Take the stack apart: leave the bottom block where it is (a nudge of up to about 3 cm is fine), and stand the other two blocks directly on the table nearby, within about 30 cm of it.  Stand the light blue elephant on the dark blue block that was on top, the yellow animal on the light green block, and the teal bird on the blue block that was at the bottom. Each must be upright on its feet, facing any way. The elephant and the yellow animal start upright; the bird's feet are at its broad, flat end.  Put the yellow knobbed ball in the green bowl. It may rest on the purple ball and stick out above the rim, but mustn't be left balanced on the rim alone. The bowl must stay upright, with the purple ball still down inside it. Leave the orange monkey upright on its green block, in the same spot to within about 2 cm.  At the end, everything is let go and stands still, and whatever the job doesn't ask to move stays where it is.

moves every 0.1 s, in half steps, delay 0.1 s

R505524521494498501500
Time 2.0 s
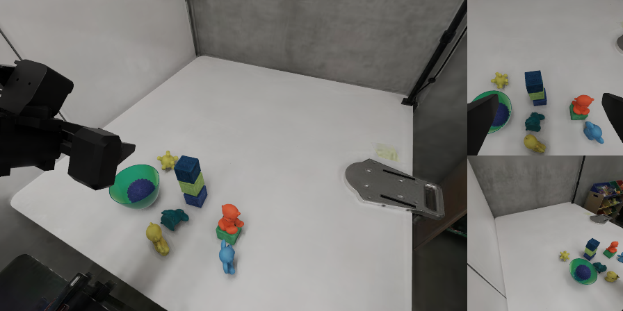C546 R451558321534564568589501454087

R511548541489496505500
R518578566480494508500
R522594578470492511500
R523604583464490514500
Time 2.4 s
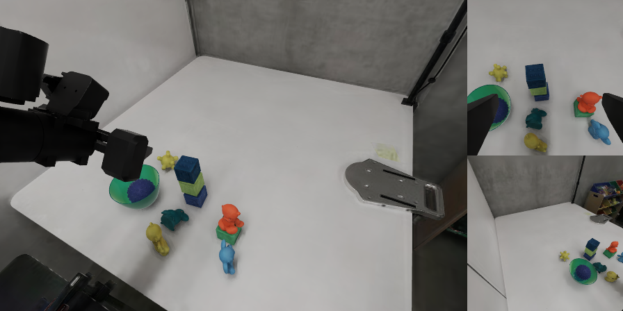C546 R454572331528575560590500457087

R522602585460490516500
R522602585460490516500
R522602585460490516500
R522596581467492513494
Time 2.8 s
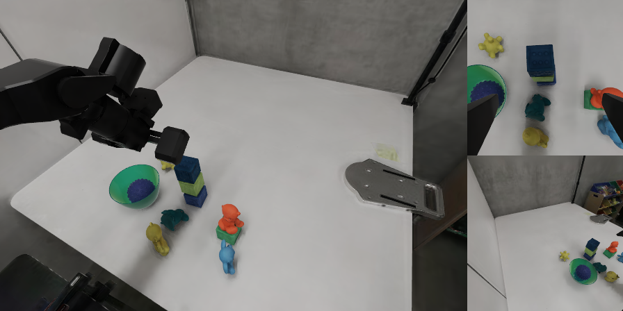C546 R459596350513593535593500464085

R521590575470492511494
R517566557481494506500
R512548542489496505500
R506522523
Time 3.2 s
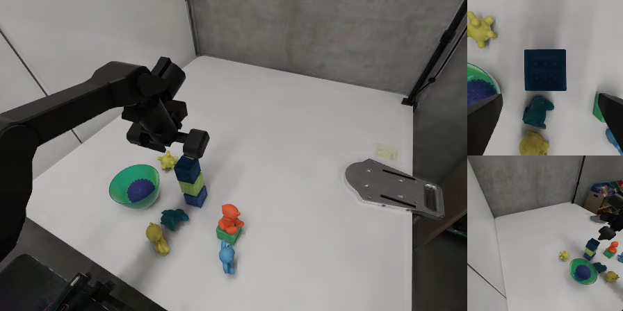C546 R462609360508597524595501467080

R503506509
hold
R502496501
hold
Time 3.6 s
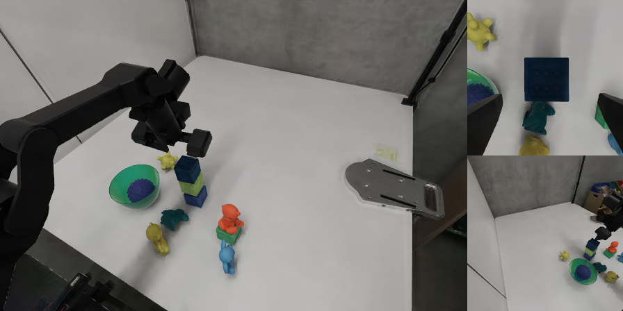C546 R462610361507597524595501468080

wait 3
R499532509
R499564519501500498500
R502582518
R504582515499502497500
R503560509
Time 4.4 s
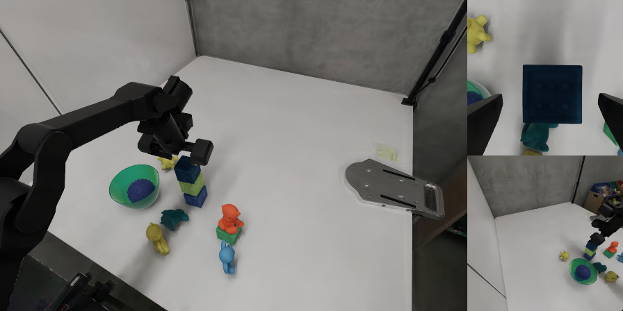C546 R462623364508597524595501468080

R501542506
R501518503
R502506501
hold
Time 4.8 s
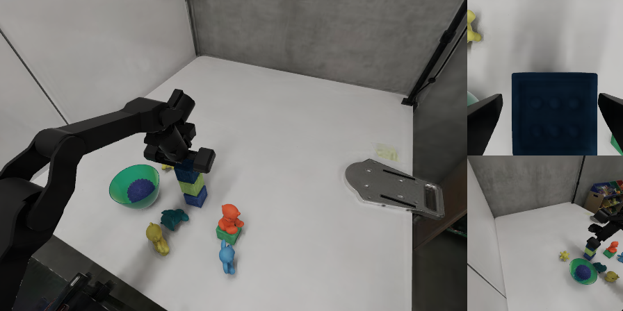C546 R462629365508597524595500468080

hold
R501500498502500501477
R501502498502500501477
R499504497499500502467
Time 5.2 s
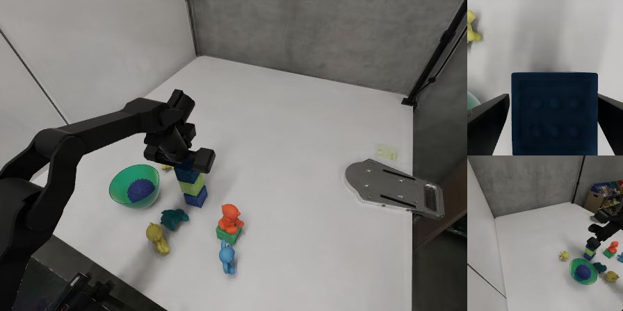C546 R462629365508597525595500467051

R500500500500500500484
R500502500500500500488
R500504500500500500492
R502470494503500499492
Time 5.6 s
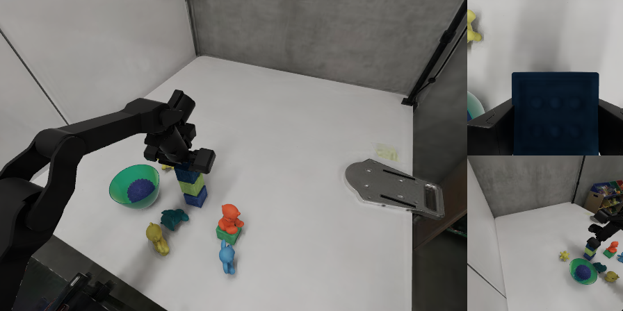C546 R462628364508597524595500468044

R503440488503502499492
R541420479512516496490
R575412471521528490490
R605428463527536489490
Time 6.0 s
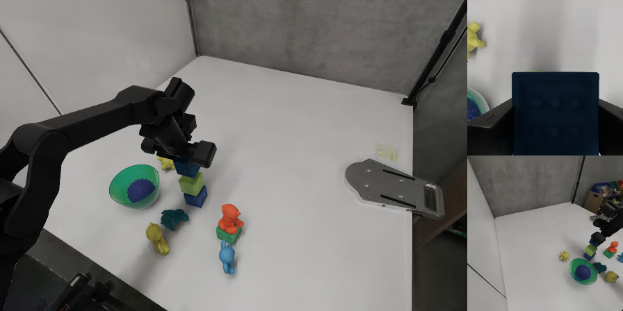C546 R469615361513594531591501459043

R617440464529540486490
R621466457525542488490
R624488449523544491490
R610528442514544497490
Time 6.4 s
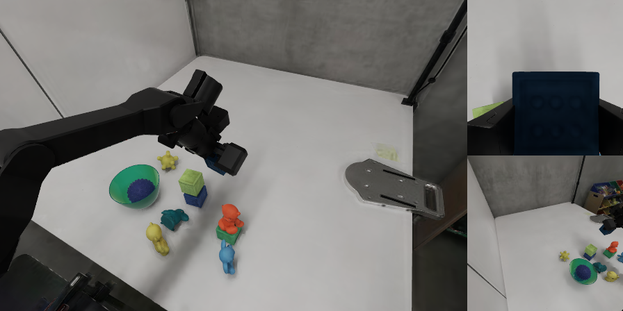C546 R496608351533586540573504432043

R597558436509542501490
R576588435498540511490
R565602438491538516490
R560604437486536520490
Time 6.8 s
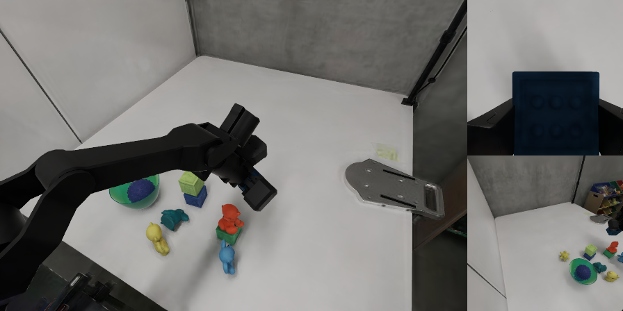C546 R511626338536589528551506414043

R556606436481534524490
R552600441483530522490
R548592448485526519490
R534574465489516512490
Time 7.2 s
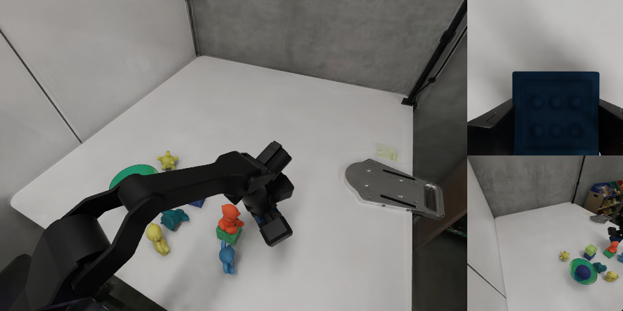C546 R520644328527595512534502406043

R519556479494510508490
R507530493
R504508498
hold
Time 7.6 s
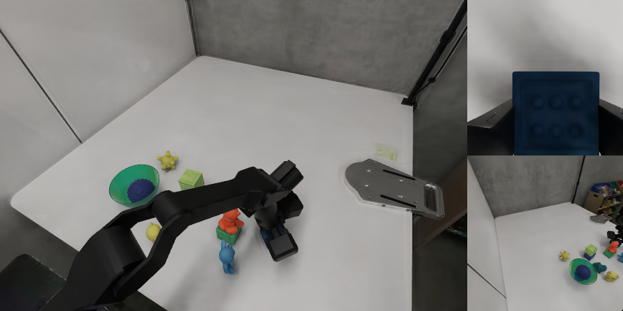C546 R522651325524597508530500404043

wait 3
R499514502
R501526503498500499490
R500530500
R498524499
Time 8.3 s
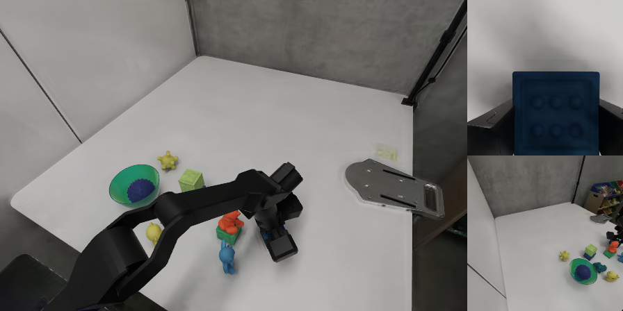C546 R522655325524597507530500405043

R501512498
R501506498
hold
hold
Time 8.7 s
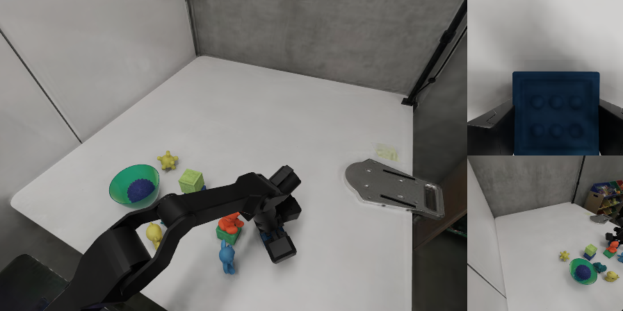C546 R522656325525597508530500405043

R500500500499500502538
R501498498500500500538
R498500499500500500527
R498502499500500500505
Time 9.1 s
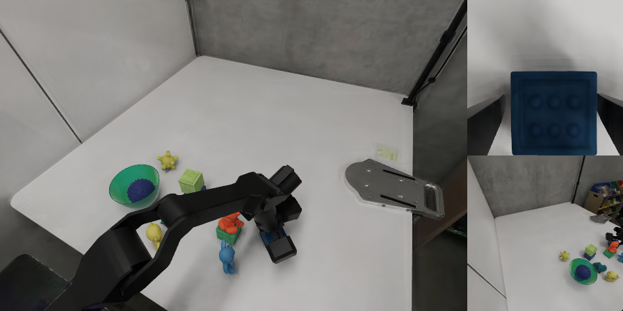C546 R522656325525597508530500405083

hold
hold
hold
hold
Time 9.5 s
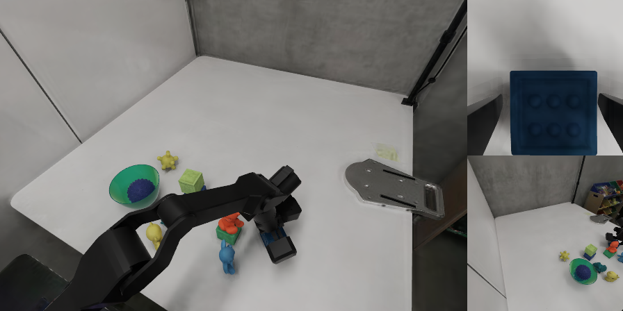C546 R522656325524597507530500405080

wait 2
R497468498
R492438497502500501500
R482400495500484500500
R472378491500468500500
R453384480497434498500
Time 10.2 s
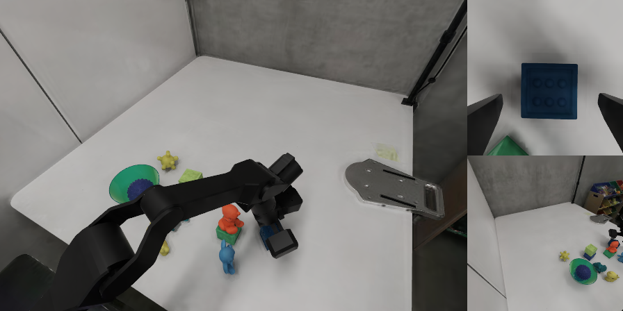C546 R518635323523597511544500410080

R440400471496412495500
R420448457497400491492
R410484448498400489492
R406516443502408487491
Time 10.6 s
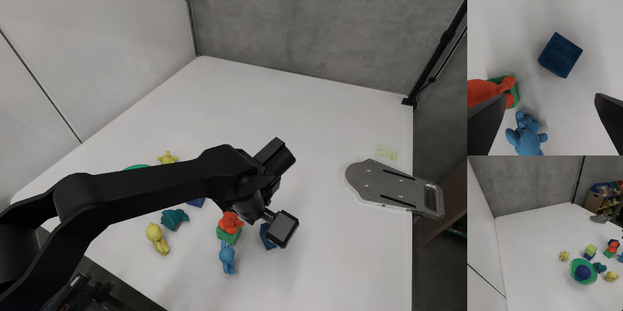C546 R504625316517596523587497450069

R409526442503414485500
R428528453502440489500
R447520464500462493500
R474508482501484496500
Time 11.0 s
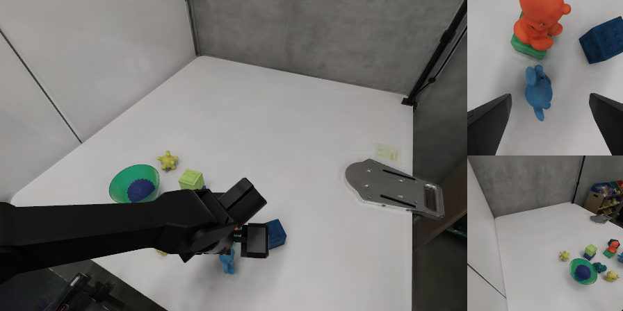C546 R489629307511594532599491492065

R491504496
hold
hold
hold
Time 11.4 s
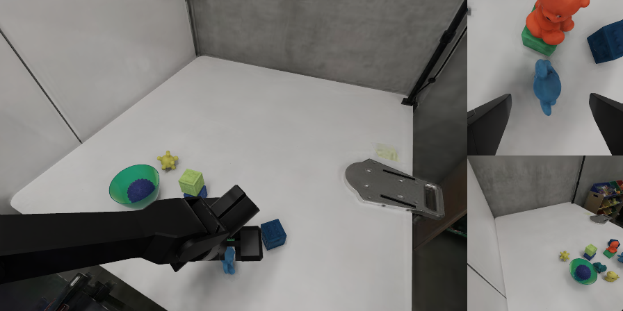C546 R488630306512594533599489495065

hold
R502532504
R507564505
R507578507501502503500
R508574510
R506556509
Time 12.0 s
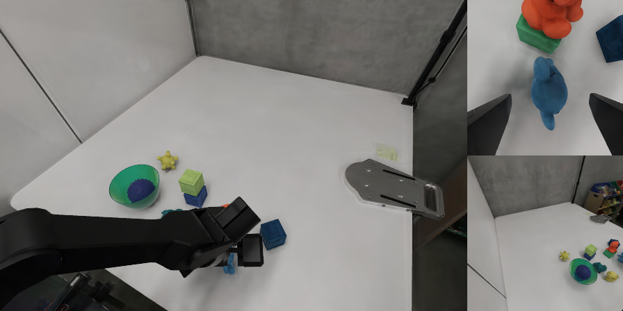C546 R490644307511594533599490494065

R505538506
R502516504
R501504503
hold
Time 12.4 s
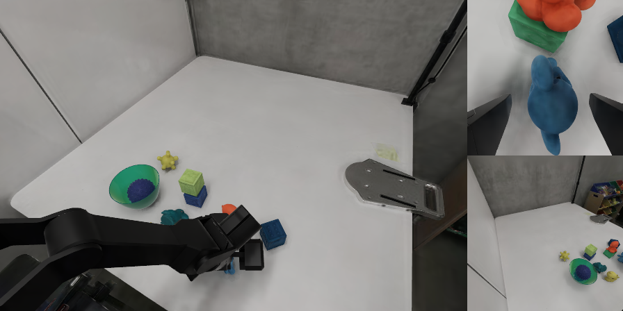C546 R490647308511594533599490494065

hold
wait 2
R500500500499500497477
R500502500499498497477
R501500503499498497468
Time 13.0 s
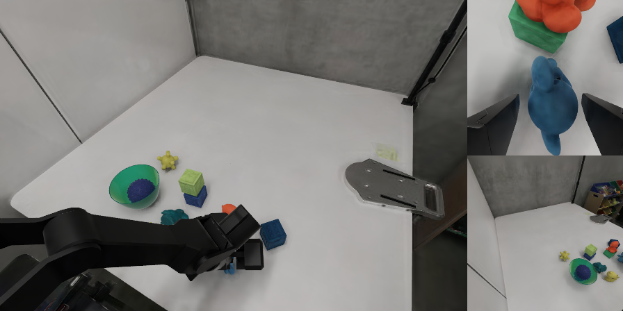C546 R490647308512594533599489494033

R501500503500500500486
R501502498500500500489
R502502501500500500494
R503476488498500499494
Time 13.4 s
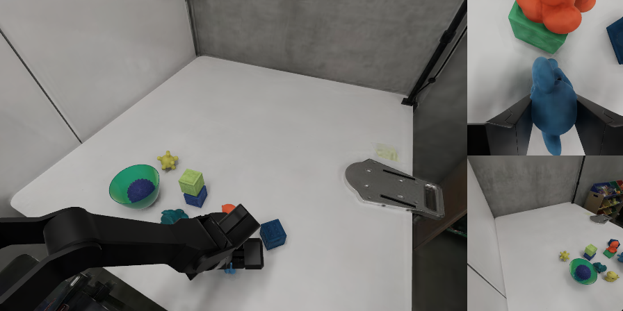C546 R490647308512594532599490494027

R504448476500500500494
R537428499500508500504
R571422527500516500500
R594430557501524498500
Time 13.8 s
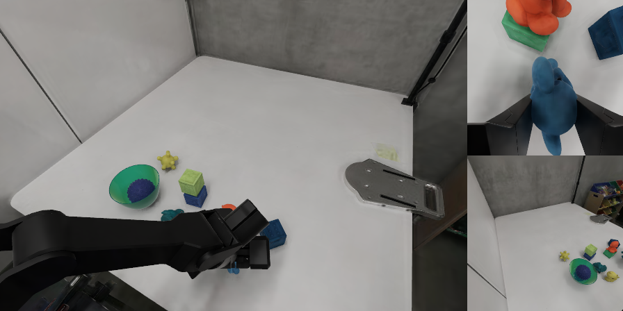C546 R497635309514594532599489490027

R599448568501528498500
R595464567500528500500
R588470563500524500500
R563490543502516501500
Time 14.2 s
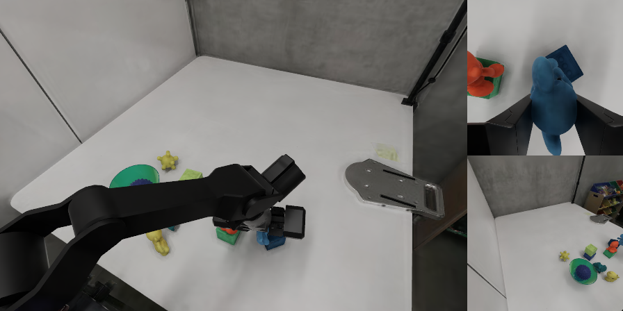C546 R516628322519594528595489472027

R542506531501508498490
R517510514500502500504
R507504505
hold
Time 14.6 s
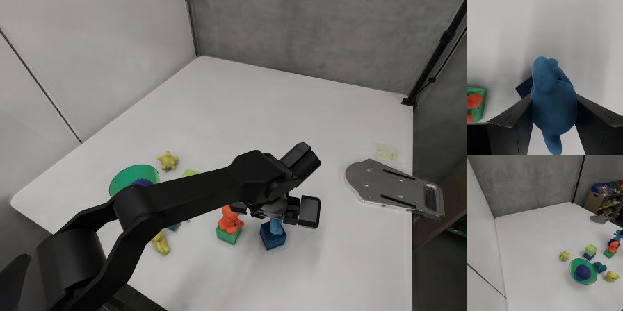C546 R522629325520594528594489469026

hold
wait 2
R499512502
R499526502
R498530499502500501500
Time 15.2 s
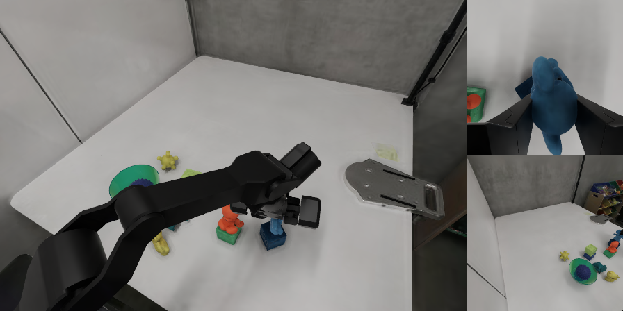C546 R522631325521594528594489468026

R499526497
R500512500
R500504500
hold
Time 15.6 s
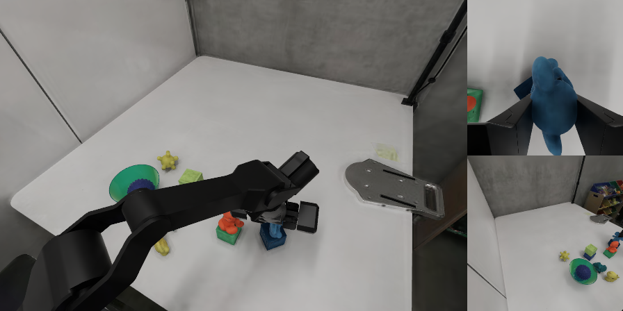C546 R522634325520594529594489468026

hold
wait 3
R500500500500500500539
R500500500500500500539
R500498500500500500526
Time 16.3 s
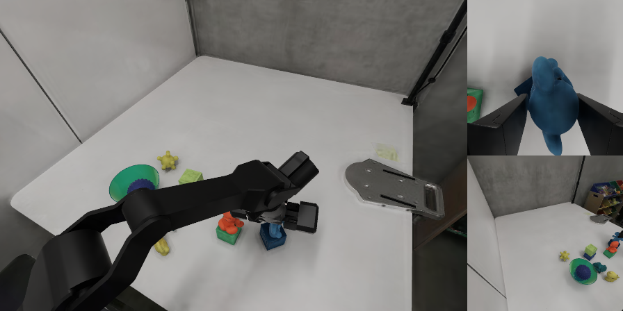C546 R522634325520594529594489468063

R500500500500500500505
hold
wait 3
R493472495
R486446493499500502500
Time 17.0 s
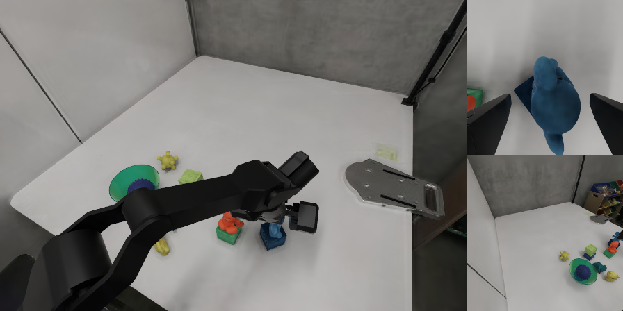C546 R521633325520594529594489468066

R449438514502500501500
R415448536504500501500
R390476558507500500500
R387494566509502501500
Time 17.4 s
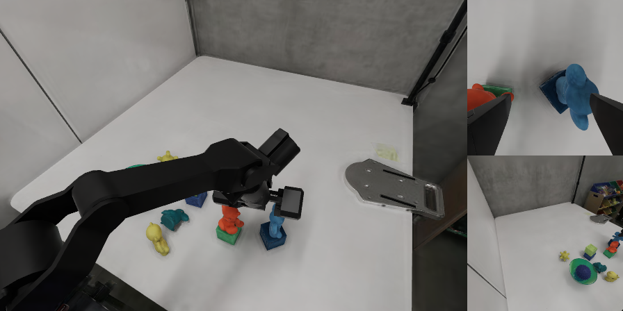C546 R507622331520593532594491468066

R386508567512506503500
R387510566515508503500
R388508569517508504510
R386508567515506506510
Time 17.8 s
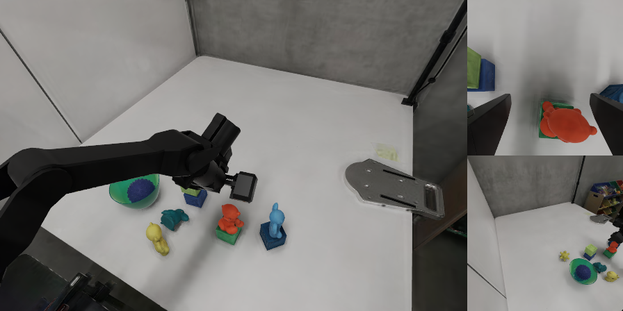C546 R484623345520590539593495463069

R395508561512502503511
R403508557509498504500
R426506544508496503500
R446502533506496502500
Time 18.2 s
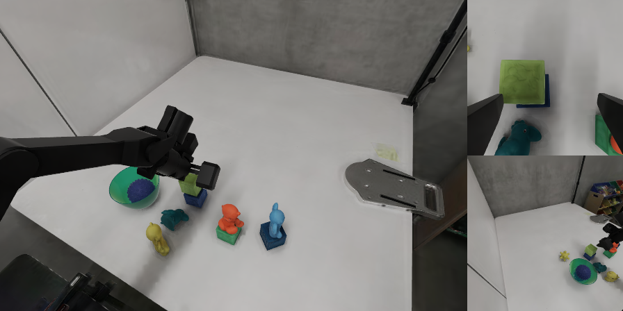C546 R464624357517587546593501464079

R477504513
R492502504
hold
hold
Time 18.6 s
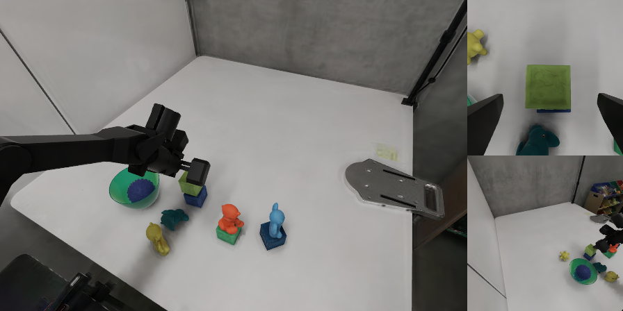C546 R462625359517587547593501464079

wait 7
R503530509498502499500
R504560519498504499500
R506572523
R508570520500504500500
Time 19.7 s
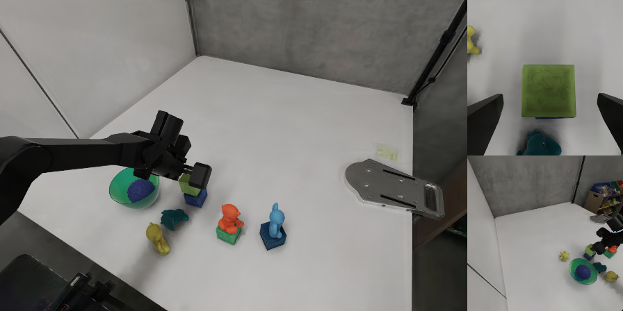C546 R462636362518587545593500463079

R506550516
R506538509
R503518507
R502504504
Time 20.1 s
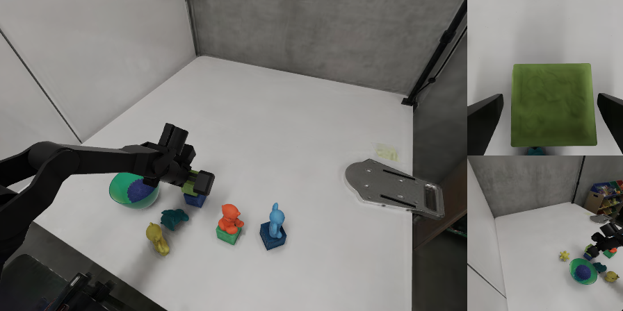C546 R463642363519587545592500461079

hold
hold
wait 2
R502498501500500500478
R502500501500500500478
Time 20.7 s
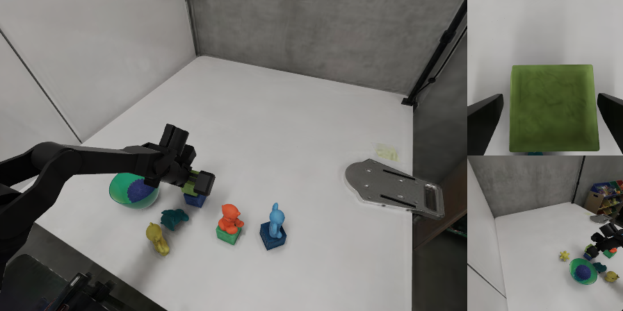C546 R463642364519587545592500461068

R501500503500500500467
R500504500500500500482
R501504498500500500485
R501502498500500500490
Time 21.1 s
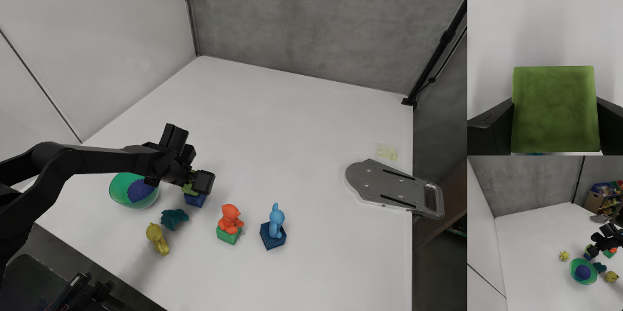C546 R463642364519587546592500462045

R503476499500500500490
R502446501500500500490
R505468542500484500490
R510504582501468498490
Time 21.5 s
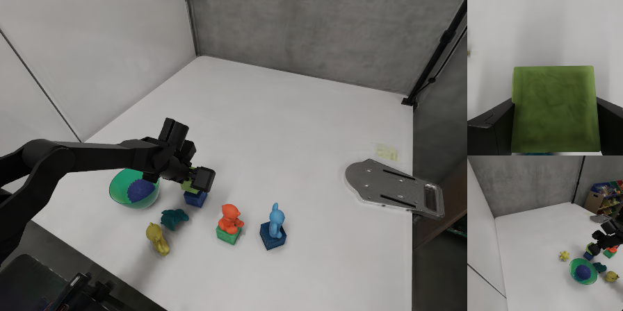C546 R465637369516587546594500467045

R511544587499456497490
R510560574500452500490
R505556549500466500490
R501548527500480500490
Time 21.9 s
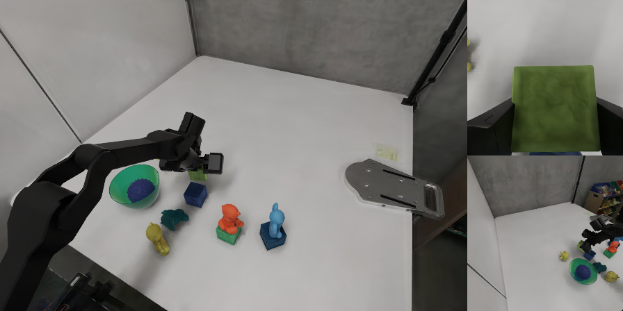C546 R466647380503587549600501492045

R498522513501492498490
R501506506
R498498503
R501496503
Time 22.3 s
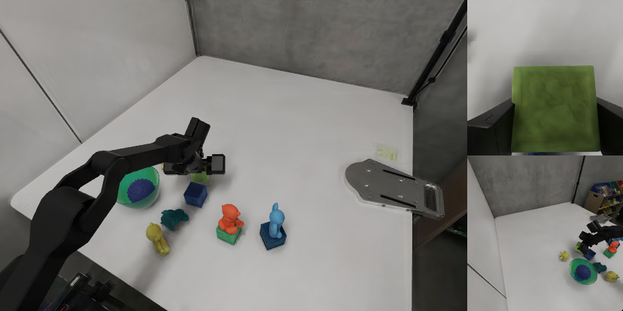C546 R466651382503587549600500495045

hold
R499510502
R499522502502500501490
R500526500
R499524502
R500512500
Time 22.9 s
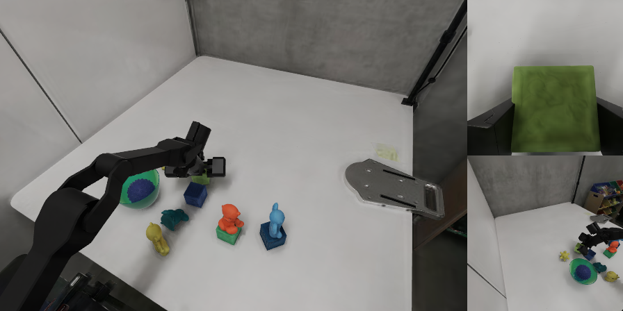C546 R466655382502587549600500495045

hold
hold
hold
hold
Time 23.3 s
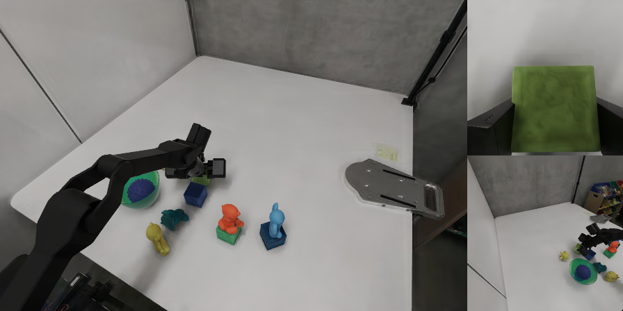C546 R466655382502587549600500495045

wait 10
R502498501502500501536
R500498500502500501536
R497502501500500500525
hold
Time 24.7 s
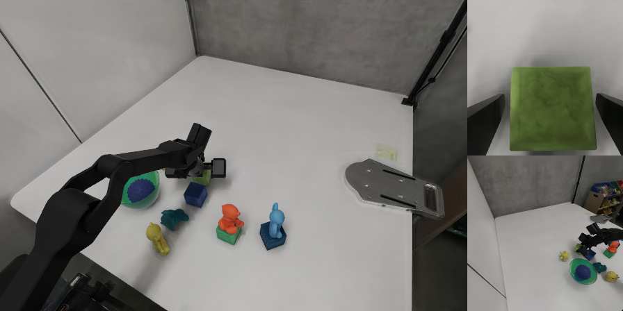C546 R466655382502587550600501495082

hold
hold
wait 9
R503474495
R503450488
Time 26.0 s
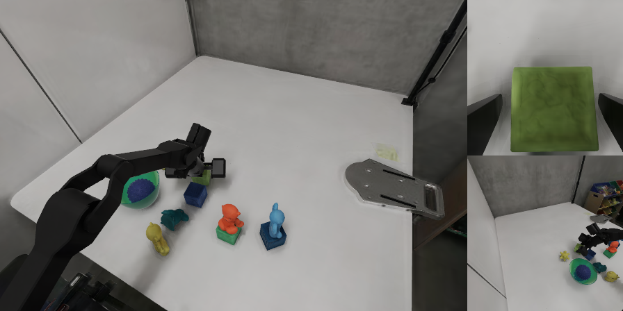C546 R466654382502587549600501495080

R490414490502508504500
R475394495506514509500
R438408516509522518483
R411428534513528523483
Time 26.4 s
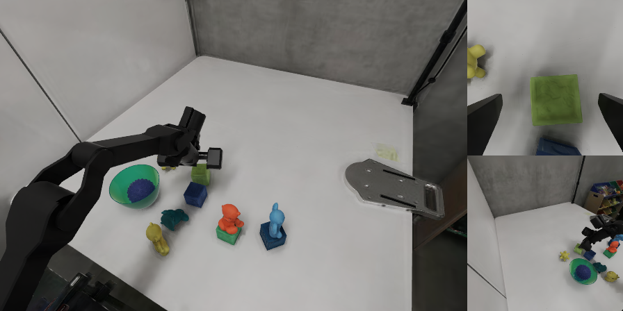C546 R459634383501585553598509484062

R400460543514526526474
R406476545513520523485
R430490535508510517488
R449494525503504509509
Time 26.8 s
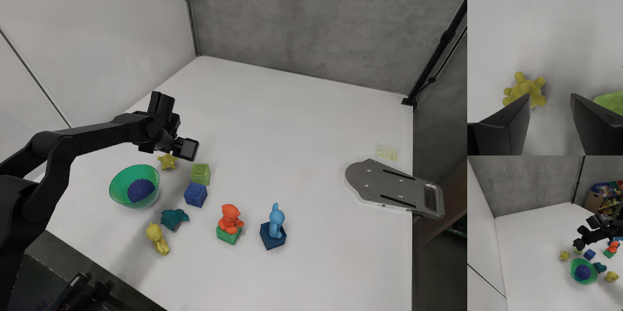C546 R442630391497581559593523473044

R477496513
R492498504
hold
hold
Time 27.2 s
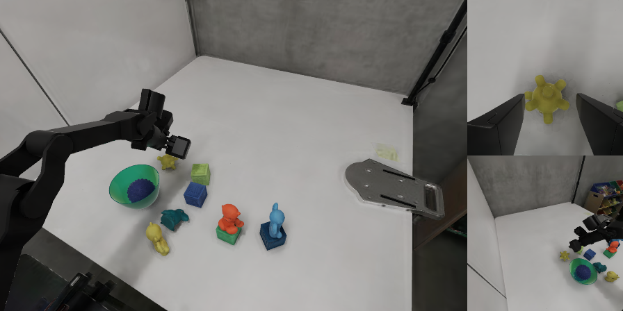C546 R440630392496580559593524473043

hold
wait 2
R494528513
R489556524503502499500
R486574527
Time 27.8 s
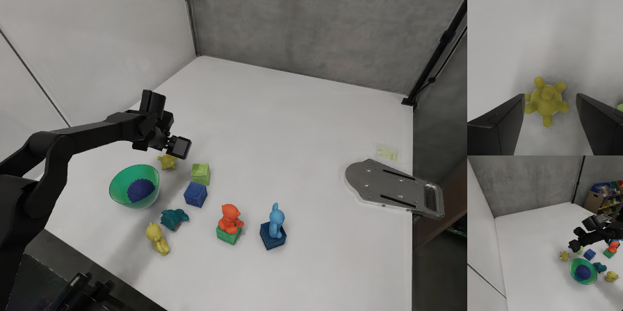C546 R439637395497580560593524473043

R489572526
R493550522
R497534515
R500516507
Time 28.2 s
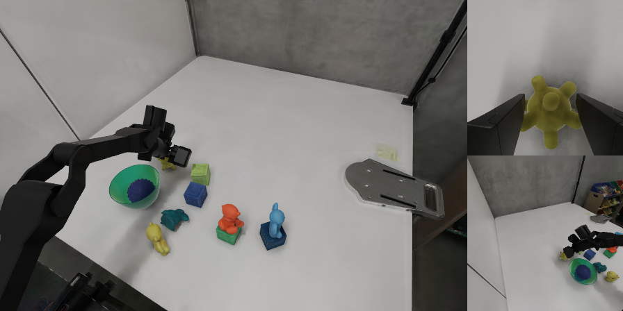C546 R437646398497580560593524473043

R498504503
hold
hold
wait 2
R503500499500500500476
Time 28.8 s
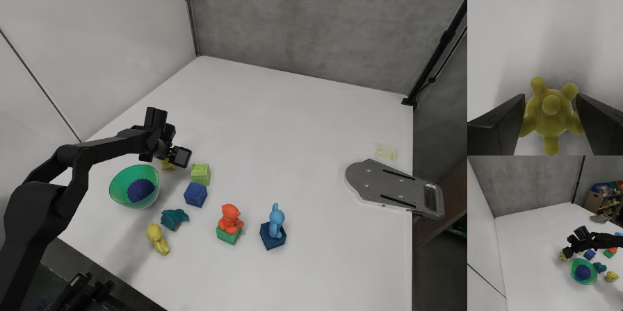C546 R437647399497580560593524473036

R501502498500500500476
R502500501500500500476
R502502501500500500494
hold
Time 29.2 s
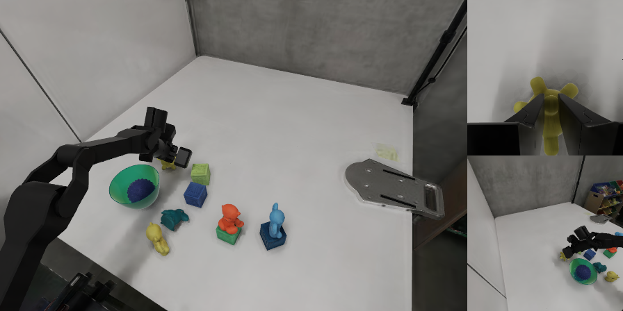C546 R438646399497580560593524473006

hold
R498468499
R498434496
R481392492500492500506
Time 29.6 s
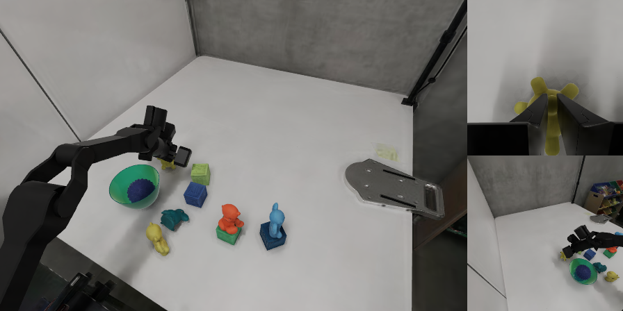C546 R438641398497580560593524472006

R467368492501482498500
R442392460500470500500
R426420430500462500500
R428482407500464500500
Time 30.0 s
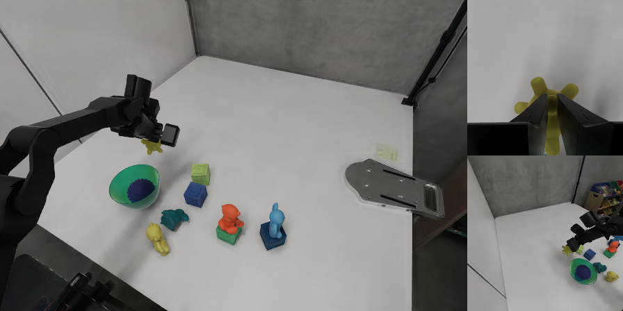C546 R428620391486580558596524489006

R437522397500468500500
R458542423500480500500
R477542453500488500500
R490520483
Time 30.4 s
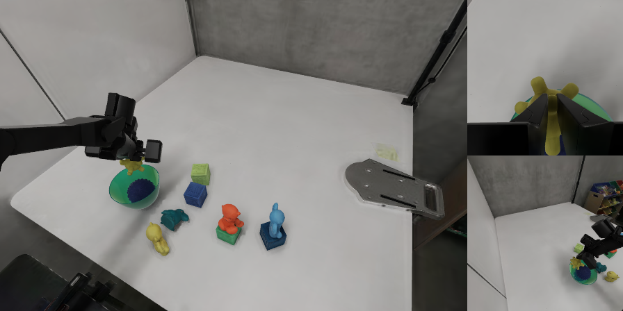C546 R418625376478580556597524504006

R496508495
hold
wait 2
R499512502
R495522504
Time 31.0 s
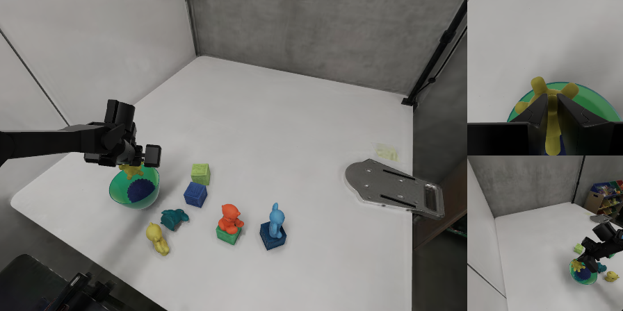C546 R418627375477580556597524506006

R496530502
R497526501
R500514500
R499506497
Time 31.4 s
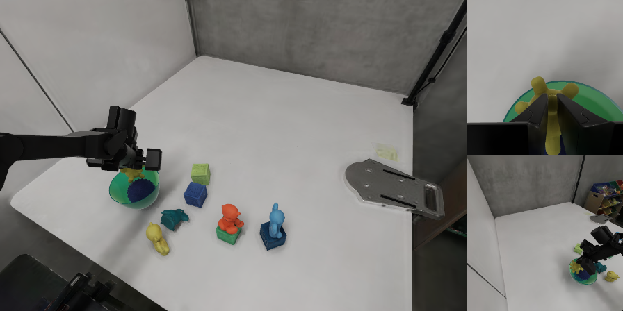C546 R417631375477579556597524506006

hold
hold
hold
hold
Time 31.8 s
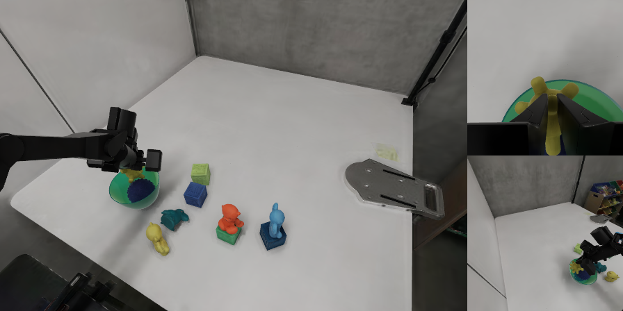C546 R417631375477580556597524506006

R500500500498500499537
R500500500498500499537
R502498501500500500524
hold
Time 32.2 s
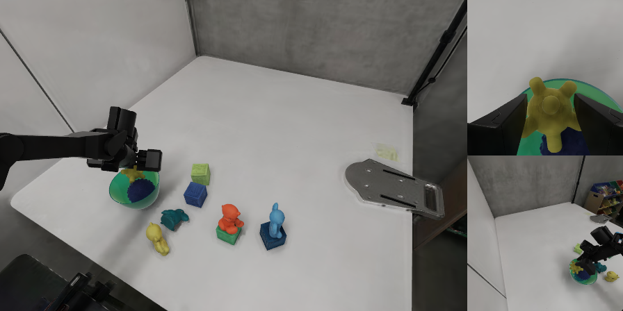C546 R417631375477580556597524506043

hold
hold
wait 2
R508474488
R516450477
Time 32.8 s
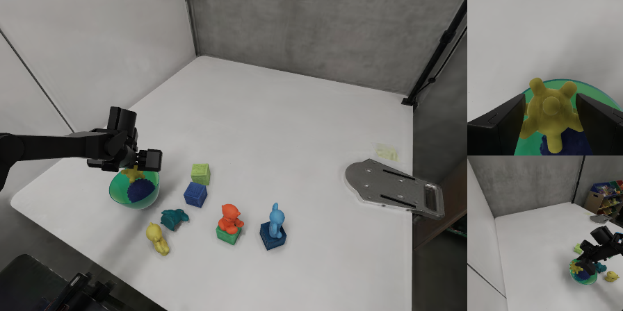C546 R418630374477580555597524506042

R534454436501502496500
R545470402501504491500
R551504380502504487500
R547522377505504482500
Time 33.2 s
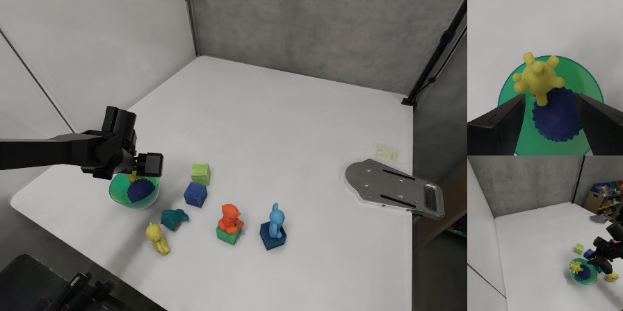C546 R426623358482580557598520504042

R546536376505504479517
R546538376503506478517
R543534387502508479519
R540532392500510483508
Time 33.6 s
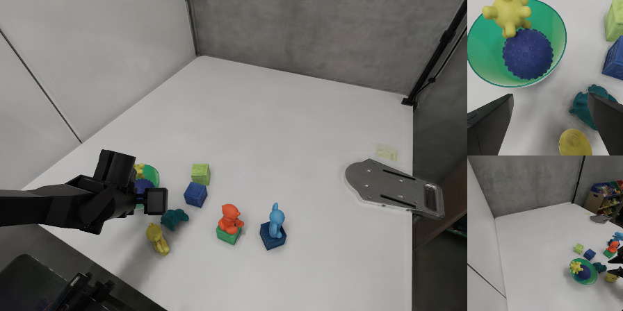C546 R435630331497581559600504500067

R531524419501510488506
R523516441500508493500
R512506472501504496500
R502502489
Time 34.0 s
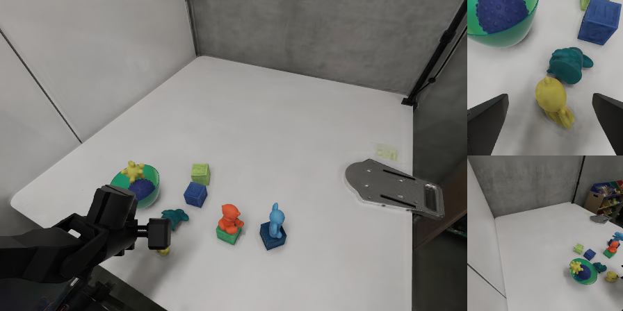C546 R439633320503581559600499495070

hold
hold
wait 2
R504530512
R506558523500502500500
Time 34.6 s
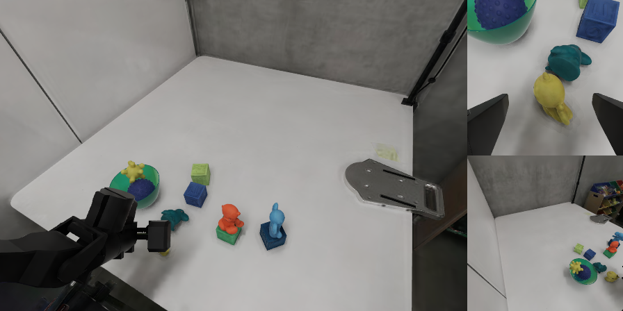C546 R439635321503581559600499496070

R505570528
R504568527503502499500
R504550519
R501536513
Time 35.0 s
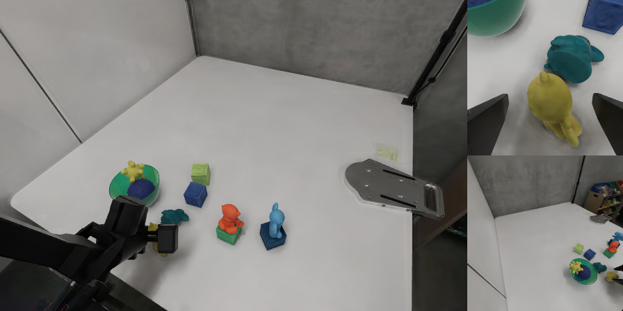C546 R440648326504580560600499495070

R503518507
R501506503
hold
hold
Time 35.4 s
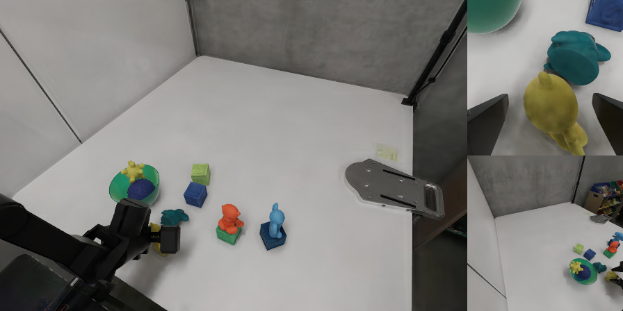C546 R440650327504580560600499495070

hold
R502500501500500500477
R499500502498500499477
R499500502498500499468
R500502500500500500486
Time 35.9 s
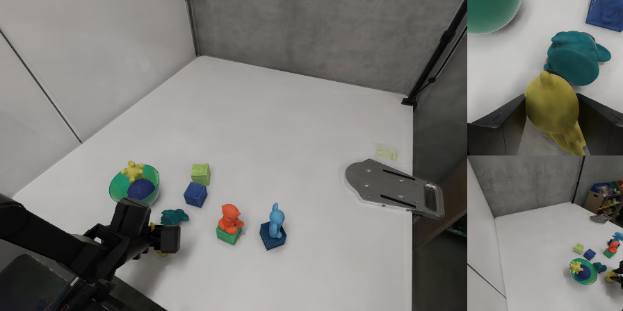C546 R439650327505580559600498495036

R502500501500500500489
R500502500500500500494
R499468502500498500494
R500438500500500500494
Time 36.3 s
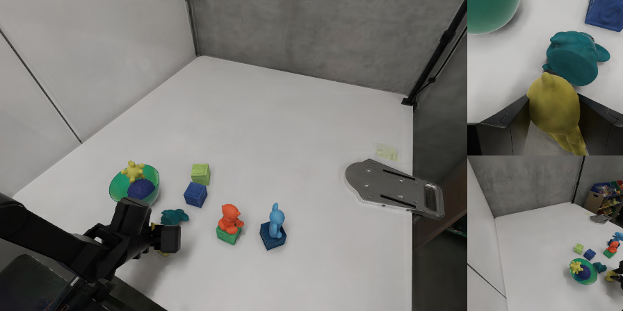C546 R440648327505580560600498494031

R514406526500500500504
R525392549
R542412584500502500500
R549442606
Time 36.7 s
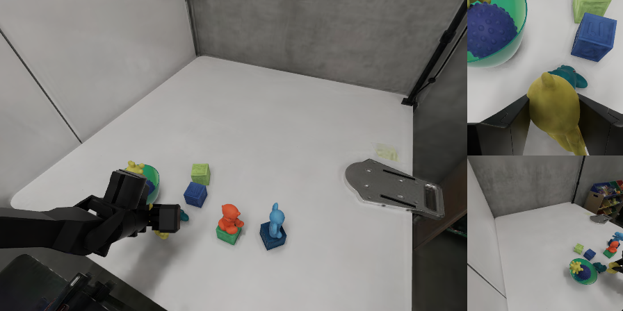C546 R445630336505580559600499494031

R552468623
R550484626
R553494628501498498500
R554496627
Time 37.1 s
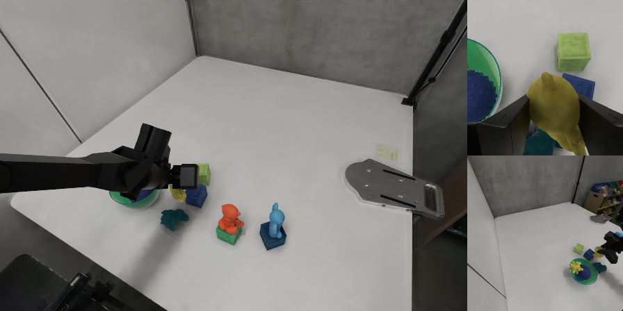C546 R456626364505580559600498494031

R550500619
R544504613
R531516579
R521522551
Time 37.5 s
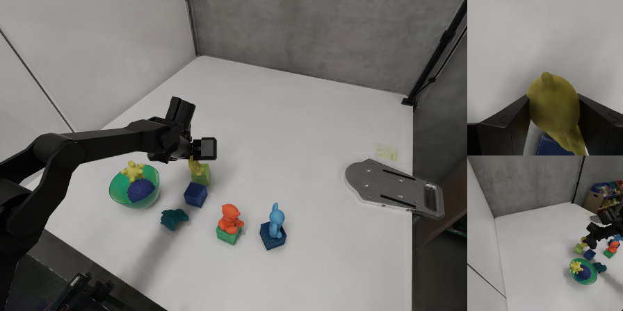C546 R464629383505580559600498495031

R510518521
R503506507
hold
hold
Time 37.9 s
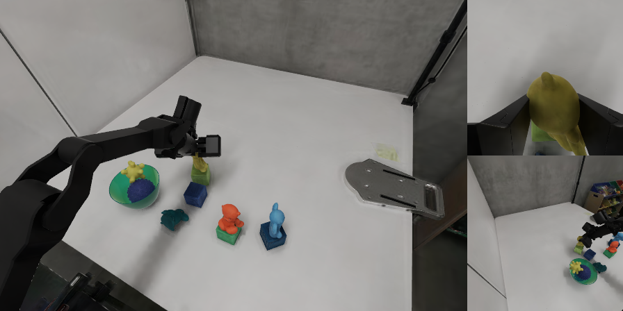C546 R465631385505580559600498495031

hold
R502512501503500499500
R500526500
R500528500
R503524499
R500514500
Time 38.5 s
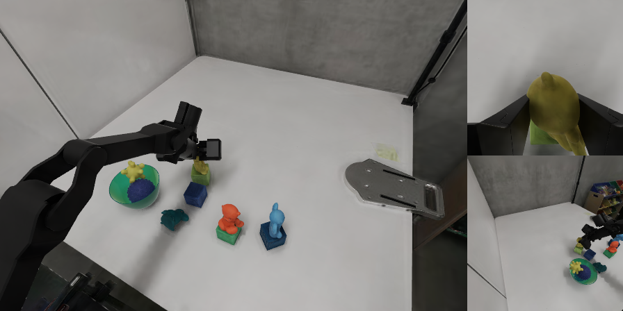C546 R465636385505580560600498495031

R500506500
hold
hold
hold
R498498499502500501539
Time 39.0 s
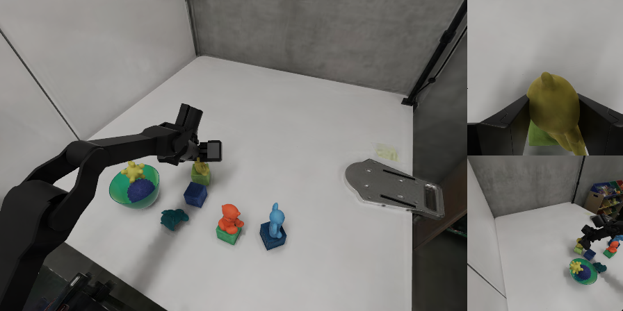C546 R465636385505580560600498495031

R498500499502500501539
R498500499500500500527
R501500498500500500505
hold
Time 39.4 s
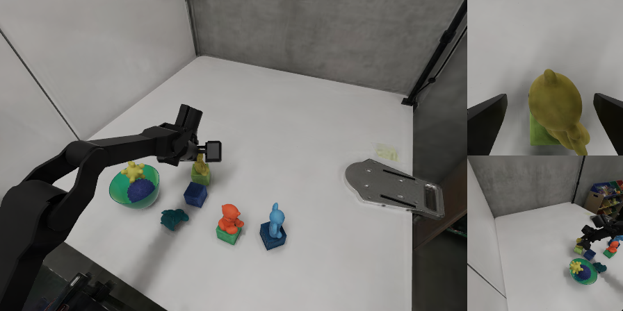C546 R465636385504580560600498495071

hold
hold
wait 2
R498476489
R497452479497500501500
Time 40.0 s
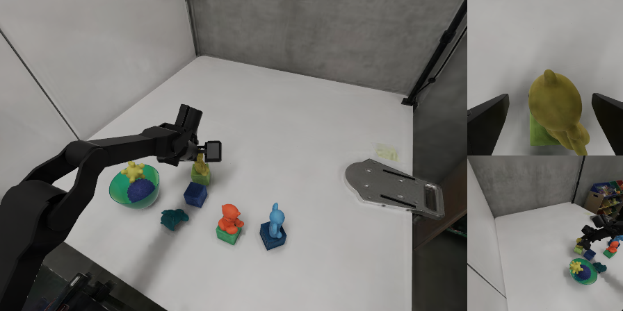C546 R465633384504580560600499495069

R486450442487508513500
R477462407476516527500
R469496389460528545500
R466520390448536554500
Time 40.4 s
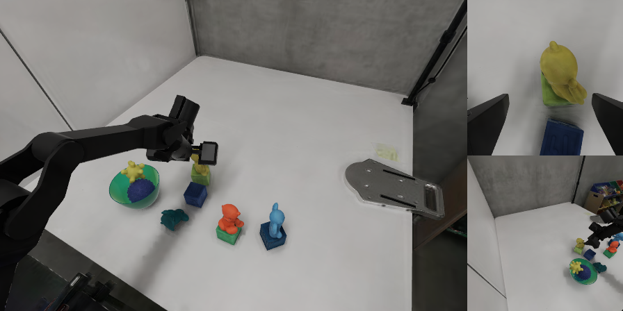C546 R461627369496588548598513484069

R467532395441542554510
R471538400441544551510
R477540409445542542512
R481544414448540537505
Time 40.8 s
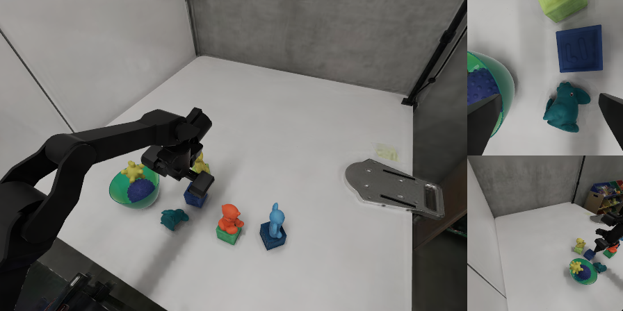C546 R455633349472595514579531447081

R487540433461530525505
R491532453475520515500
R497518476489508505500
R498506492
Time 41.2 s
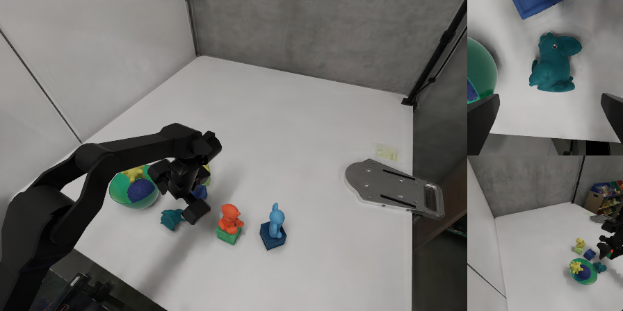C546 R453639339462593501566528430085

hold
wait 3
R491530503502502501500
R483562508
R478576511
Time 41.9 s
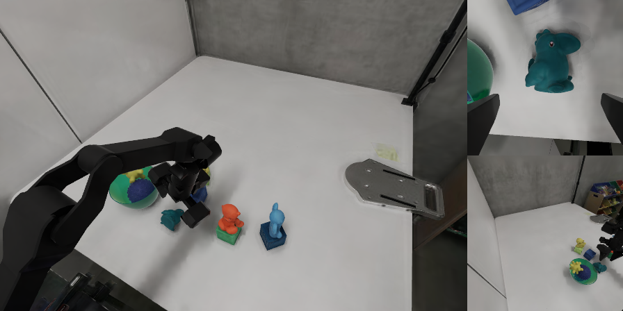C546 R452645339462593502565528430085

R479574513
R484554509
R489538505
R496518502
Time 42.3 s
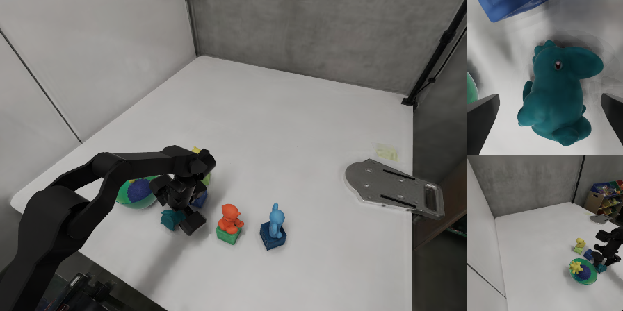C546 R448656341462593502565528430085

R499506502
hold
hold
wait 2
R498500499503500499476
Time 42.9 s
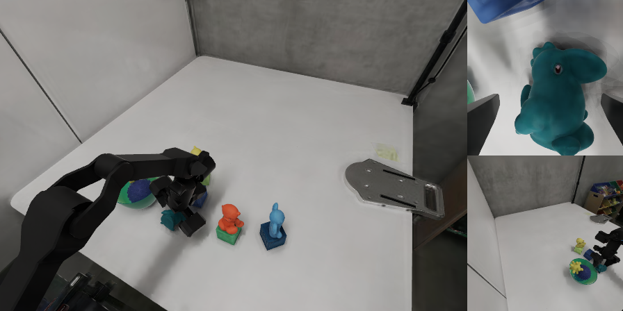C546 R448657341462592502565528430085

R500502500503500499476
R497502501500498500462
R498502499500500500483
R500502500501500498488
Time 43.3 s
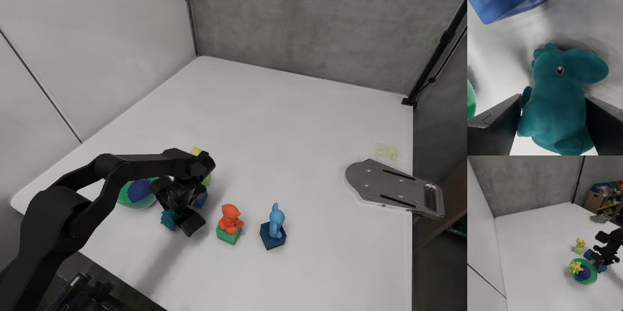C546 R447657341462592502565529430042

R500502500501500498494
R500470500500500500494
R501440498500500500494
R507416505530492484504
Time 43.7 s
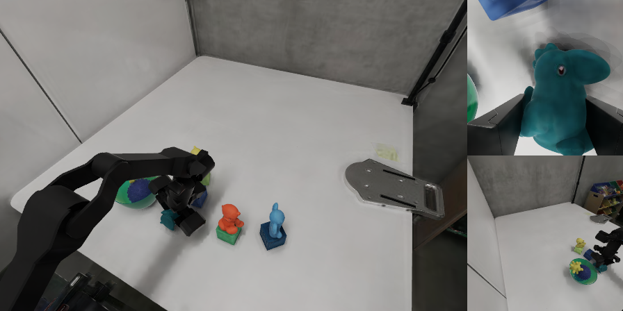C546 R447652341462592502565529430042

R513408509559486470500
R522424517575484457500
R529438529582486452500
R532460541582488447500
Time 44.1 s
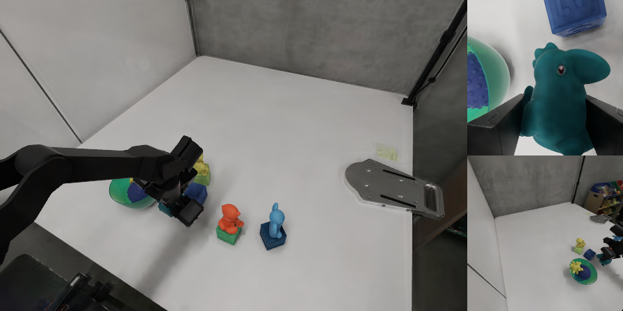C546 R452636345484589543580537453042

R532474549582488444500
R533484554578492442500
R533488554577496441500
R532492556572498445500
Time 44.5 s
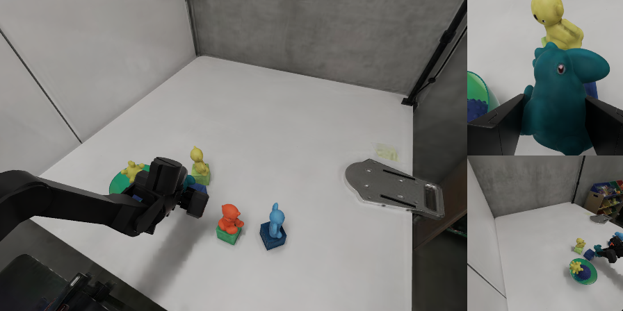C546 R459633356509554584594522475042

R532496556568502447500
R524508543549502461500
R517518528534504472500
R510512514516502487500
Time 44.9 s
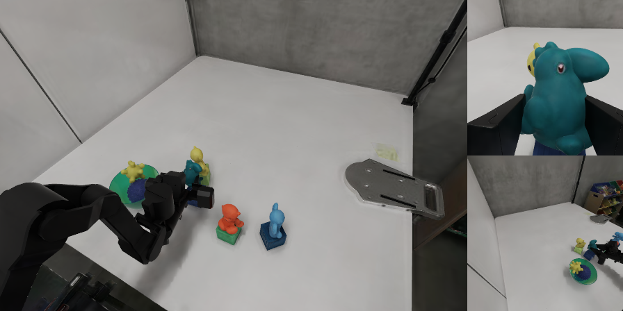C546 R464636365520518596598502479042

R502502504507500497500
hold
hold
hold
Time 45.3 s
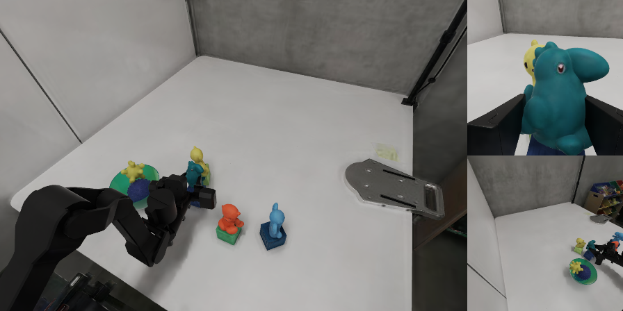C546 R464636365521514597598500478042

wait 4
R499510494
R497524491499500497500
R497528493
R499524497
R500512500
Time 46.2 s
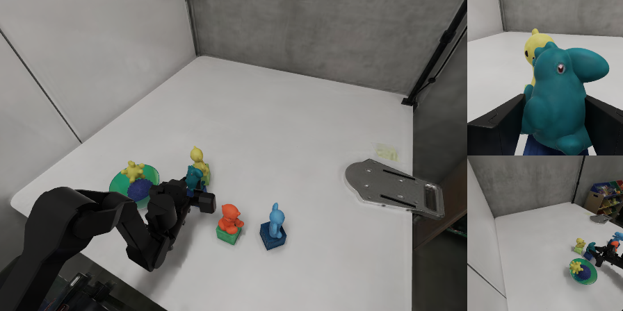C546 R464640364521514597598500478042

hold
hold
hold
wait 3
R499498502498500499540
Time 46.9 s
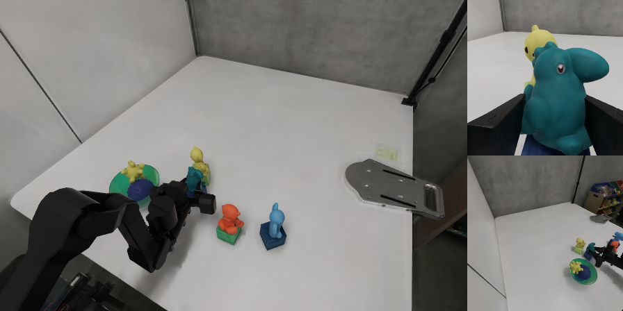C546 R464641364521514597598500479042

R497500501497500501540
R500500500500500500533
R500498500502500501512
hold
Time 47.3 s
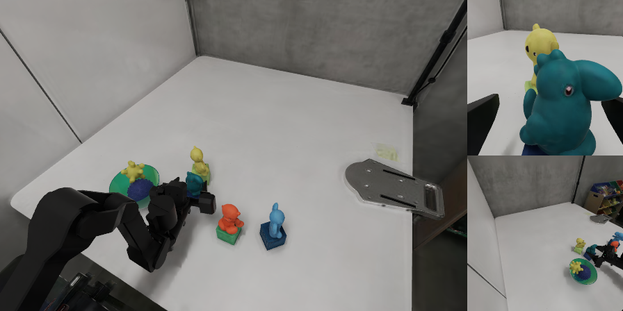C546 R464641364521514597598499479085

hold
hold
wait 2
R495478479
R492454458
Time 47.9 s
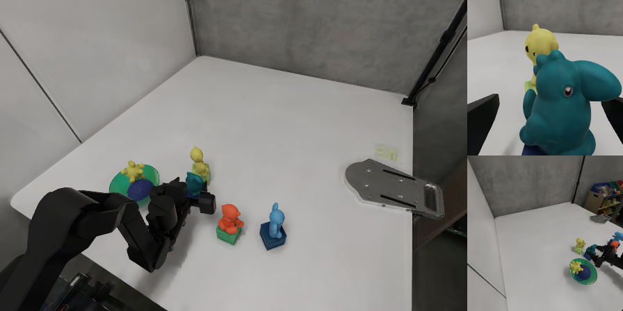C546 R463639363521515597598500479085

R487430438
R485418429
R487432440
R489450456
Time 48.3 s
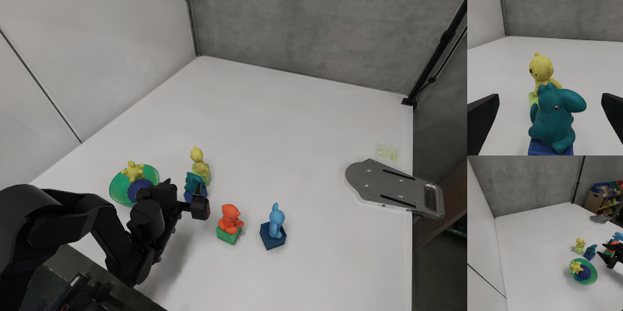C546 R461625350522514597598500478085

R495476479
R497492493
hold
hold
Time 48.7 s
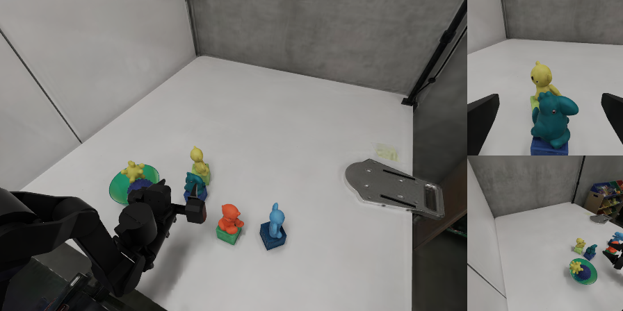C546 R460622348521514597598500478085

hold
hold
hold
hold
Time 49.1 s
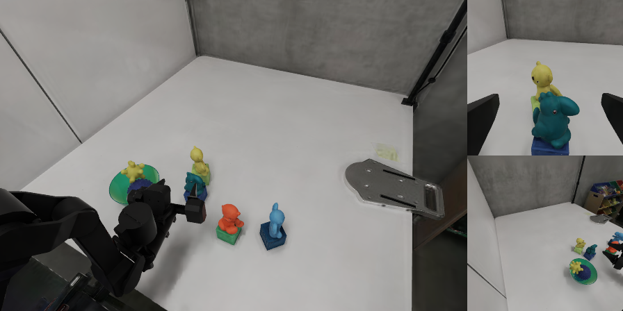C546 R460622348521514597598500479085

hold
hold
hold
hold
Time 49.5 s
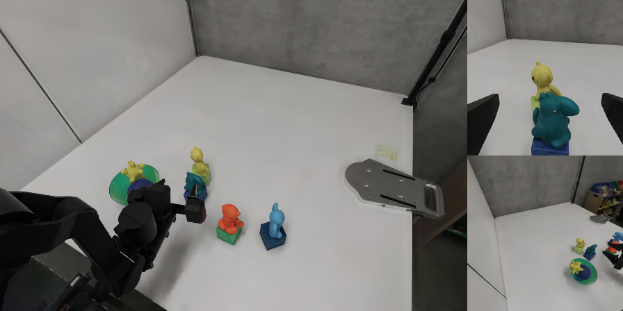C546 R460622348521514597598500479085

hold
hold
hold
hold
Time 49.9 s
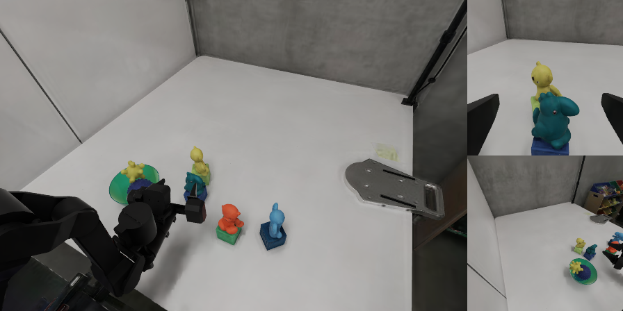C546 R460622348521514597598500479085

done
